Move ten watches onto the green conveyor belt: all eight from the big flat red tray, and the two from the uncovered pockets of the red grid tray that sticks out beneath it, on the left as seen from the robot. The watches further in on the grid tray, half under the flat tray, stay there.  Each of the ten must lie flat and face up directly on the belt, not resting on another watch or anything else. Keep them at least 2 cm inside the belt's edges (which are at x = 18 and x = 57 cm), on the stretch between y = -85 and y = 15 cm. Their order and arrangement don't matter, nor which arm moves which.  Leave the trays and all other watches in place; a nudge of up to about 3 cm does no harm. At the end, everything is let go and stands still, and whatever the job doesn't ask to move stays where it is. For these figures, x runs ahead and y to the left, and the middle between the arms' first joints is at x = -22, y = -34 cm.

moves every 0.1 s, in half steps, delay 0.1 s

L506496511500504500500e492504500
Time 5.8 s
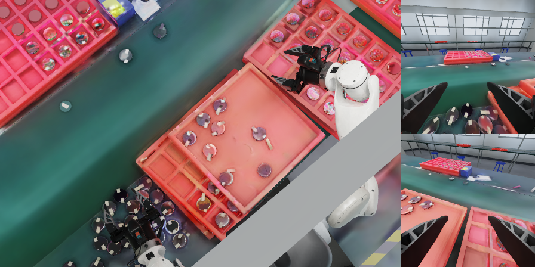C577 R557889387429558540547497588083e604880289 L441891291451527583586500551082e515866172

L524486538504516499500e467512501
L550470574507534499500e436522504
L577460595506548500500e405528509
L601454600504558501500e381526516
L618460586499566504500e363514523
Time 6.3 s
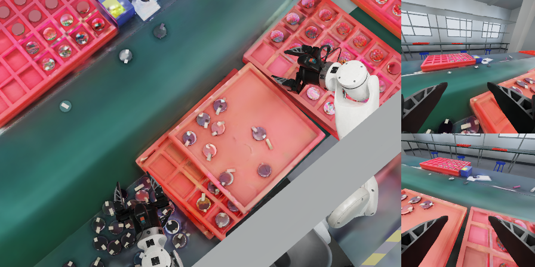C577 R557889387429558540547497588083e604880289 L454885306477525594597497525082e500869174

L621476560491570508500e351498529
L613496529483568511500e348478531
L592516499474562514500e357458531
L564530474469554517500e371442529
L534536455465544518500e391430523
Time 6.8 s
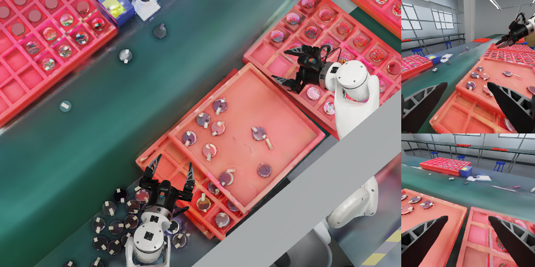C577 R557889387429558540547497588083e604880289 L483884315531540586594503465082e465865180

L508538445465532515500e412428516
L492532446469522514500e435432508
L485524456476514510500e456446504
L487512473486508506500e477468503
L493506490494502503500e492488500
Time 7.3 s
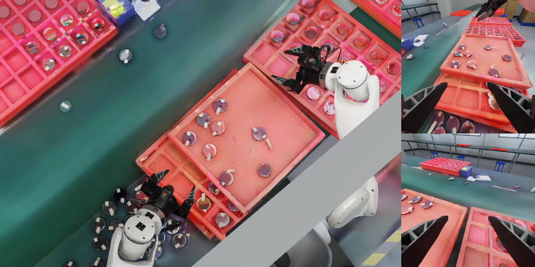C577 R557889387429558540547497588083e604880289 L484892302543564563583500444082e446849183

hold
hold
hold
hold
L520506503494498503471
L540512506489494506471
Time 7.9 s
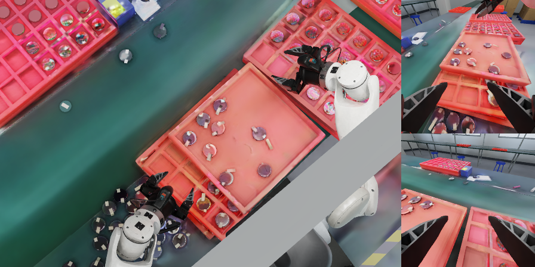C577 R557889387429558540547497588083e604880289 L484893302542566562583500444076e444849185

L562512512483492508484
L568514512479490513500
L549504510487494507500
L540514503480492514500e428448607
L554518506476488515500
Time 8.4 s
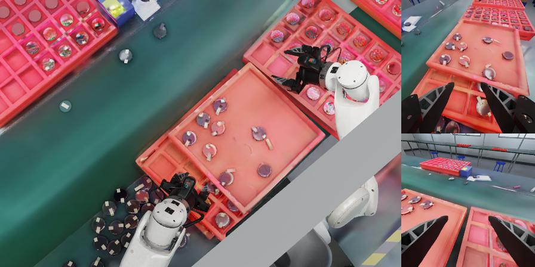C577 R557889387429558540547497588083e604880289 L496896304533577554587497451054e442855201

L564520510472488520500e466478677
L562526506469488522500e494496680
L549526502473490521500e503490654
L541524499476494518500e509484632
L531516503484496513500e511480596
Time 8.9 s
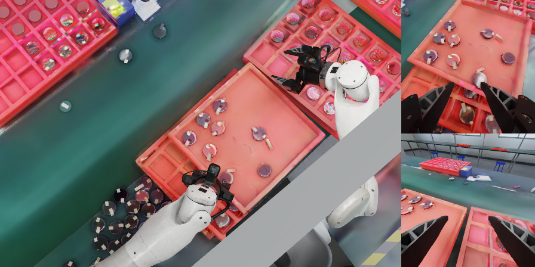C577 R557889387429558540547497588083e604880289 L509900306520589541592497460054e436852230

L523510509493496507500
L520508506496496504500
L517508503494496503500e502470545
L514506503e498458547
L507504507499498504500
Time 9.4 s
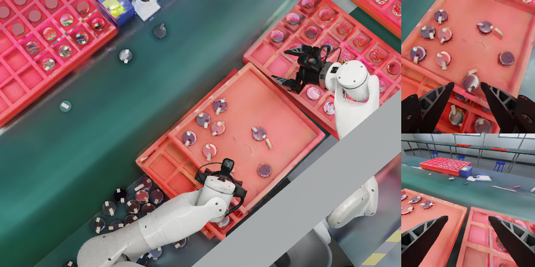C577 R557889387429558540547497588083e604880289 L515903306515593534593499463054e439847247

L511506503496498504500
L514506503494498503500e508470540
L510504504e501460533
L500500506
hold
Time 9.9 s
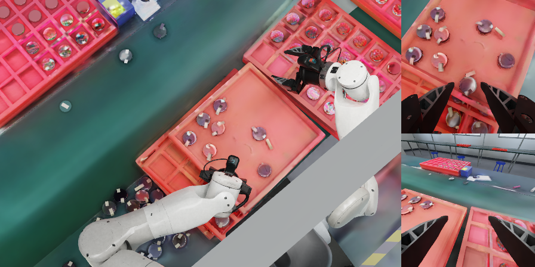C577 R557889387429558540547497588083e604880289 L518904307512594532594500465054e440840255

hold
hold
L501514501
L503524500
L501526499
L503520500e500492506
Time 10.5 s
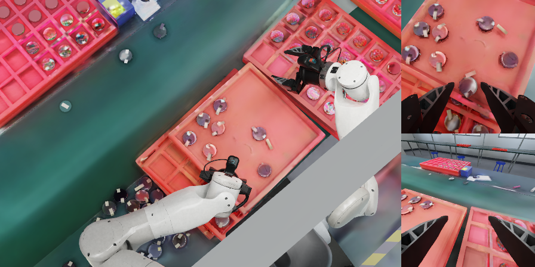C577 R557889387429558540547497588083e604880289 L518907307512594532594500465054e440841255

L501516501e500488508
L497512503
L499514501
L500516500
L500512500
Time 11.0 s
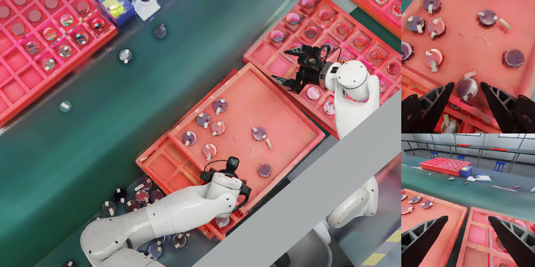C577 R557889387429558540547497588083e604880289 L518911307512594532594500465054e441841256

L500506500
hold
hold
hold
L501500501500500500475
L501502501500500500475
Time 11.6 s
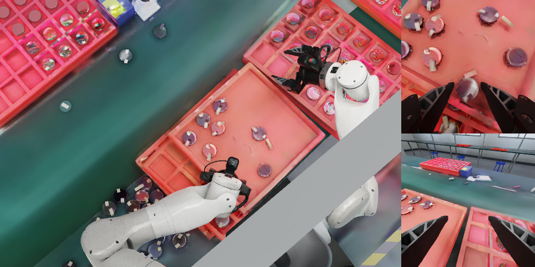C577 R557889387429558540547497588083e604880289 L518912307512594532594500465054e441842256

L497478500500500500487
L493456501500500500491
L472448517503502500491
L452456522503504500491
L436472526501506501490
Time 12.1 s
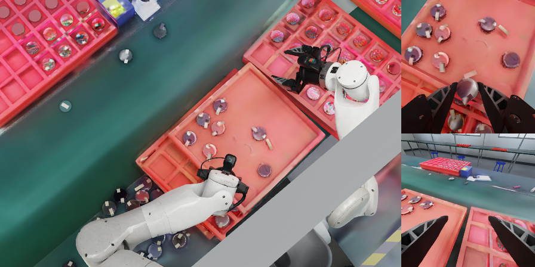C577 R557889387429558540547497588083e604880289 L514905309513594531593500464040e438837254

L436484526500508500490e471454467
L432490531500506500490e473450470
L426494531501506501490
L428500529501508501490
L429502528500508503490e486468474
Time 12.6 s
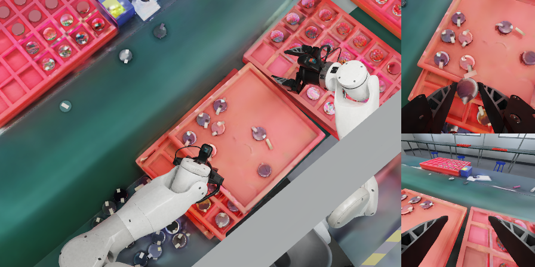C577 R557889387429558540547497588083e604880289 L500902315515594531590499457040e432828246

L453502518e492460494
L449502522501506501490
L442508524500510500490
L425510526499508501490e494460491
L452504519e499452504
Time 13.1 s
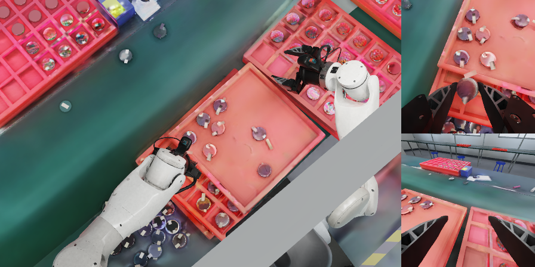C577 R557889387429558540547497588083e604880289 L484903321518594529586499449040e429822241

L446504522501504501490
L442510524500510500490
L426512528500508503490e504464510
L450506521e506466514
L450508521500506503490
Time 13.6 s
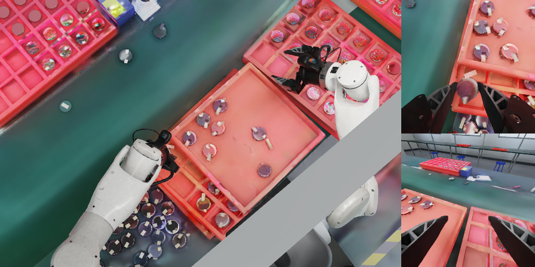C577 R557889387429558540547497588083e604880289 L471906326520594528582499443040e429813243

L443516522500510500490
L428518529501506501490
L452512519
L456518518501504501490
L450530521500508500490
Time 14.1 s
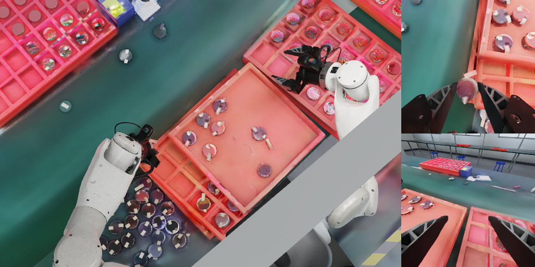C577 R557889387429558540547497588083e604880289 L458909331522594527578500438040e431811246

L448532518
L457536517499502501490
L466542514
L470538510
L479532507
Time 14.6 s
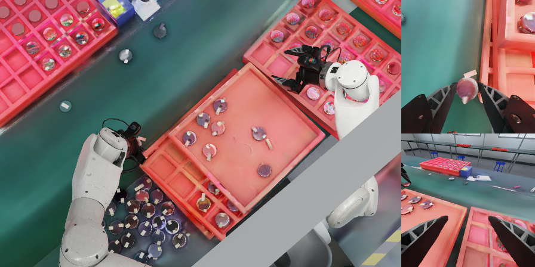C577 R557889387429558540547497588083e604880289 L448919335523594525576499435040e433816252

L489528506
L496526501
L496520501
L497516503
L496514504
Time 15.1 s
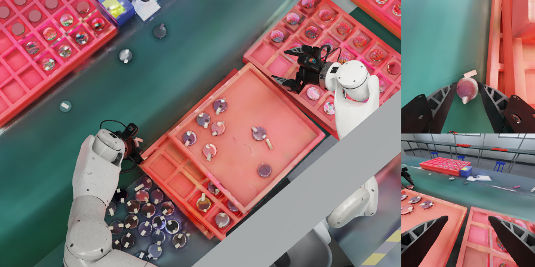C577 R557889387429558540547497588083e604880289 L446925336522594525576499435040e434820254

L497514503
L496514501e501516499
L496514501e500516497
L499506501
hold
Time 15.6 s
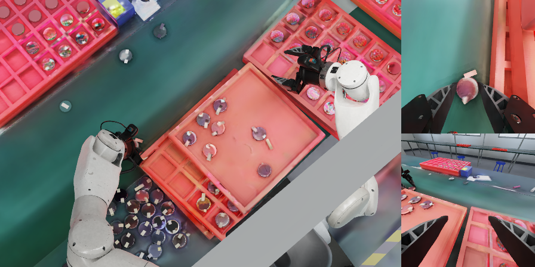C577 R557889387429558540547497588083e604880289 L445929336522594525576499435040e435823255

hold
hold
L500500503503500500514
L499502501501500501515
L501476499500500500511
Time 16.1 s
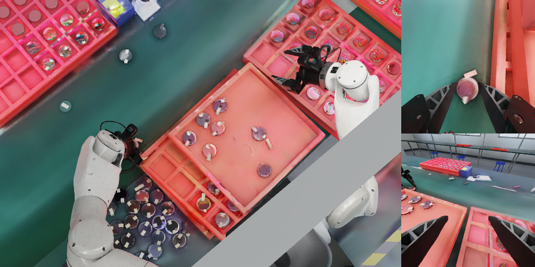C577 R557889387429558540547497588083e604880289 L445929336522594526576500435048e435822254

L504450499
L517426500
L534420495
L558418491
L572418485
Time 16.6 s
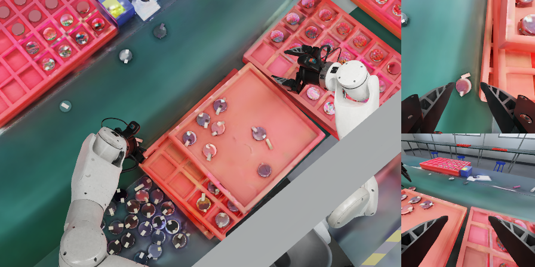C577 R557889387429558540547497588083e604880289 L449914335522594526577500436054e432815250

L589426482503504497500
L593436481e490488476
L588458478e494498486
L579474481501502496500
L572482482
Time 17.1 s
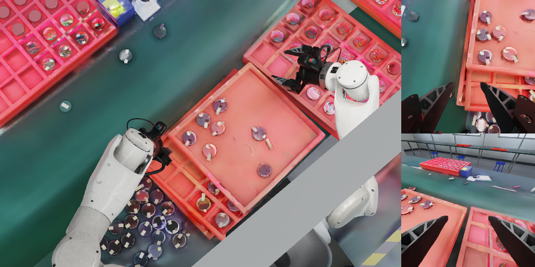C577 R557889387429558540547497588083e604880289 L470899331523594527576500435054e430809245

L547488488
L550496488e506486511
L561500485501500499500e508486517
L575498482
L548500486
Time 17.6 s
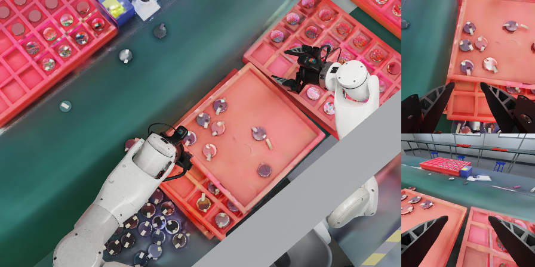C577 R557889387429558540547497588083e604880289 L485897327524593528576500435054e431809247

L551506486501502499500
L560510486e514490526
L578514479503502497500e520486537
L545508489
L545512483
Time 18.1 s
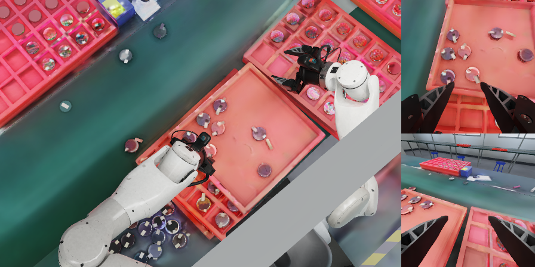C577 R557889387429558540547497588083e604880289 L499899324525592530576500435054e434809253

L558514485
L575516479500502497500e524508541
L550510488e520496528
L545510486
L558510488501500499500
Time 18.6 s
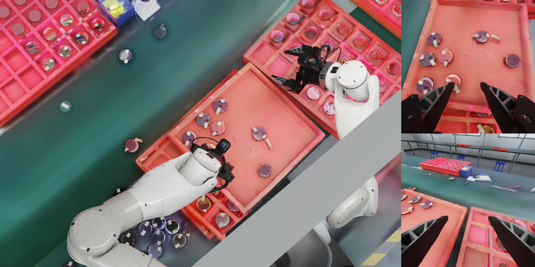C577 R557889387429558540547497588083e604880289 L513902320525592530576500435054e439811260

L575514479
L547508488
L548506486501500499500
L561506488
L572508479
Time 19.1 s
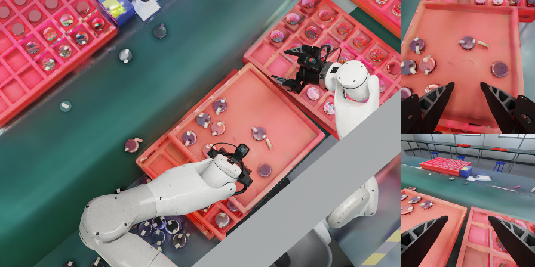C577 R557889387429558540547497588083e604880289 L527904317526591531576500435054e444815268

L548504489
L538504490501500499500
L537502492e518522516
L537502489
L530500493
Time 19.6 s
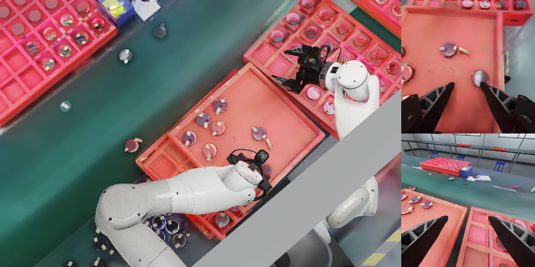C577 R557889387429558540547497588083e604880289 L539905314527591532576500435054e452820275

L523500497
L517500497
L514502497
L514500497
L516500496
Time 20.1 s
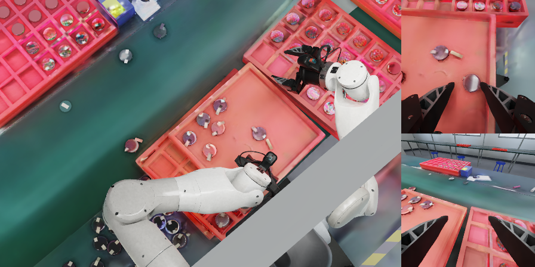C577 R557889387429558540547497588083e604880289 L544906313527591532576500435054e455821277

L517500497
L510500499
hold
hold
hold
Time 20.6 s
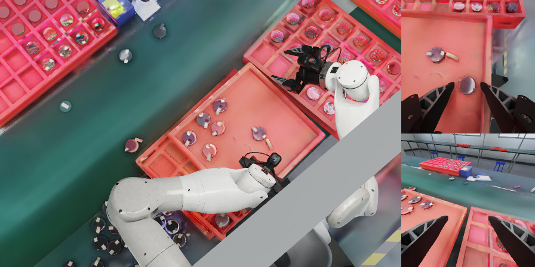C577 R557889387429558540547497588083e604880289 L547906312527591531576500435054e457822279

hold
L500510500
L500518500
L499520499
L499518499
L500516497
L500516497
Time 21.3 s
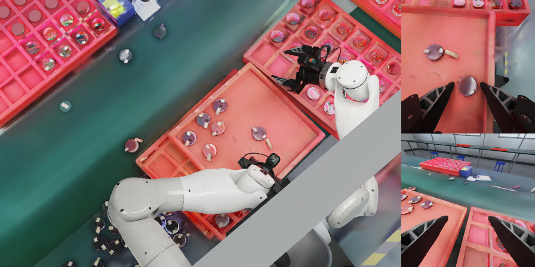C577 R557889387429558540547497588083e604880289 L546909312527591532576500435054e458824279

L501516499
L500512500
L500504500
hold
hold
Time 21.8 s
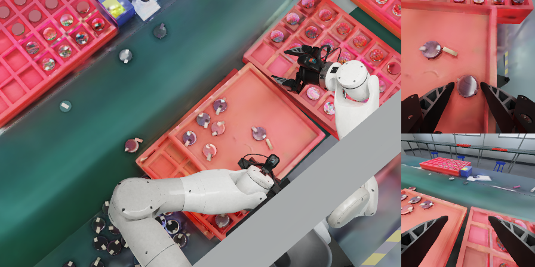C577 R557889387429558540547497588083e604880289 L546912312527591532576500435054e458825279

hold
L501502499501500499476
L500502500501500499476
L497480497500500500487
L496456499500500500491
L483444511501502499491
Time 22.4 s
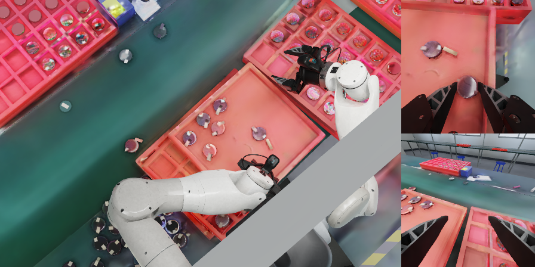C577 R557889387429558540547497588083e604880289 L546911312527591531576500435039e457825279

L467450515501502499491
L447470524503504500490
L438488525501506501490
L435496525500504500490
L436496526500504500490e462488462
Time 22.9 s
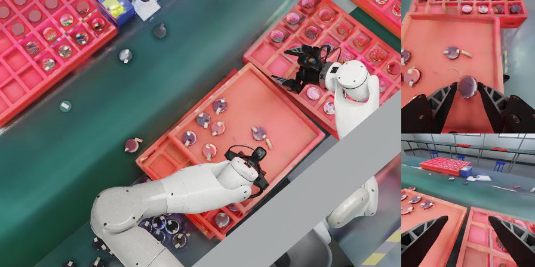C577 R557889387429558540547497588083e604880289 L535901316529591530573499432039e448817272

L432498528501506501490
L430498532503506500490
L455498519
L455498519501504501490
L443498522500508500490e489462480
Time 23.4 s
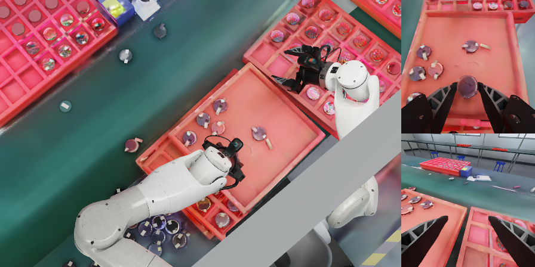C577 R557889387429558540547497588083e604880289 L521901322531591529570500428039e440813263

L423496533501506501490e487458476
L450496524
L453498521501504501490
L445498524500508500490
L425496532501506501490
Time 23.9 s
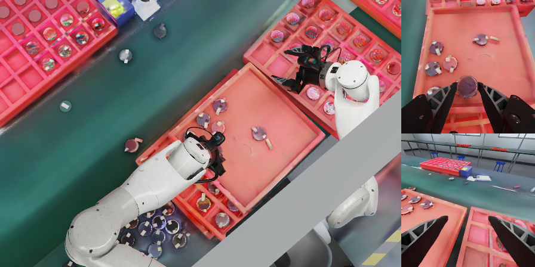C577 R557889387429558540547497588083e604880289 L507900326533591527564499423039e438807259

L453498521
L453498521501504501490
L443498522501510499490
L425496532501508501490
L449498522
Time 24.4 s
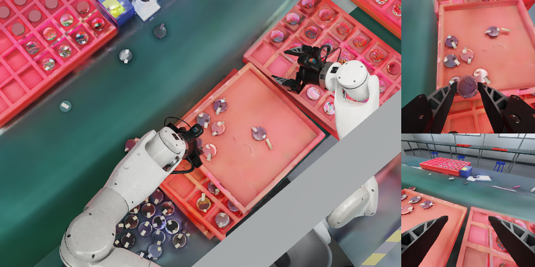C577 R557889387429558540547497588083e604880289 L493900332535591524559499419039e437804256

L453502521501504501490
L443508522501508499490
L426510531501506501490
L453506521
L456514518501504501490e499520504
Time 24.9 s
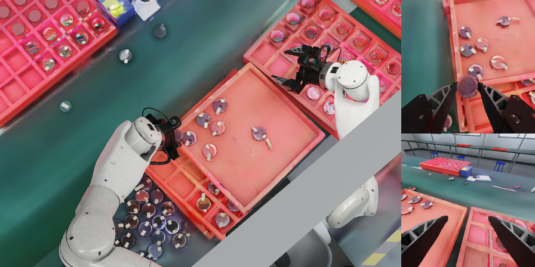C577 R557889387429558540547497588083e604880289 L480900337536591523555499417039e437803257

L446522519500508500490e500528508
L439524524500504500490
L443532525501504501490
L445544521501504501490
L457536514
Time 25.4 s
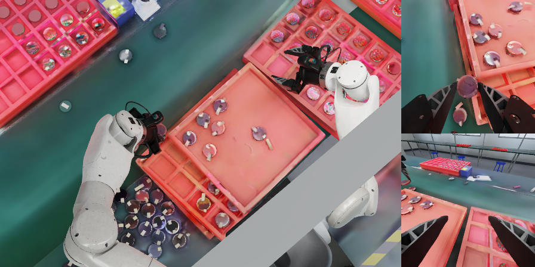C577 R557889387429558540547497588083e604880289 L467907343537591521551500414039e438809260

L466542511500502500490
L472552511
L472552505
L482542507
L490538504
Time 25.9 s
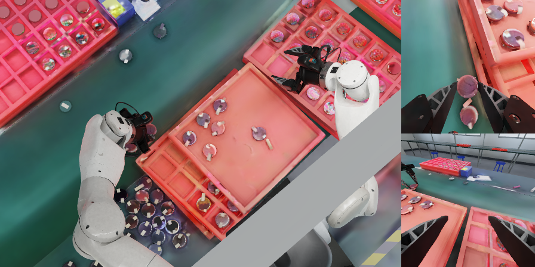C577 R557889387429558540547497588083e604880289 L459918346537590521550500413039e441818264

L496536499
L494526500
L496522501
L496518501
L496518499
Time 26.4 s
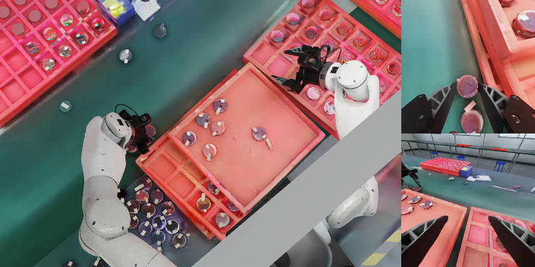C577 R557889387429558540547497588083e604880289 L458925346537590521550500413039e443823266

L496516499
L499518499
L499514499
L499510499
L497504500
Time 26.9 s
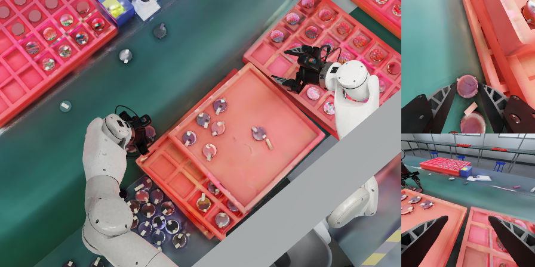C577 R557889387429558540547497588083e604880289 L458928346537590521550500413039e444826267

hold
hold
hold
hold
L501502499500502500516
L501502499500502500516
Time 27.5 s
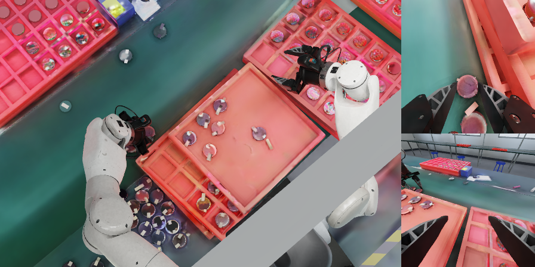C577 R557889387429558540547497588083e604880289 L457928346537591521550500413041e444825267

L500480500500500500512
L500458500
L507434499
L518426496
L530432493500498500500
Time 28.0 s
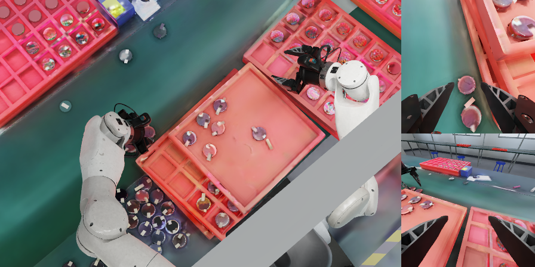C577 R557889387429558540547497588083e604880289 L458920345537591521550500413055e442819265

L537440489500494500500
L551452481499490501500
L561456479499486501500
L572470474497484500500e482490470
L571480472499482501500e482506473
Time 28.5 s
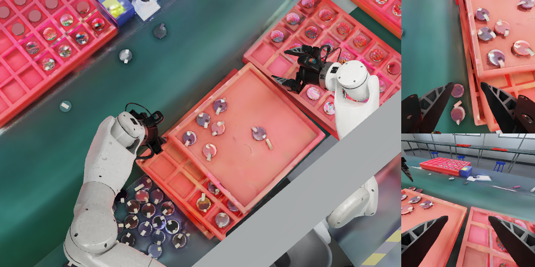C577 R557889387429558540547497588083e604880289 L468907342532592523559500419055e438809259

L561488476499486499500
L561494476497484500500
L564500476497478503500
L565502475497484500500
L562502475497484500500
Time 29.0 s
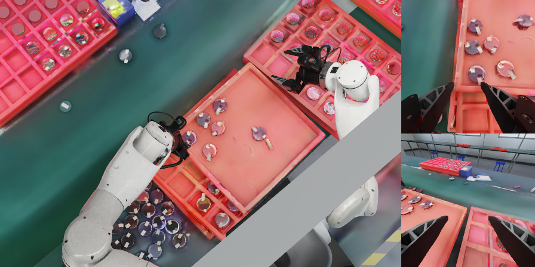C577 R557889387429558540547497588083e604880289 L484905336526593527572500431055e435812255

L562502475499480501500
L567504474499482501500e510508516
L540502483499492499500e511482520
L526498489499496501500
L526500489499492501500
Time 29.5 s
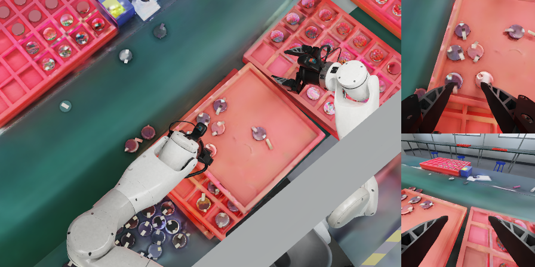C577 R557889387429558540547497588083e604880289 L496906331521594529581500442055e437815258

L537500486500494500500
L527500490500494500500e513480518
L524498493e514472520
L513498496500498503500
L513500493499496501500
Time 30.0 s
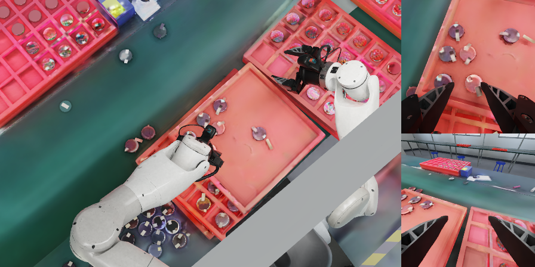C577 R557889387429558540547497588083e604880289 L502906329519594529584500446055e439812261

L516500496
L516500496501496499500
L516500496e510484510
L510498496e510482510
hold
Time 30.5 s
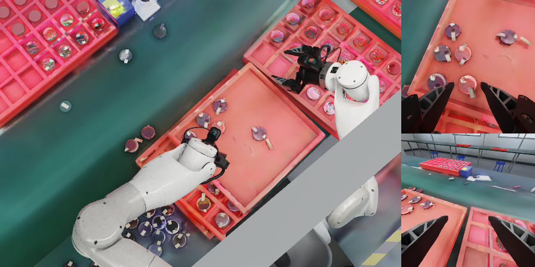C577 R557889387429558540547497588083e604880289 L506906328518594530586500449055e441812263

hold
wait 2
L500510500
L500518500
L500520500
L501516501
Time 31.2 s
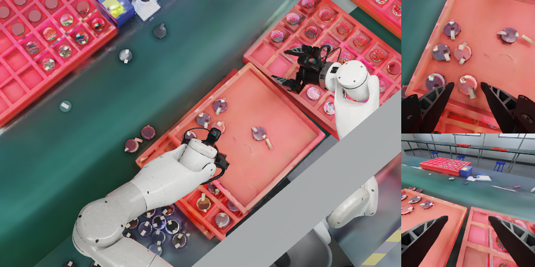C577 R557889387429558540547497588083e604880289 L505907327518594530586500449055e441811264

L500516500
L500516500
L500516500
L501510501
L501504501
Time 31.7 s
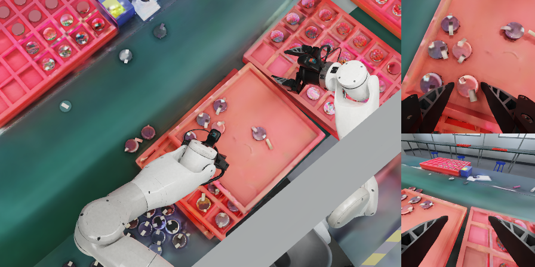C577 R557889387429558540547497588083e604880289 L505912327518594530586500449055e441814265

hold
hold
hold
L500500500500500500475
L500500500500500500475
L497480503500500500486
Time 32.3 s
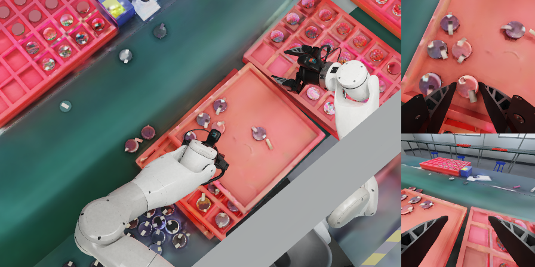C577 R557889387429558540547497588083e604880289 L505912327518594530586500449042e441813265

L494460503500500500491
L477450517500500500491
L463456525500500500491
L445470538
L439482541
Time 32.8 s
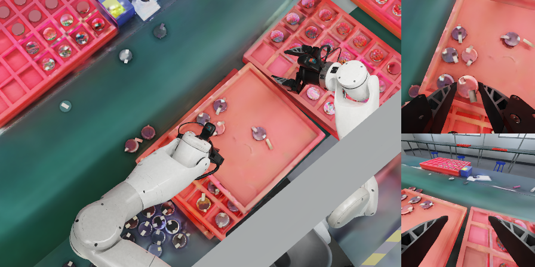C577 R557889387429558540547497588083e604880289 L501903331518594529586499448040e440808262

L442490538e503476497
L442496538e506476503
L439498541
L435502542
L435506542
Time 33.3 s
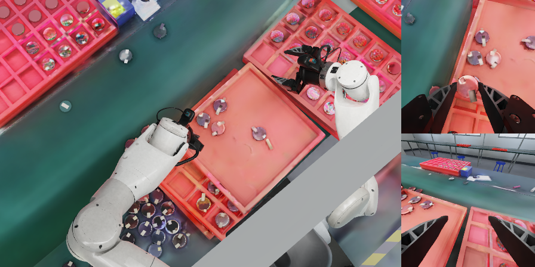C577 R557889387429558540547497588083e604880289 L486902340519594529586499448040e440805262

L435512542
L436514541
L437520539
L439524541
L442528538
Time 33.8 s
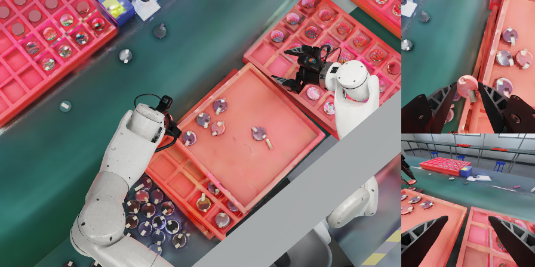C577 R557889387429558540547497588083e604880289 L473904350518594529586499448040e442807264

L443534536
L443542533
L456534524
L464536521
L472542520
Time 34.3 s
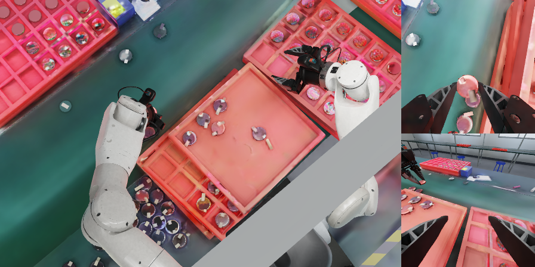C577 R557889387429558540547497588083e604880289 L459914359518594529586499449040e447815271

L476542513
L480534508
L489528506
L494526500
L496520501
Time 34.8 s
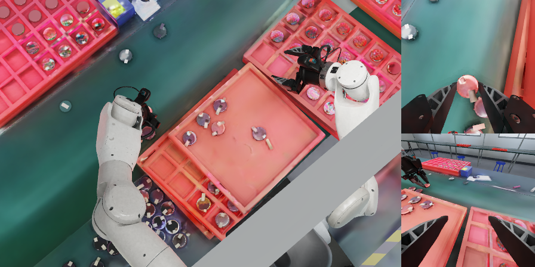C577 R557889387429558540547497588083e604880289 L456923361518594529586500449040e451823274

L496516501
L496514501
L496514501
L496516501
L497512500
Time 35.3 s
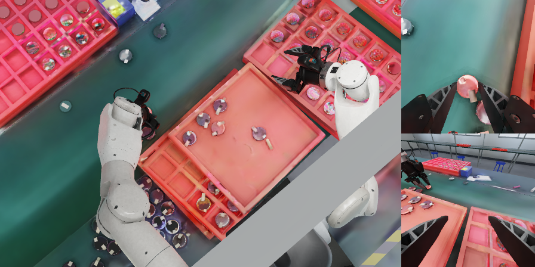C577 R557889387429558540547497588083e604880289 L455927361518594529586500449040e453826275

L497506500
hold
hold
hold
hold
L500502500500500500515
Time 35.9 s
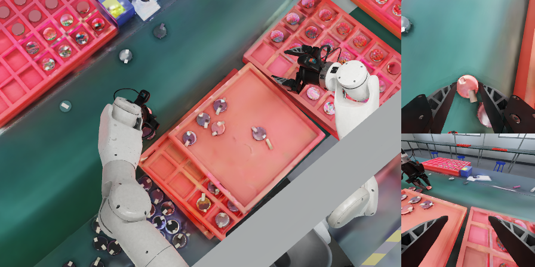C577 R557889387429558540547497588083e604880289 L455929361518594529586500449040e454827275

L500502500500500500515
L501480499500500500510
L501460499
L511440494
L527438485
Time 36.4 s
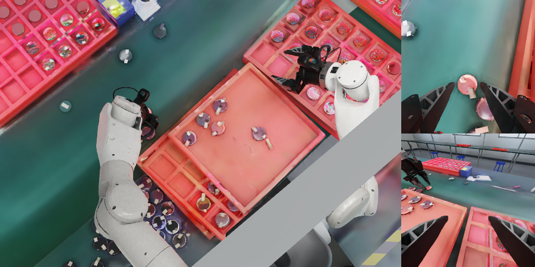C577 R557889387429558540547497588083e604880289 L455924361517594529586500449053e451823274

L548432472500496500500
L563432464500494500500
L578436454500494497500
L582442450500492497500e468474459
L575458451499492499500e478486469
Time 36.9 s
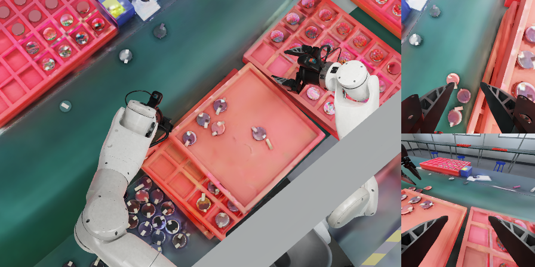C577 R557889387429558540547497588083e604880289 L467907353515594531589501455053e443810266

L568472458499494499500
L558496462500494500500
L550512468500494500500
L536516476
L528506483500498497500e506488506
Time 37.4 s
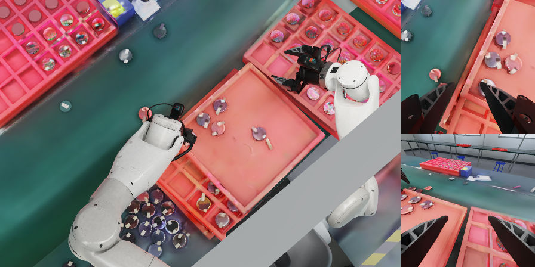C577 R557889387429558540547497588083e604880289 L481904343513594531592501461053e440809262

L527502485e507482507
L523502483499498501500
L519504485
L517502489
L517500492
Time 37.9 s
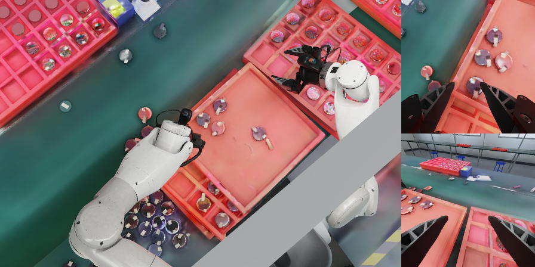C577 R557889387429558540547497588083e604880289 L487905340512594531593500463053e441808263

L516500493501498499500
L514502492
L513502490
L510500493
L506500497
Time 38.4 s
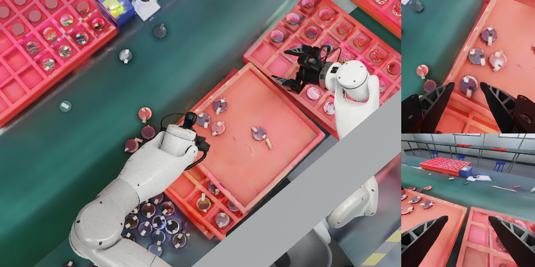C577 R557889387429558540547497588083e604880289 L490906338512594532593500464053e441808263

hold
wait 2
L501508501
L500516500
L499520499
L499518499
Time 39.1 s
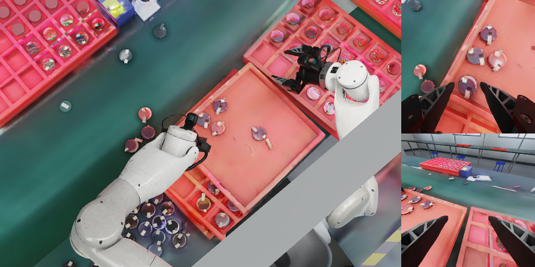C577 R557889387429558540547497588083e604880289 L490908338513594532593500464053e441809263

L500516500
L500516500
L500516500
L499510499
L499504499
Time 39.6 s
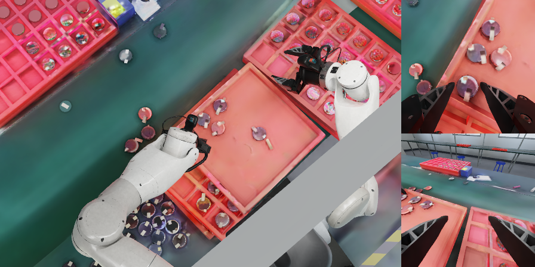C577 R557889387429558540547497588083e604880289 L491911338513594532593500464053e441811264

hold
hold
hold
L500502500500498500477
L500502500500498500477
L499480501500500500487
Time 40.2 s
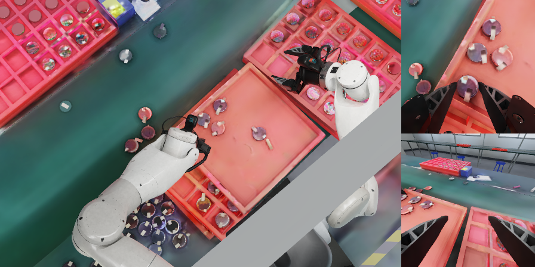C577 R557889387429558540547497588083e604880289 L490912338512594532594500465042e441811264

L499458501500500500491
L486456517500508500491
L473472527500518500491
L463484531501524501490
L463492528501530501490
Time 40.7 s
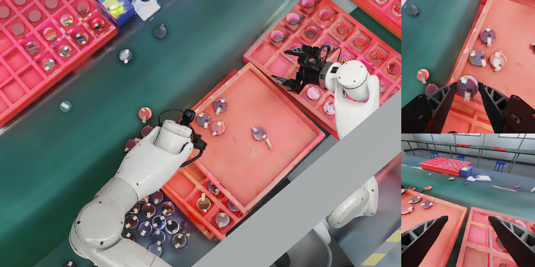C577 R557889387429558540547497588083e604880289 L488905340516594530589499455040e441807263

L469496525501532501490
L472496525501530501490
L473496524501530501490
L470496524501532501490
L472496525501532501490
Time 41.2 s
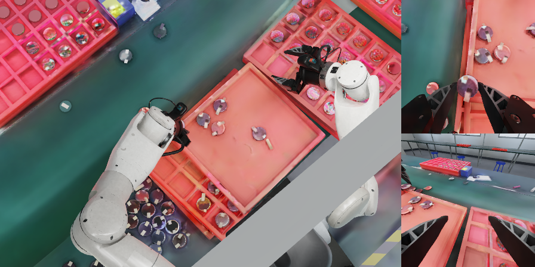C577 R557889387429558540547497588083e604880289 L481904346525594524572499430040e444804266

L472496525501530501490
L472500525501530501490
L470504527501532501490
L470520527500532500490
L467532527501530501490
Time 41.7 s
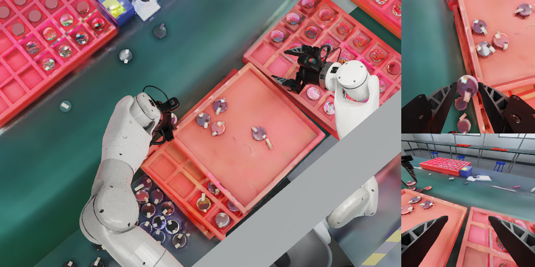C577 R557889387429558540547497588083e604880289 L475905351531594516546499411040e449806272

L470552524501520501490
L479560521501510501490
L486554514500506500490
L489542511
L491536508
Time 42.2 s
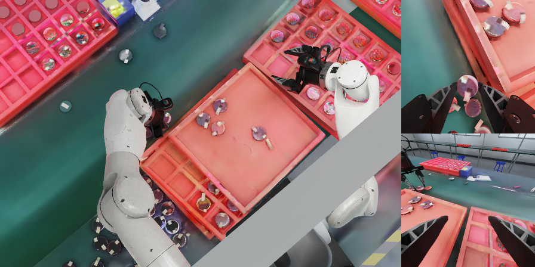C577 R557889387429558540547497588083e604880289 L470918355533594511533499406040e456818278

L497532503
L499526504
L499520504
L500516503
L499514504
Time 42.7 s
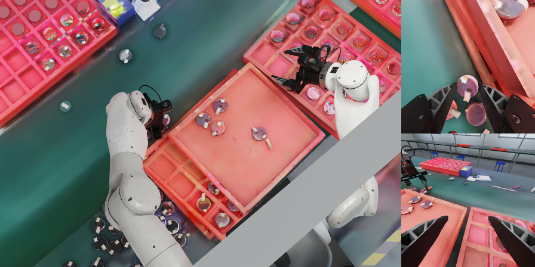C577 R557889387429558540547497588083e604880289 L469925355532594511533499406040e459825279

L500514503
L500514503
L500514503
L501508504
hold
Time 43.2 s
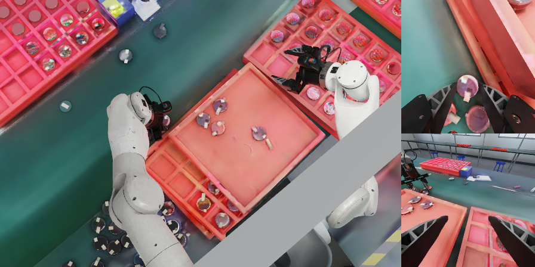C577 R557889387429558540547497588083e604880289 L469928355532594511533499406040e461828280

L500498503
hold
hold
hold
hold
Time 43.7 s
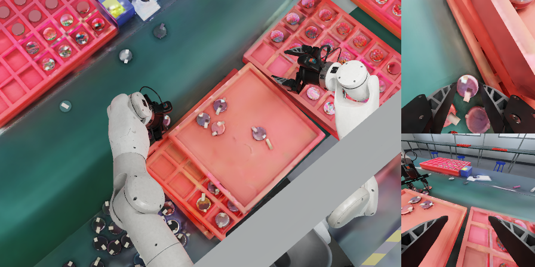C577 R557889387429558540547497588083e604880289 L469929355533594511533499406040e461829280

L500500503500500500516
L499502501500500500516
L503480500500500500511
L503454497
L507424501
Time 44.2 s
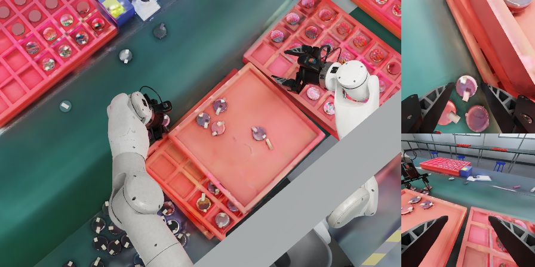C577 R557889387429558540547497588083e604880289 L469926355532594511533500406054e460826280

L516412499
L525420497
L530434493501498499500
L545456489500496497500e479464481
L555468488500494497500e482474481
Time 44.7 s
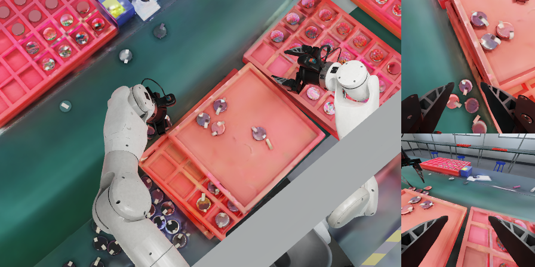C577 R557889387429558540547497588083e604880289 L473908355532594512534500406054e454811277

L569486485501492496500
L574492484503490494500
L572500482501492496500
L571498484501490496500
L574498484503488494500
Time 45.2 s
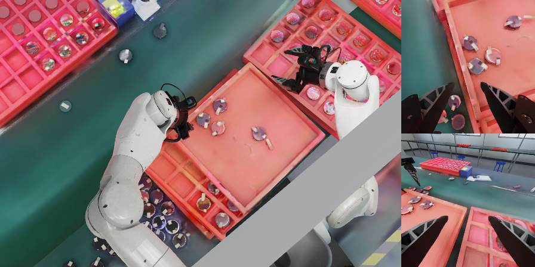C577 R557889387429558540547497588083e604880289 L490904352533593517543501410054e451806274

L572498482503490494500
L574500481501490493500
L575500482501488493500e492528497
L572500482500488494500e493534499
L575500482501488493500
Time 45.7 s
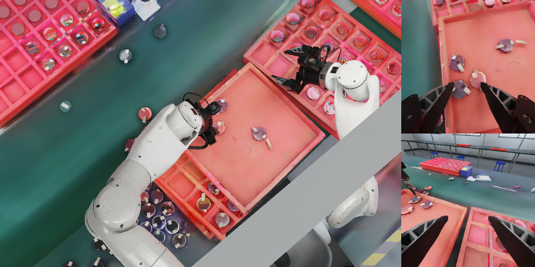C577 R557889387429558540547497588083e604880289 L506904349535591524553502415054e449809273

L574500484503486494500
L574502481501488493500
L577502481501490493500
L575504482501490496500
L569504482501492496500
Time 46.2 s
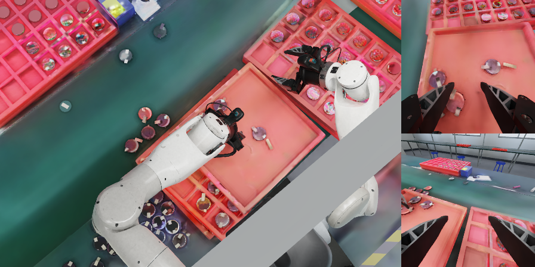C577 R557889387429558540547497588083e604880289 L526904345535588531564501423054e451817274

L545502489501494496500
L534504492e515500513
L535504493500496497500e521496516
L533504493
L525506495499496499500
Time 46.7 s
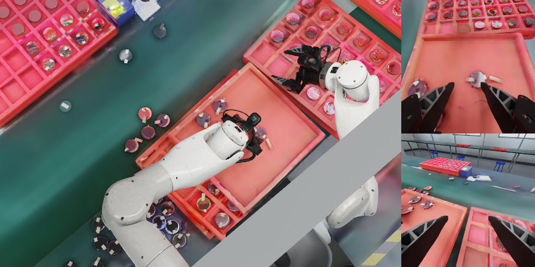C577 R557889387429558540547497588083e604880289 L537904342536587534568501426054e455821277

L523506495
L521502496
L517502497501498499500
L517502497
L518502496e511494509
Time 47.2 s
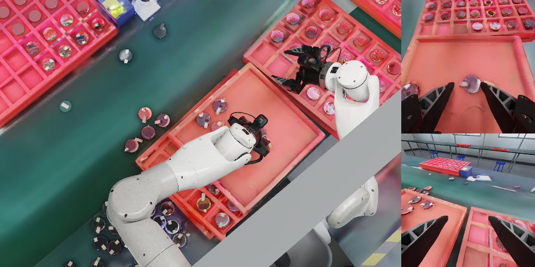C577 R557889387429558540547497588083e604880289 L541905341535587535569501428054e457823279

L517502497e513492510
L507502501
hold
hold
hold
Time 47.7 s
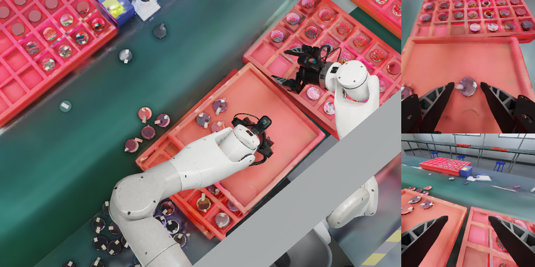C577 R557889387429558540547497588083e604880289 L544906341536587535569500428054e459822280

L500510500
L500518500
L501520499
L500516500
L500516500
L500516500
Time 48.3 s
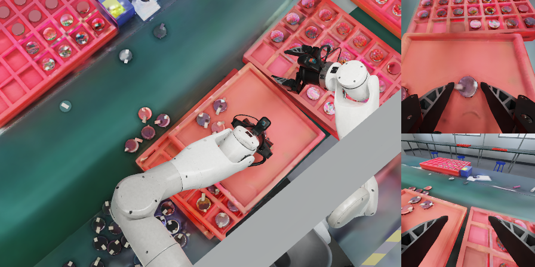C577 R557889387429558540547497588083e604880289 L543909341536587535569500428054e459824280

L501516499
L500510500
L501504501
hold
hold
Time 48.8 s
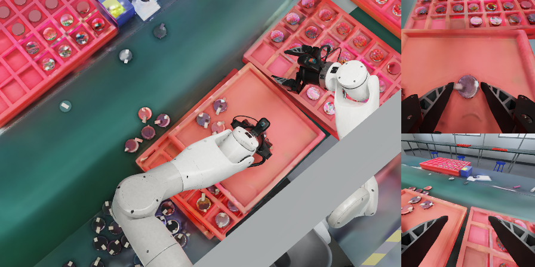C577 R557889387429558540547497588083e604880289 L543912341536587535569500428054e460825280

hold
hold
L500502500500498500476
L500502500500498500476
L499478501500500500486
L494454503500500500490
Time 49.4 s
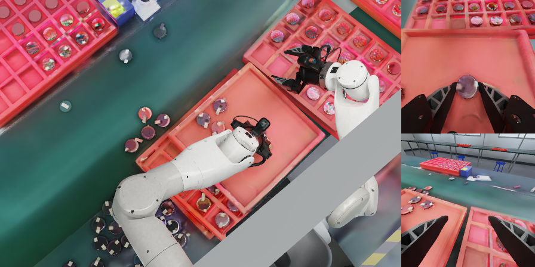C577 R557889387429558540547497588083e604880289 L543911340535587535570500428040e459825280

L473448518501496499490
L456458527500494500490
L442474535500492500490
L439484541501490501490
L435492542501488501490
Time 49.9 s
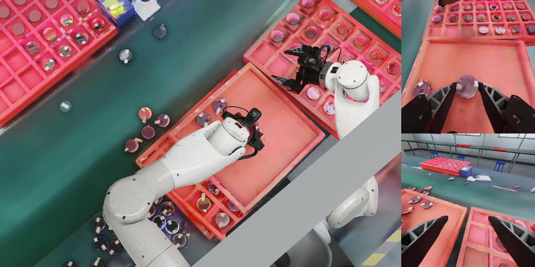C577 R557889387429558540547497588083e604880289 L535902346535587536572499431040e455819278

L436498541501486501490
L432502542501484501490
L435502542500486500490
L455502528500490500490
L453502529501488501490
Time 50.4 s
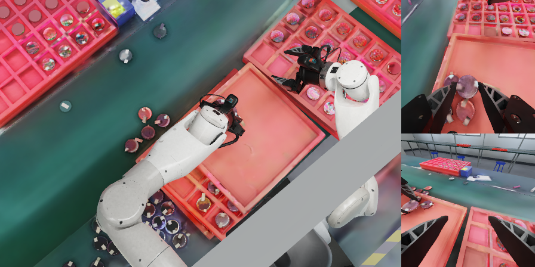C577 R557889387429558540547497588083e604880289 L520902355531587539579499439040e452818275

L445506535500486500490
L432508542500484500490
L452506528501490501490
L453506527501490501490
L445510532499486501490
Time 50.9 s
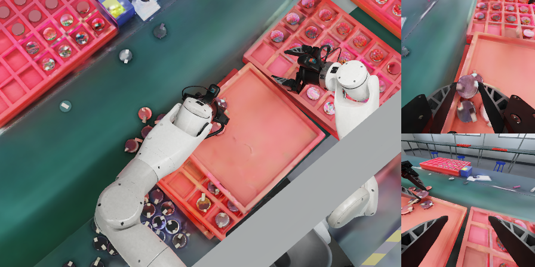C577 R557889387429558540547497588083e604880289 L508903363527586543585500447040e451819275

L433510540499484501490
L457508525500490500490
L455512525501490501490
L447518532500488500490
L437518536500486500490
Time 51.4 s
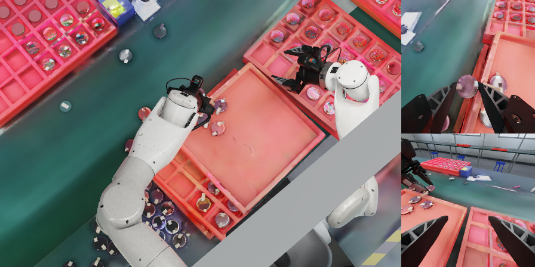C577 R557889387429558540547497588083e604880289 L496905371523587545590500456040e452820275

L442526535500488500490
L443536533500490503490
L460530522500494503490
L467538518500494500490
L470546518
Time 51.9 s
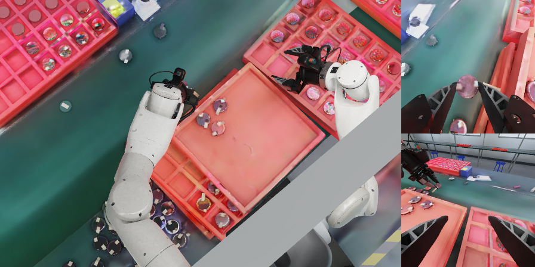C577 R557889387429558540547497588083e604880289 L484911378519587546593500462040e456824278

L472544511
L479536510
L487534504501496501490
L493534501
L493526501
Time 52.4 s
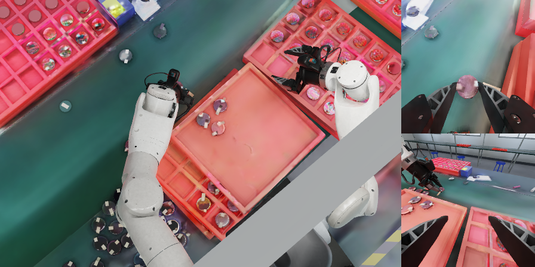C577 R557889387429558540547497588083e604880289 L480922381518586547593499464040e462831280

L494520503
L493516501
L496516501
L496516501
L496516501
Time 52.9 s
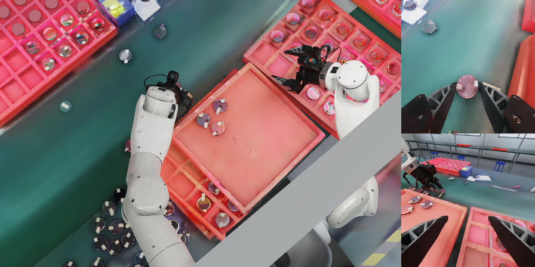C577 R557889387429558540547497588083e604880289 L479926381518586547594500465040e465834281

L494512500
L494506500
hold
hold
hold
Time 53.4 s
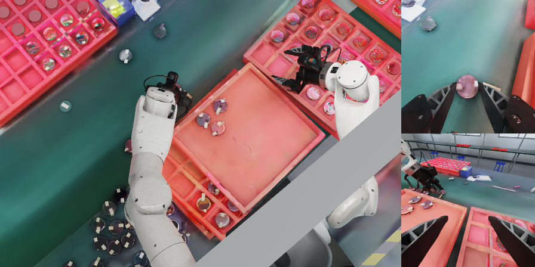C577 R557889387429558540547497588083e604880289 L479928381518586547594500465040e467836281

hold
L500502500499500501515
L500504500499500501515
L501482499500500500511
L500460497
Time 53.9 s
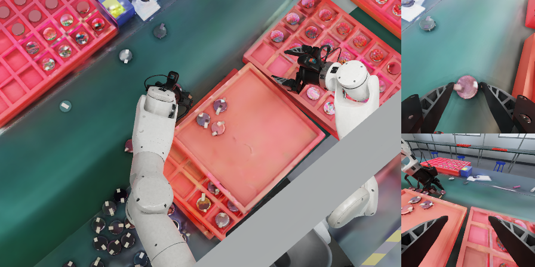C577 R557889387429558540547497588083e604880289 L479928381518587547594500465053e466835281

L510438490
L524436479499498499500
L543434464496494499500
L556432451494492500500
L560444447494492500500
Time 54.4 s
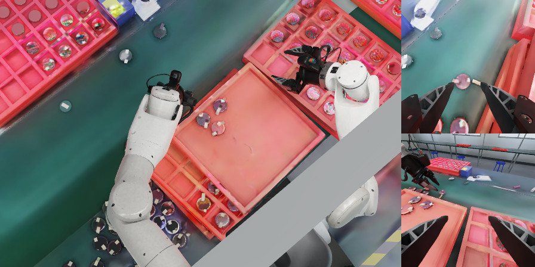C577 R557889387429558540547497588083e604880289 L482913376514588546595500470054e456826277

L556458451494490500500
L548470455492490500500
L548476455492488500500
L550482451493484501500
L536490465494492500500
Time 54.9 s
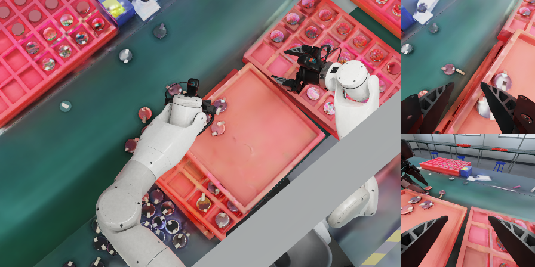C577 R557889387429558540547497588083e604880289 L494905364508591542598500482054e451823274

L537502464494494500500
L539508456493486501500
L551508452492488500500
L530502473497494500500
L523502480497496500500
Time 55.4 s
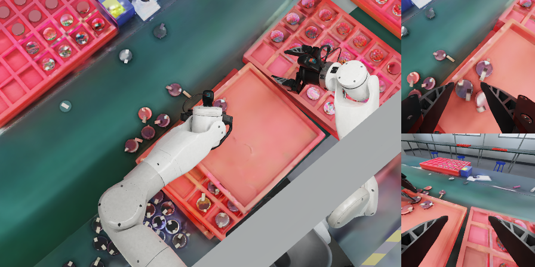C577 R557889387429558540547497588083e604880289 L504905354503593537600500492054e452825275

L521502476497494500500
L527502476
L521502479497498500500
L517502483497496500500
L516500487
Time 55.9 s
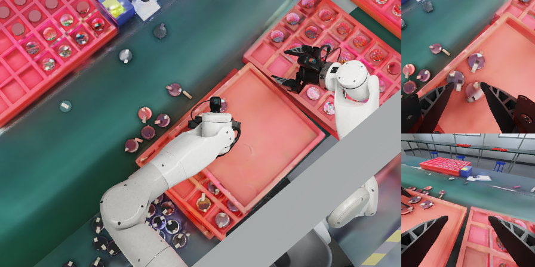C577 R557889387429558540547497588083e604880289 L509906348501593536600500496054e453825275

L513500487497498500500
L513500487
L513500490499498499500
L511500489
L509500494
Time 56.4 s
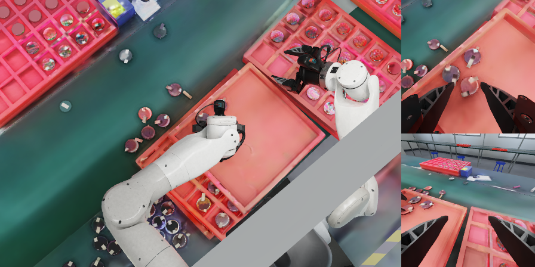C577 R557889387429558540547497588083e604880289 L511906346501594534600500498054e454826276

L504500499
hold
hold
L501510499
L501518499
L500520500
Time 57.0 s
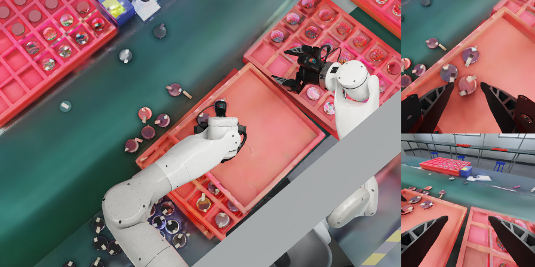C577 R557889387429558540547497588083e604880289 L512907345501594534600499498054e454826276

L499516501
L500516500
L500516500
L500516500
L500510500
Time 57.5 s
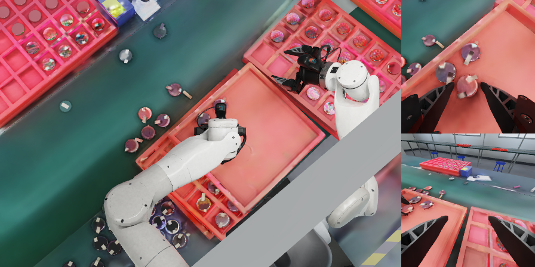C577 R557889387429558540547497588083e604880289 L512911345501594534600499498054e455828276

L500504500
hold
hold
hold
L500502500500500500476
L500502500500500500476
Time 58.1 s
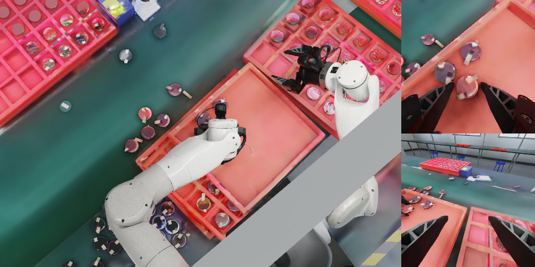C577 R557889387429558540547497588083e604880289 L512912345501594534600499499054e455829276

L496480501499500501486
L494458503500500500491
L477448517503498500491
L460456522501496501491
L445470532500494500490
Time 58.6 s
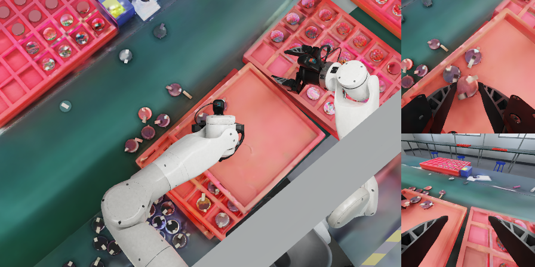C577 R557889387429558540547497588083e604880289 L509905347501594534600500499040e453825275

L437482536500494500490
L440490533500492500490
L443498533501492501490e493510493
L437504536501492501490e494514494
L436510535499490499490
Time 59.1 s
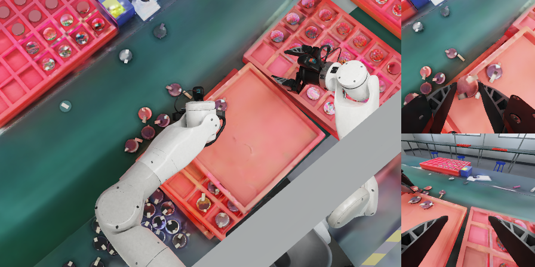C577 R557889387429558540547497588083e604880289 L495902355498594534600500504040e451824274

L437516536500490500490
L439526535500490500490
L446530528500492500490
L446536528500492500490
L450544526500494500490
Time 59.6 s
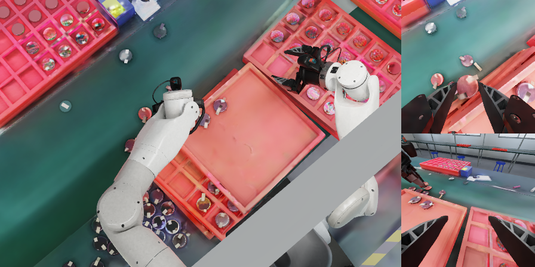C577 R557889387429558540547497588083e604880289 L480907364496594534599500511040e452827274

L452548525499494501490
L456550521499494501490
L465546518
L469540511
L474530511500496500490
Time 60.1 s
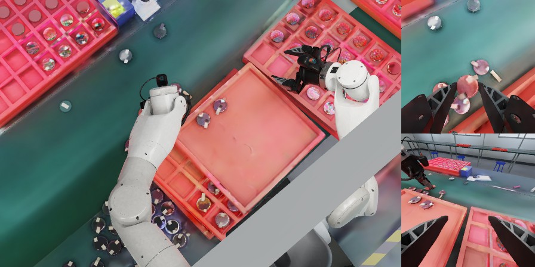C577 R557889387429558540547497588083e604880289 L471919369495594534599500515040e457832277

L483520506
L490518504e511496509
L494518503e513496510
L493516504
L491514503
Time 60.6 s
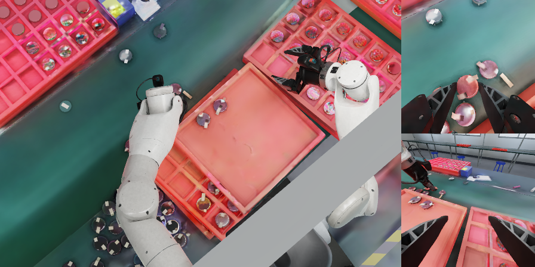C577 R557889387429558540547497588083e604880289 L468925371495594534599500516040e461833279

L496516501
L496514501
L496514501
L496510501
L497504500
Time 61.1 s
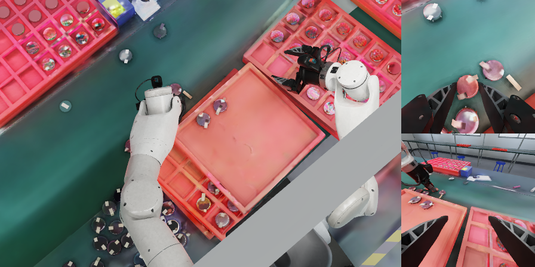C577 R557889387429558540547497588083e604880289 L467928371494594534599500516040e463835279

hold
hold
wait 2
L500500500500500500515
L500502500500500500515
L504482499500500500511
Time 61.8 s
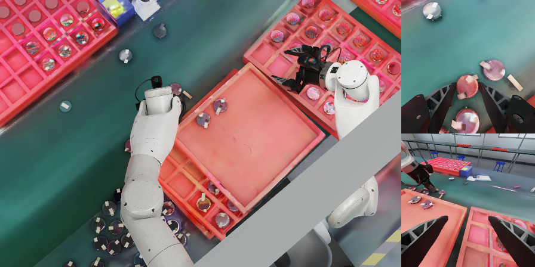C577 R557889387429558540547497588083e604880289 L467928371494594534599500516048e462835279

L509462494
L537440483501502499500
L562436469503504500500
L584432462506508500500
L588432458507510499500
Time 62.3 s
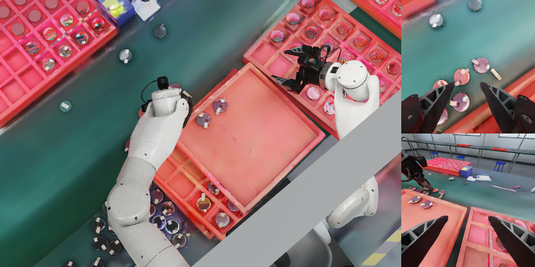C577 R557889387429558540547497588083e604880289 L472918368493594534599501517054e456830276

L585430455507510499500
L585432455507510499500
L577446461506510500500
L560464469503508500500
L541476479
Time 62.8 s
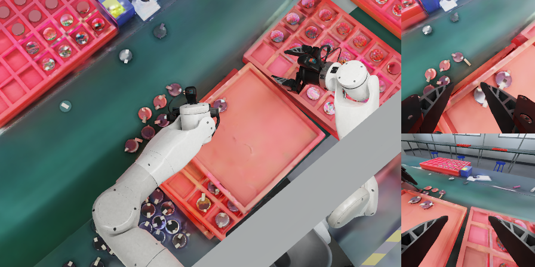C577 R557889387429558540547497588083e604880289 L493902356496591540600500510054e449823272

L533490482503502500500
L531502483e501516499
L526508486e501518499
L516512493
L507514499
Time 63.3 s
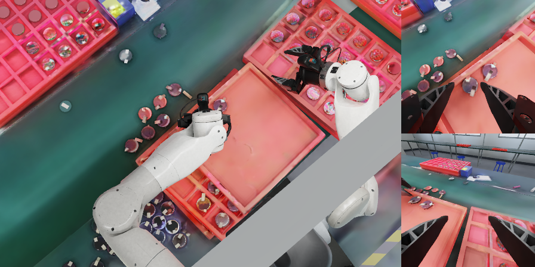C577 R557889387429558540547497588083e604880289 L500901352496591542600500508054e449825272

L506518497
L506518497
L504516499
L504516499
L504514499501502499500
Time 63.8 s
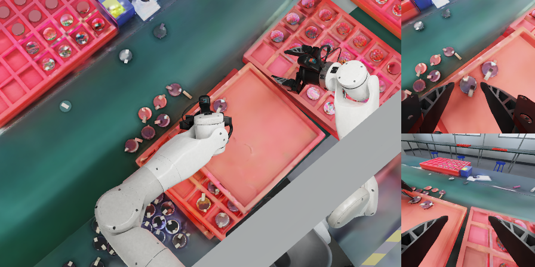C577 R557889387429558540547497588083e604880289 L501904352496591542600500508054e450827273

L503508500
hold
hold
hold
L500510500
L500518500
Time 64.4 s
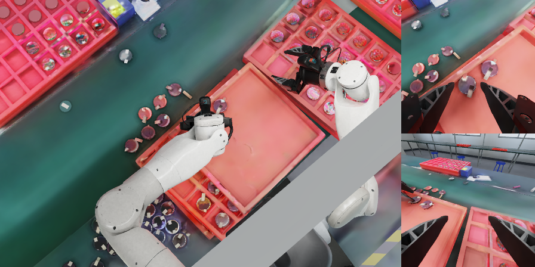C577 R557889387429558540547497588083e604880289 L501906352497591542600500507054e450828272

L500520497
L500516500
L500516500
L500516500
L500516500
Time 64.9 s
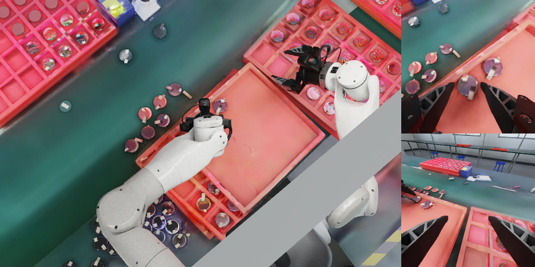C577 R557889387429558540547497588083e604880289 L501910352497591542600500507054e451829272

L500510500
L501504499
hold
hold
hold
L503502500500500500476
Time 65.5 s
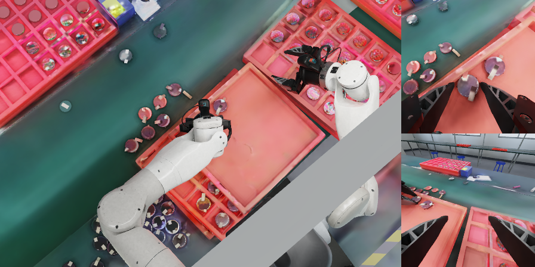C577 R557889387429558540547497588083e604880289 L501912352497591542600500508054e451830272

L503502500500500500476
L499480501500500500486
L496460501500500500491
L483448511501500501491
L472450517500498500491
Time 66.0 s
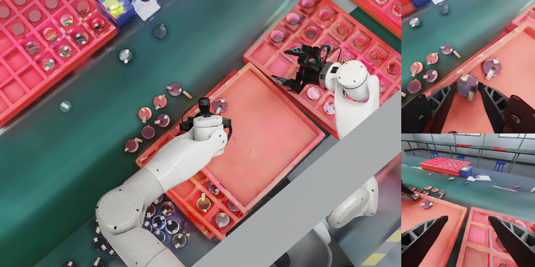C577 R557889387429558540547497588083e604880289 L501907352497591542600500507040e450828272

L450470526
L438490533501494501490
L432512533501490501490
L438520533500492500490
L438524528499492501490
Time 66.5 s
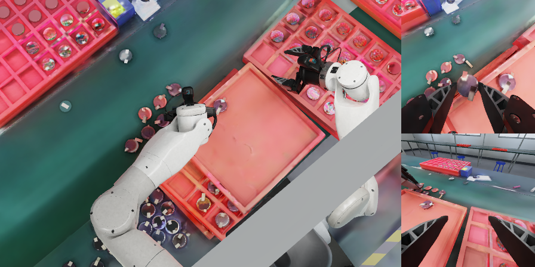C577 R557889387429558540547497588083e604880289 L488904359496590542599500511040e448825271

L438524531500492500490e503522497
L440526531500492500490e506526500
L440526528499490499490
L440524531500492500490
L438524533500492500490
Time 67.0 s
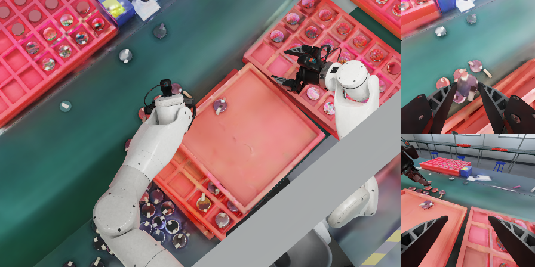C577 R557889387429558540547497588083e604880289 L473910366493591542598500517040e449830271

L439526529500492500490
L438528528500492500490
L439532526499492501490
L453524521499494501490
L465524515
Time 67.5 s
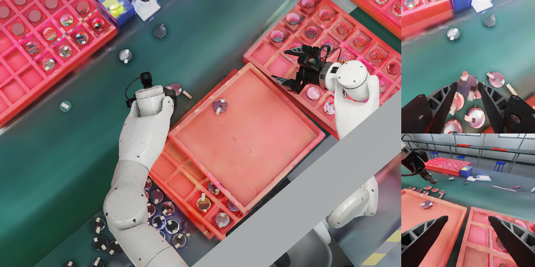C577 R557889387429558540547497588083e604880289 L459917374491591541597500523040e455832275

L467528512500496500490
L473530510
L483516506
L490514501
L493518501
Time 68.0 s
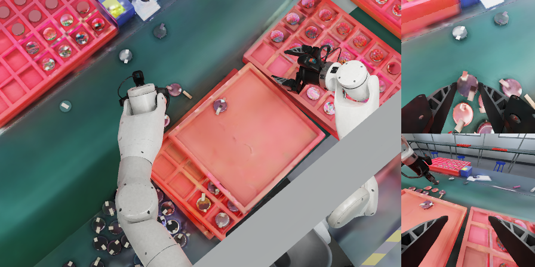C577 R557889387429558540547497588083e604880289 L453922376490591541597500525040e460835278

L497520500
L496516501
L496514501
L496514501
L494514503
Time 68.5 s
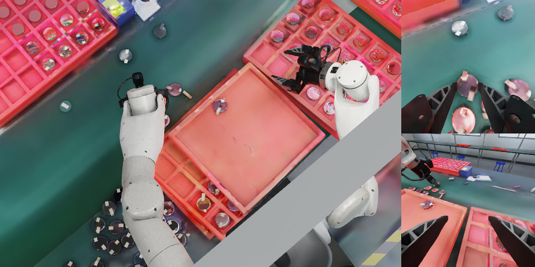C577 R557889387429558540547497588083e604880289 L452927377490591541597500524040e464837279

L496510501
L497504500
hold
hold
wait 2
L500500500500500500515
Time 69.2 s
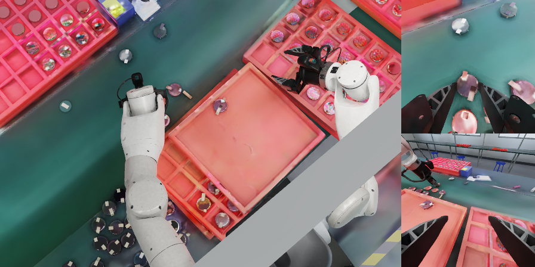C577 R557889387429558540547497588083e604880289 L452928377490591541597500525040e465838280

L500502500500500500515
L507482499500500500511
L516462496
L547442493500504500500
L576436486499508499500
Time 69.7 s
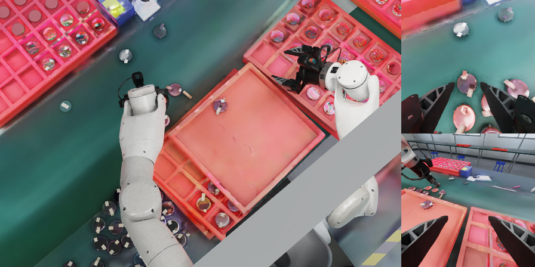C577 R557889387429558540547497588083e604880289 L453924376488591540597501526054e461836278

L595434485499512496500
L593434484499514499500
L593436481497514500500
L596438481496514499500
L584452482496514499500
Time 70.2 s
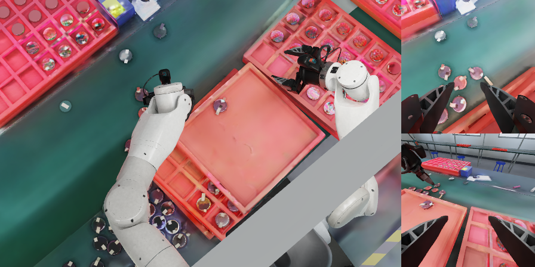C577 R557889387429558540547497588083e604880289 L473909372492592539598501518054e455829276

L575464485499512499500
L555476488499508499500
L557488489499508499500
L561498488497510500500
L569512485496510499500
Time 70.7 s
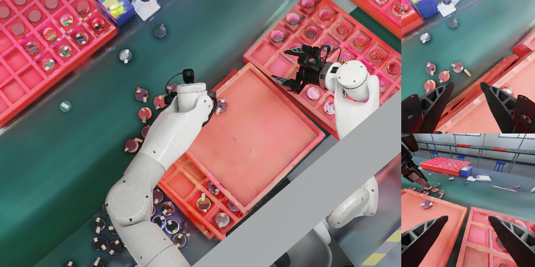C577 R557889387429558540547497588083e604880289 L492901368497593537600500508054e457826278

L562522484496508499500
L547522488497506500500
L540512489
L535506490500504500500e514494509
L535504490e513492510
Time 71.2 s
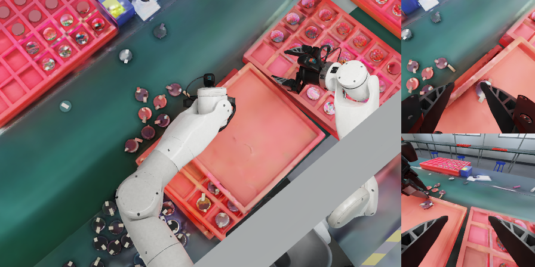C577 R557889387429558540547497588083e604880289 L504905365499593536600500503054e462828281

L525500495499504501500
L520500494
L514500497
L513502496
L516502496499502499500
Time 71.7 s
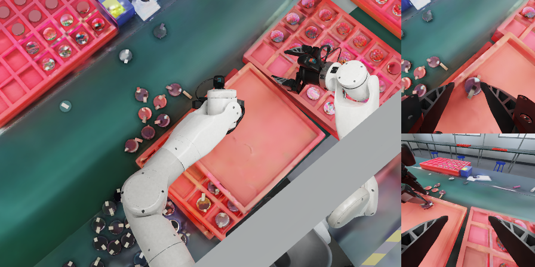C577 R557889387429558540547497588083e604880289 L511905364499594535600501500054e465827282

L516502496
L516502496
L509502497
hold
hold
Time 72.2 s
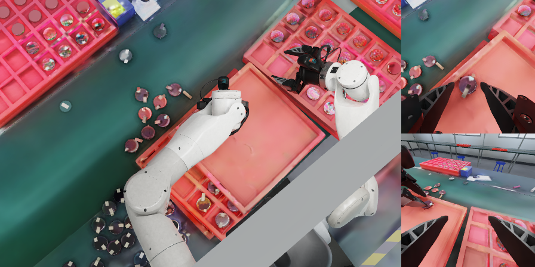C577 R557889387429558540547497588083e604880289 L514906363500594535600500499054e466828283

hold
L501510499
L501518499
L499518499
L499516501
L499514501
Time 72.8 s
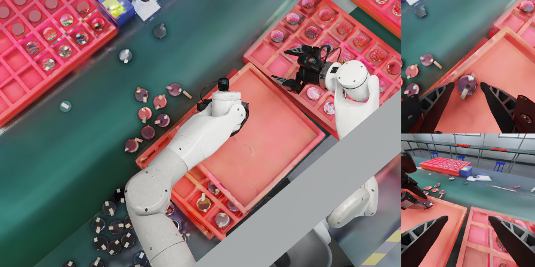C577 R557889387429558540547497588083e604880289 L514909363500594534600500499054e466829283

L500514500
L500514500
L500510500
L499504501
hold
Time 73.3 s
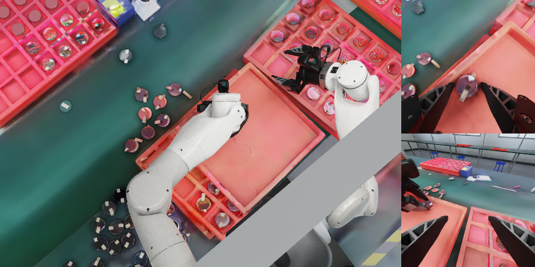C577 R557889387429558540547497588083e604880289 L514912363500594534600500499054e467831283

hold
hold
hold
L500502500500502500476
L500502500500502500476
L496480499500500500487
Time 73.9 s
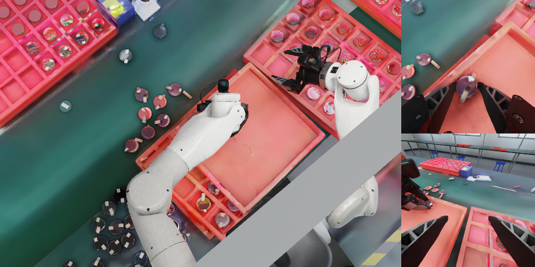C577 R557889387429558540547497588083e604880289 L514912363501594534600500499041e467830283

L493460499500500500491
L477450500500500500491
L462454495500500500491
L441468494501496501490
L435480491
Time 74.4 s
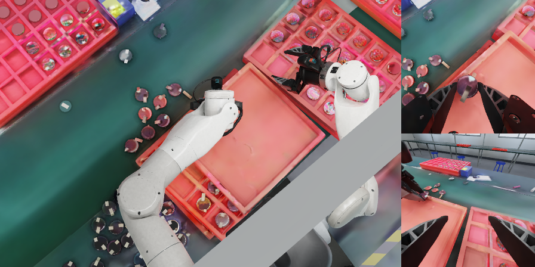C577 R557889387429558540547497588083e604880289 L509904362500594534600500499039e463826281

L445490490500498500490
L445494492501496499490
L439500490501496499490
L429502491500494500490
L434506490
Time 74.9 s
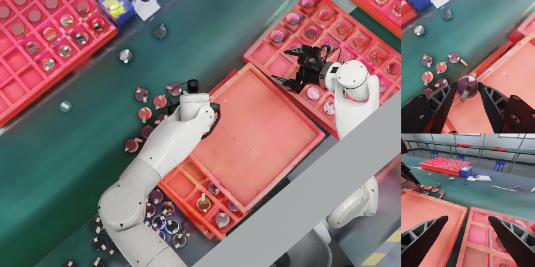C577 R557889387429558540547497588083e604880289 L491902359499594534600500504039e452824274

L432512491500496500490
L431514490500494500490
L435518488500494500490
L432522488500494500490
L432524488500494500490
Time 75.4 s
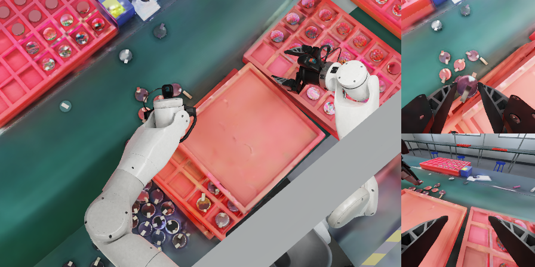C577 R557889387429558540547497588083e604880289 L474905357497594534600500509039e445825267

L434526490
L435528488500494500490e486496483
L435530488500494500490e489494486
L434530492499496501490
L435534491499496501490
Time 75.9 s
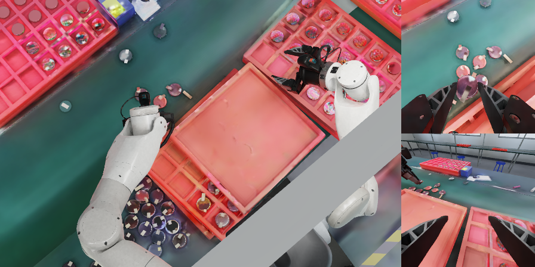C577 R557889387429558540547497588083e604880289 L458913354496594534599500513039e440826262

L441536488500494500490
L465520493
L475520497
L476526498
L473530493
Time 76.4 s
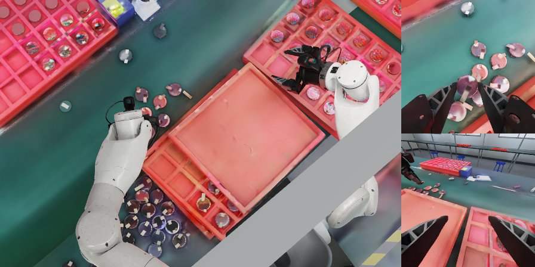C577 R557889387429558540547497588083e604880289 L447920353495594534599500515039e440828260

L480520497e503498506
L487518498e504496507
L492514500
L494514500
L496514501
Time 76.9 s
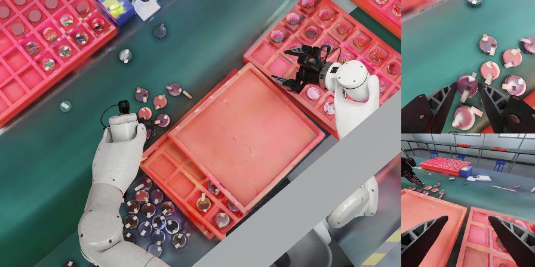C577 R557889387429558540547497588083e604880289 L443925352494594534599500516039e440829261

L497514500
L497514500
L497512500
L500506500
hold
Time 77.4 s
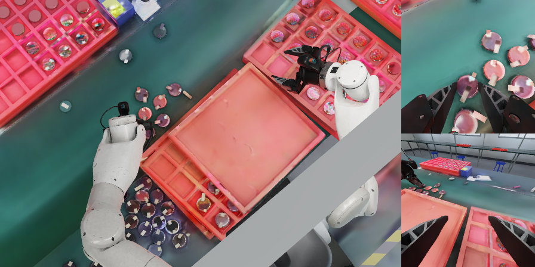C577 R557889387429558540547497588083e604880289 L443928352495594534599500516039e441830262

hold
hold
L500500500500500500514
L500502500500500500512
L504482496500500500509
L510462490
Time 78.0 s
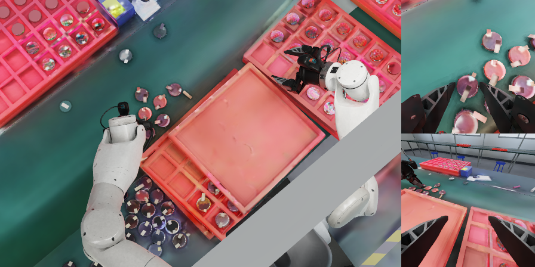C577 R557889387429558540547497588083e604880289 L443928351494594534599500516050e441830261

L530442471499500499500
L550436451496502499500
L564440443493506499500
L568444441492506497500
L561460442490506499500
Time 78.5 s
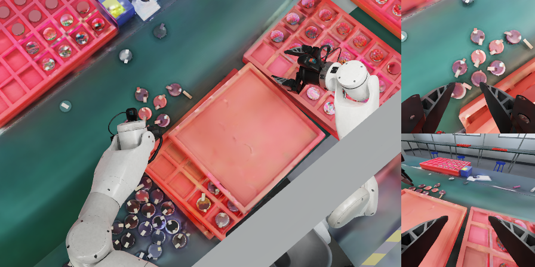C577 R557889387429558540547497588083e604880289 L452915341495595530599501516051e435823254

L554472450492506500500
L550480451493506499500
L548488449492504497500
L550496448490504499500
L551498447490504499500
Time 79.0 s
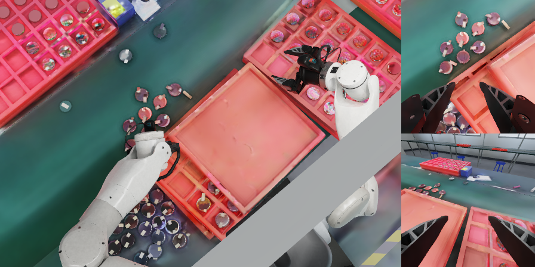C577 R557889387429558540547497588083e604880289 L465909327497598522599501512051e432818250

L551502447490504499500
L549506447490506499500
L551508447490506499500
L551508447490504499500
L551508447490504499500
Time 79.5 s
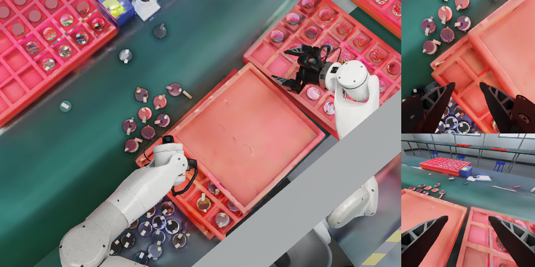C577 R557889387429558540547497588083e604880289 L478910313498599513600500509051e433818251

L551510447490504499500
L553508445490506499500
L551506444490506499500
L546506449492504500500e506520509
L530504468e504518504
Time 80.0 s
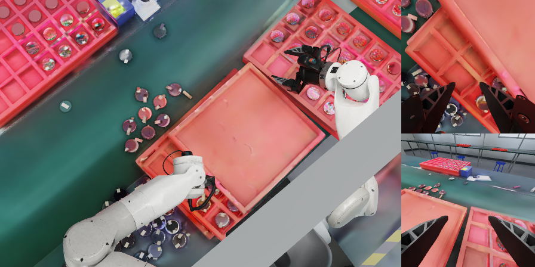C577 R557889387429558540547497588083e604880289 L490912300499600505600501505051e434819254

L528502475496502499500
L526500475
L526500475
L520500478496502499500
L516500482
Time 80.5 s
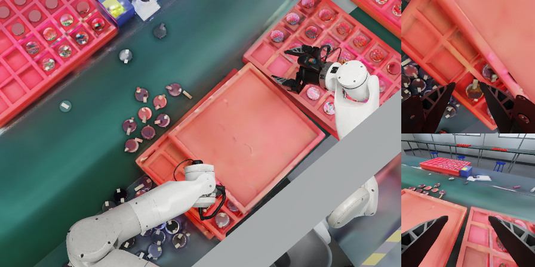C577 R557889387429558540547497588083e604880289 L497913293499600502600500504051e435821255

L513502487
L513502487e506486511
L511500486e507482513
L509498489497502500500
L509500489
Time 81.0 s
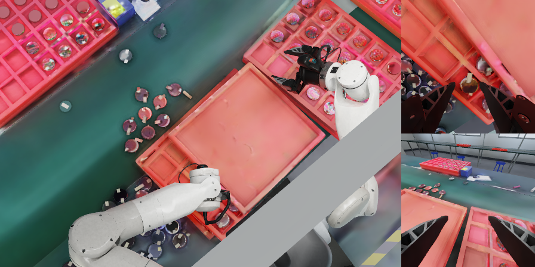C577 R557889387429558540547497588083e604880289 L500913290500600501600500504051e436820257

L506500494
hold
hold
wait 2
L499506499
L497512497
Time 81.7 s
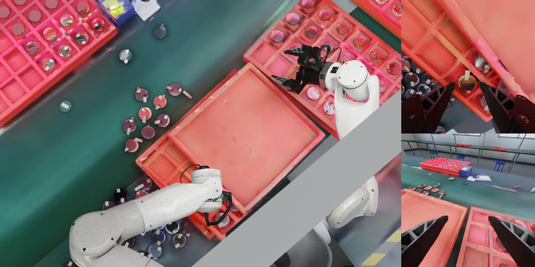C577 R557889387429558540547497588083e604880289 L501913289500600500600500503051e437820258

L497516500
L499516501
L499514501
L500514500
L499514501
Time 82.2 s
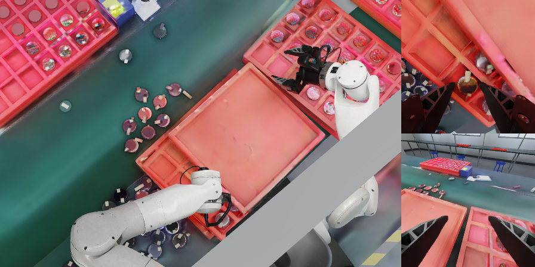C577 R557889387429558540547497588083e604880289 L501917288500600500600500503051e437822258

L499510501
hold
hold
hold
L500500503500500500479
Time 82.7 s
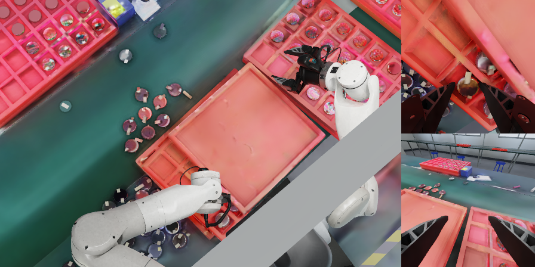C577 R557889387429558540547497588083e604880289 L500918288500600500600500503051e437823258

L501500501500500500479
L497480503500500500488
L493458504500500500491
L467460521503496500491
L447476532503492500491
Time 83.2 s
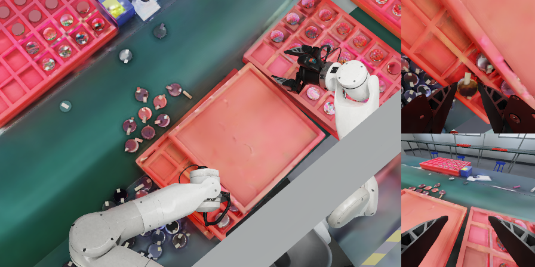C577 R557889387429558540547497588083e604880289 L499914289500600499600500503039e436820257

L459488524501494501490
L459492527500492500490
L446496531500490500490
L430494540501486501490
L460496525500492500490
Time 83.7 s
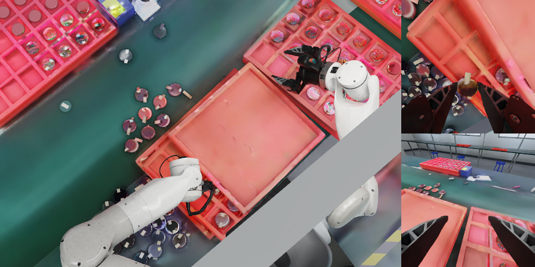C577 R557889387429558540547497588083e604880289 L486911296500600500599500510039e433816251

L460496525500490500490
L449496531500486500490
L432492539501482501490
L459494524501490501490
L459494524500490500490e496508490
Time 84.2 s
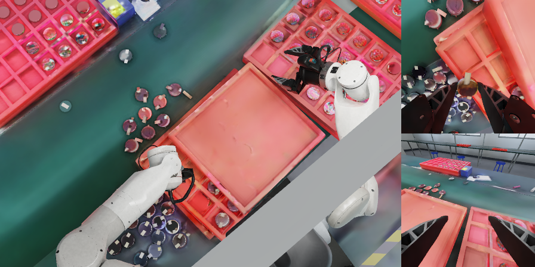C577 R557889387429558540547497588083e604880289 L474910303500600500598500521039e431815248

L447496532500486500490e496510490
L432496539501482501490
L460496522500490500490
L460496522501490499490
L447496532501486499490
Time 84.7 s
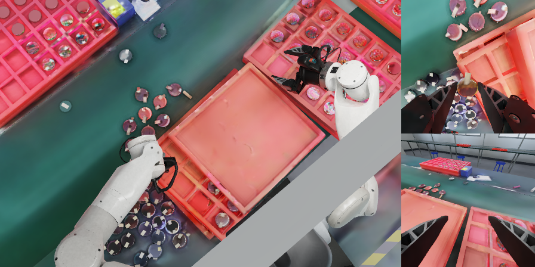C577 R557889387429558540547497588083e604880289 L462910310500600500595500530039e431816247

L432498539500482500490
L460498522500490500490
L460504522500490500490
L449508531500488500490
L439510535501486501490
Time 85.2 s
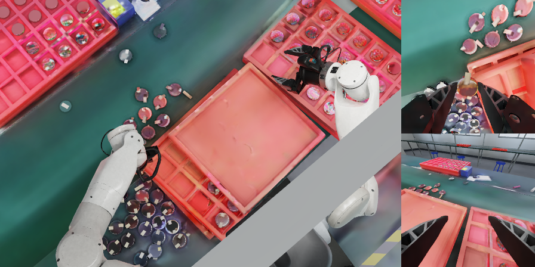C577 R557889387429558540547497588083e604880289 L450910317500600500592500540039e432817248

L443518533501488501490
L442528532500490500490
L462520521500494500490
L472526514500494500490
L477532517
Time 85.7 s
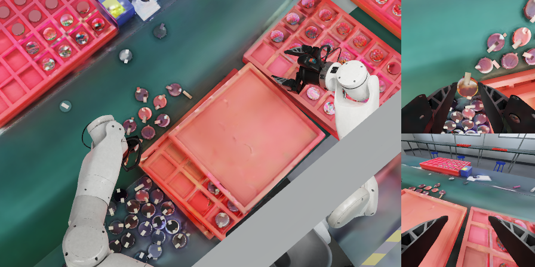C577 R557889387429558540547497588083e604880289 L438915324500600500588500547039e434821253

L477532511500496500490
L484526507
L493526504e508502514
L497524503e510498516
L491516503
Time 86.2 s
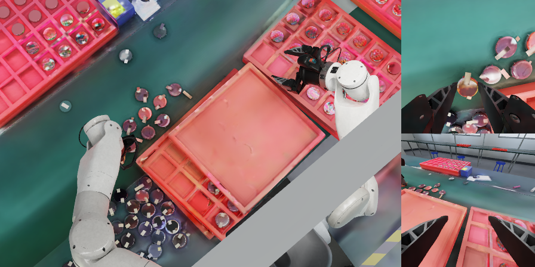C577 R557889387429558540547497588083e604880289 L435923326501600500587499549039e436825256

L493512501
L499514501
L497514503
L496516501
L497512500e507492513
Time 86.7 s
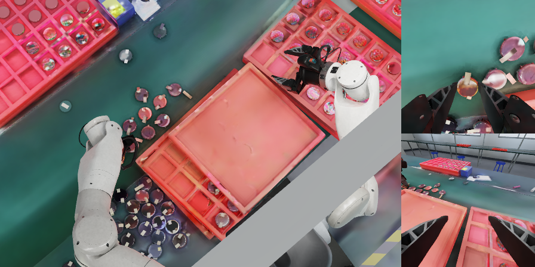C577 R557889387429558540547497588083e604880289 L433927326500600500587500549039e438826258

L500504500e506488511
hold
hold
hold
L499500501500500500515
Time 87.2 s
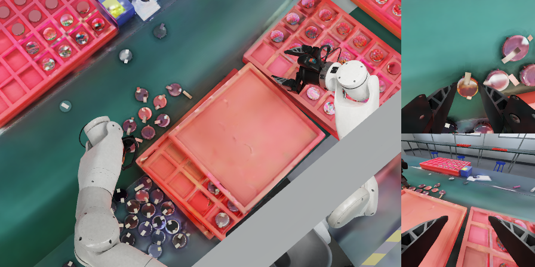C577 R557889387429558540547497588083e604880289 L433928326500600500587500549039e438825259

L499502501500500500515
L503480497500500500511
L509460494
L530440485500504500500
L553432471500508500500e479438470
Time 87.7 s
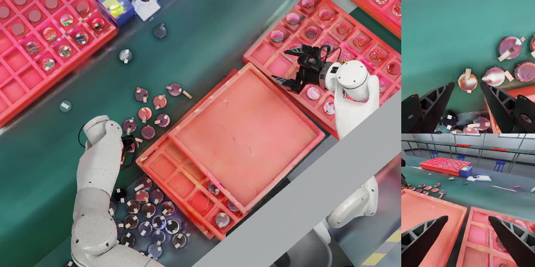C577 R557889387429558540547497588083e604880289 L434923325500600500587500549053e437821257

L570432462501514499500e479436464
L574436455500516500500
L574456455500518500500
L567470462500518500500
L558478465499516499500
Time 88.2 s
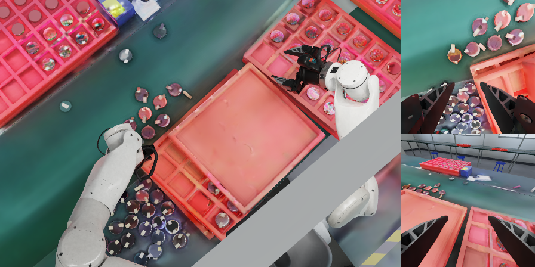C577 R557889387429558540547497588083e604880289 L451908315500600500592500539053e432809249

L558484465499516499500
L561492462500516500500
L564496459500518500500e494504489
L540498475500512500500e494508491
L541504476501512499500
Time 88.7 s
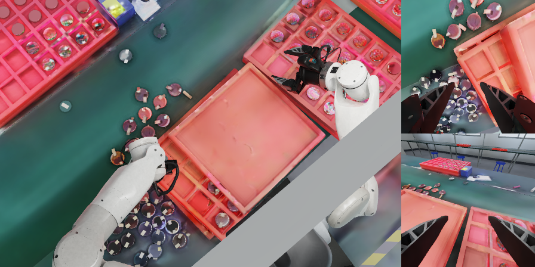C577 R557889387429558540547497588083e604880289 L465905306500600500597500526053e432806247

L551506469500516500500
L567510460499520499500
L541506476500512500500
L538510473500512500500
L550514468500514500500
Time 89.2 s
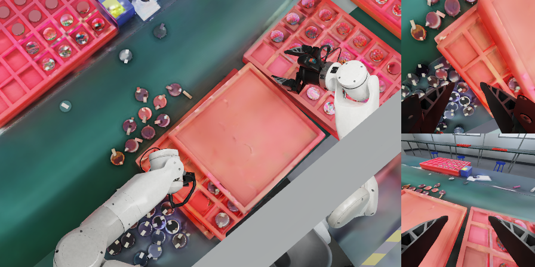C577 R557889387429558540547497588083e604880289 L476907300500600500599500514053e432808248

L565518458499518499500
L540510475499512499500e503520509
L540510475499512499500e504520510
L551510469500514500500
L565512461500518500500
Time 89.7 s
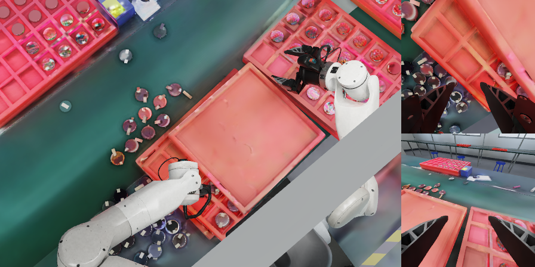C577 R557889387429558540547497588083e604880289 L488910292500600500600500503053e433811251

L540508475500512500500
L538508473499512499500
L551508469500512500500
L561508462499514499500
L540506475500510500500e513522518
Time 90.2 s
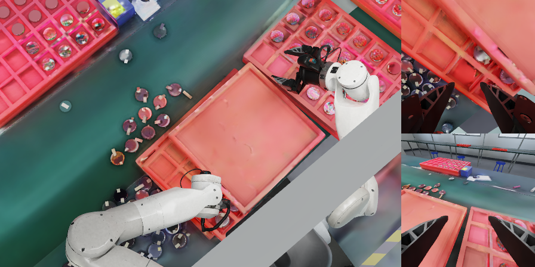C577 R557889387429558540547497588083e604880289 L501912285500600500600500491053e437815258

L531504480500508500500e510518516
L534502480501506499500
L531500480501506499500
L526500483499506499500
L520500489
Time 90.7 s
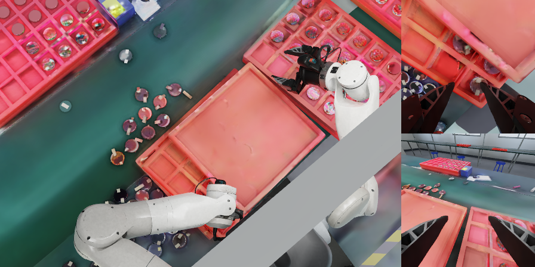C577 R557889387429558540547497588083e604880289 L509913279500600500599500485053e440818263

L517500492500502500500
L516500493e513492516
L517500492500504500500e514490517
L511500492
L513502490500504500500
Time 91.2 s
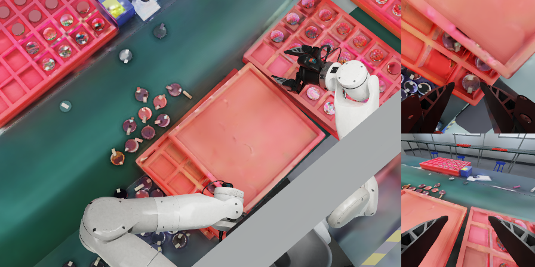C577 R557889387429558540547497588083e604880289 L513913277500600500598500483053e443818267

L509502494
L504500499
hold
hold
L501506501
L503512503
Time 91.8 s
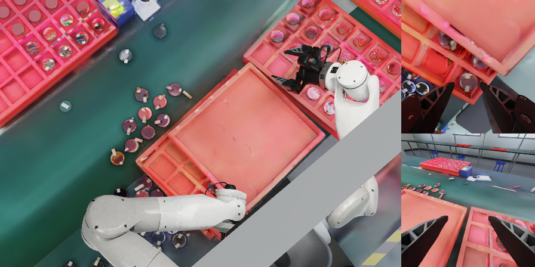C577 R557889387429558540547497588083e604880289 L514913276500600500598500481053e444819268

L503516503
L501516501
L501514499
L501514499
L501516501
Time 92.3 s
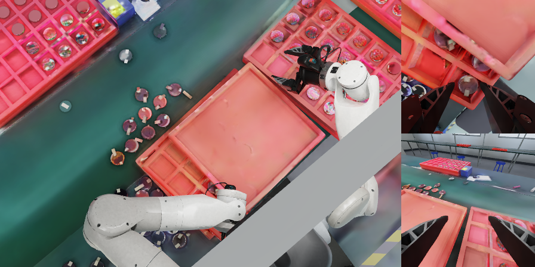C577 R557889387429558540547497588083e604880289 L514917277499600500598500481053e445821268

L501510501
hold
hold
hold
L500502500501500499477
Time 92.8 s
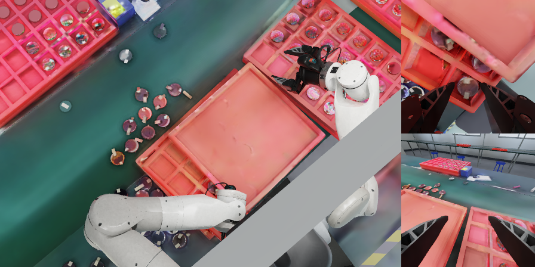C577 R557889387429558540547497588083e604880289 L514918277499600500598500481053e445822269

L500502500501500499477
L497480500499500499487
L496458504500500500491
L479444521501502501491
L466442528500504500491
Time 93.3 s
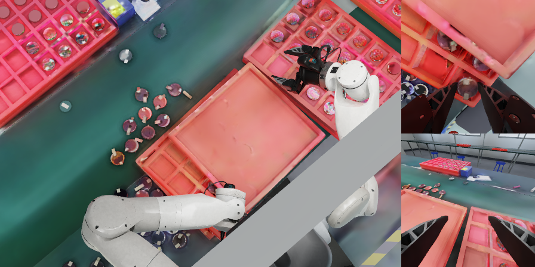C577 R557889387429558540547497588083e604880289 L513913277500600499598500481039e444818267

L453452541503504500490
L449464542503506500490
L466482528
L466492531501504499490
L453496538500508500490
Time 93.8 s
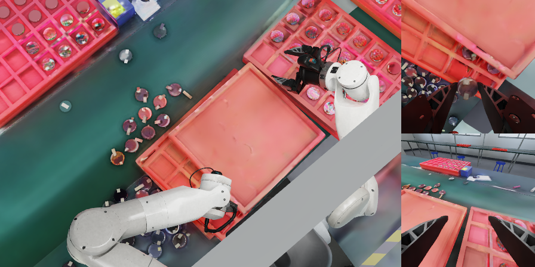C577 R557889387429558540547497588083e604880289 L504904285500600499597500476039e438809259

L437496550501506501490
L440500548501508501490
L439502546501510501490
L440504545501510499490
L442506546501508499490
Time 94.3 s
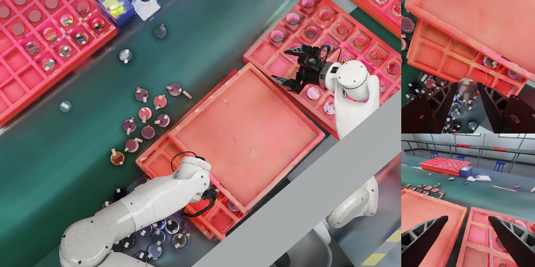C577 R557889387429558540547497588083e604880289 L489904296500600500594500467039e434808253

L442508546500508500490e497494494
L442508546500510500490e504478504
L435506548500512503490
L437508545500510503490
L436508546501510501490
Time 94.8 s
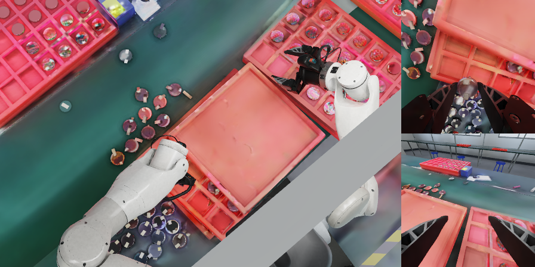C577 R557889387429558540547497588083e604880289 L477906306501600499591499458039e434807252

L436510543501510501490
L436512543500510503490e515484521
L439512543499510501490e521480527
L436510546501510501490
L433512546501510501490
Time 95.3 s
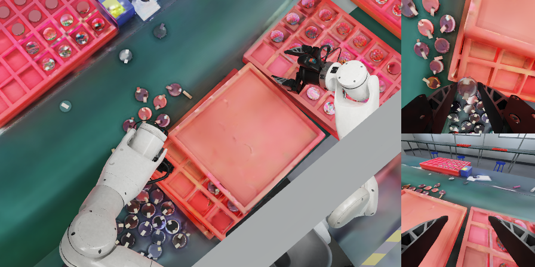C577 R557889387429558540547497588083e604880289 L463909318501600499586499449039e438802257

L436514543500510503490e531488537
L436516543500508503490e532494541
L433516546501508504490
L433518543501508501490
L440524539500508500490
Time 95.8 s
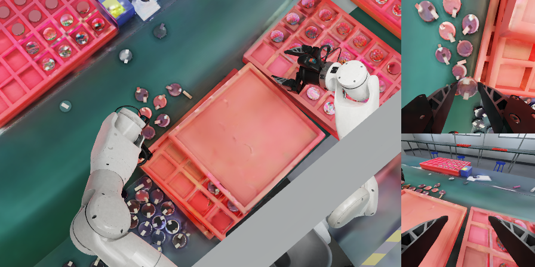C577 R557889387429558540547497588083e604880289 L446914330501600500580499440039e445803267

L439528541500506503490
L446528536
L464514521500502503490
L472514514
L476522515500502500490
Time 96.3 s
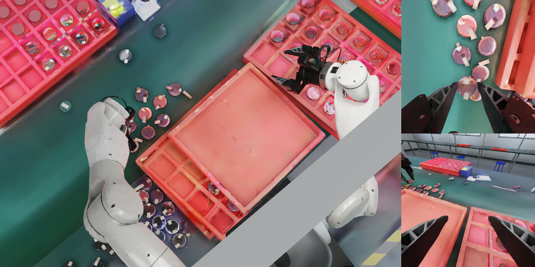C577 R557889387429558540547497588083e604880289 L435919338500600500577500436039e450812273

L476526513
L479516510501502501490
L486514506
L490514501
L493516501
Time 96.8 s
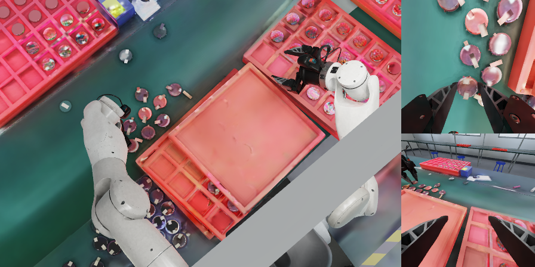C577 R557889387429558540547497588083e604880289 L432924341501600501576500435039e453819276

L493514501
L493514499
L493514499
L494510500
L496504499
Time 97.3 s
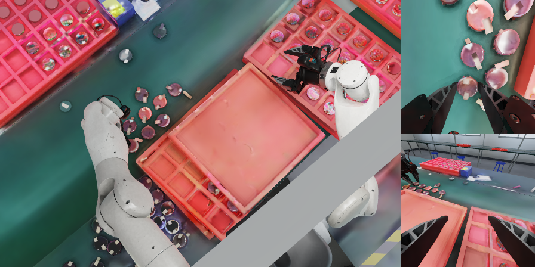C577 R557889387429558540547497588083e604880289 L431928342501600501576500435039e455824277

L496500499
L496500499
L494500497
L497500497
hold
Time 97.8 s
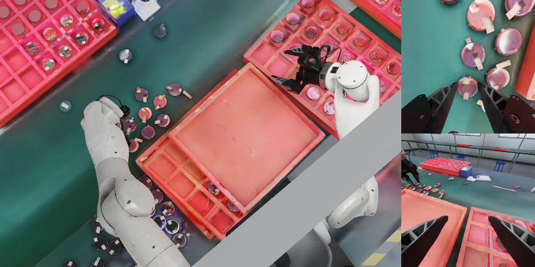C577 R557889387429558540547497588083e604880289 L431928342500600500576500435039e455825277

hold
hold
L497500500499500501520
L497500500500500500520
L501474499500500500513
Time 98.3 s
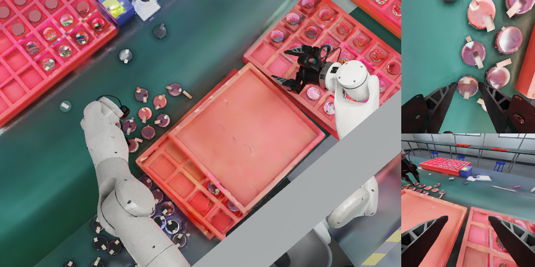C577 R557889387429558540547497588083e604880289 L430928341500600500576500435050e455823277

L503448497
L503416494
L506406480
L509406463
L513414451
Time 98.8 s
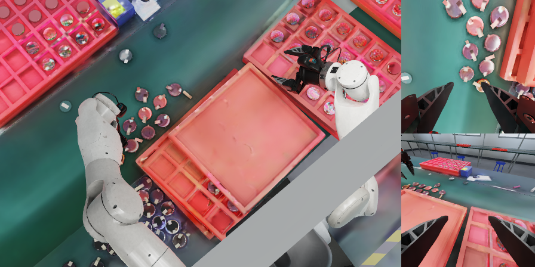C577 R557889387429558540547497588083e604880289 L430913339499600500576500435057e450810273

L516426431e458420426
L518430421e460428413
L516464448
L511488486
L504502499
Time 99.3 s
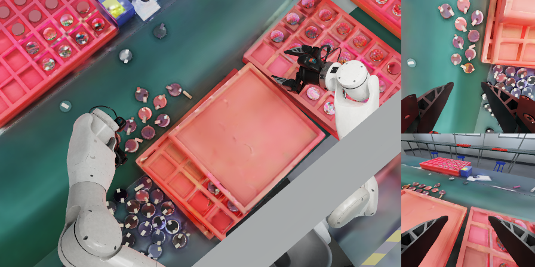C577 R557889387429558540547497588083e604880289 L433895324500600500576500435057e441791257

hold
hold
hold
hold
hold
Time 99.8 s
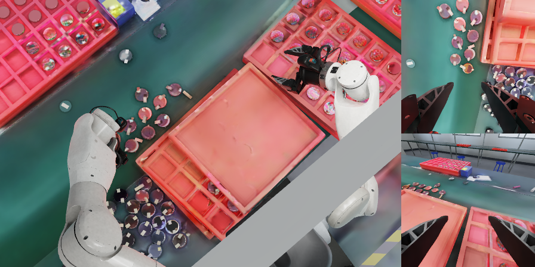C577 R557889387429558540547497588083e604880289 L433895324500600500576500435057e441791257

hold
hold
hold
hold
hold
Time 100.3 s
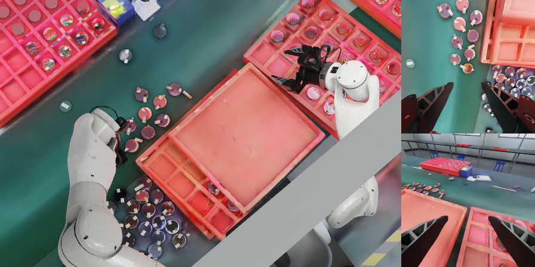C577 R557889387429558540547497588083e604880289 L433895324500600500576500435057e441791257

hold
hold
hold
hold
hold
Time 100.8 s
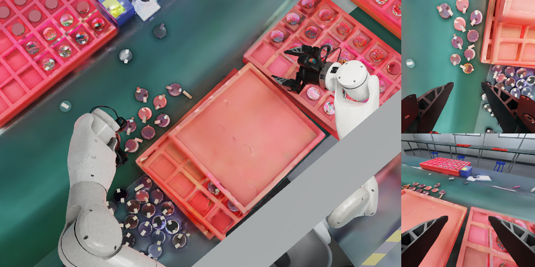C577 R557889387429558540547497588083e604880289 L433895324500600500576500435057e441791257

done
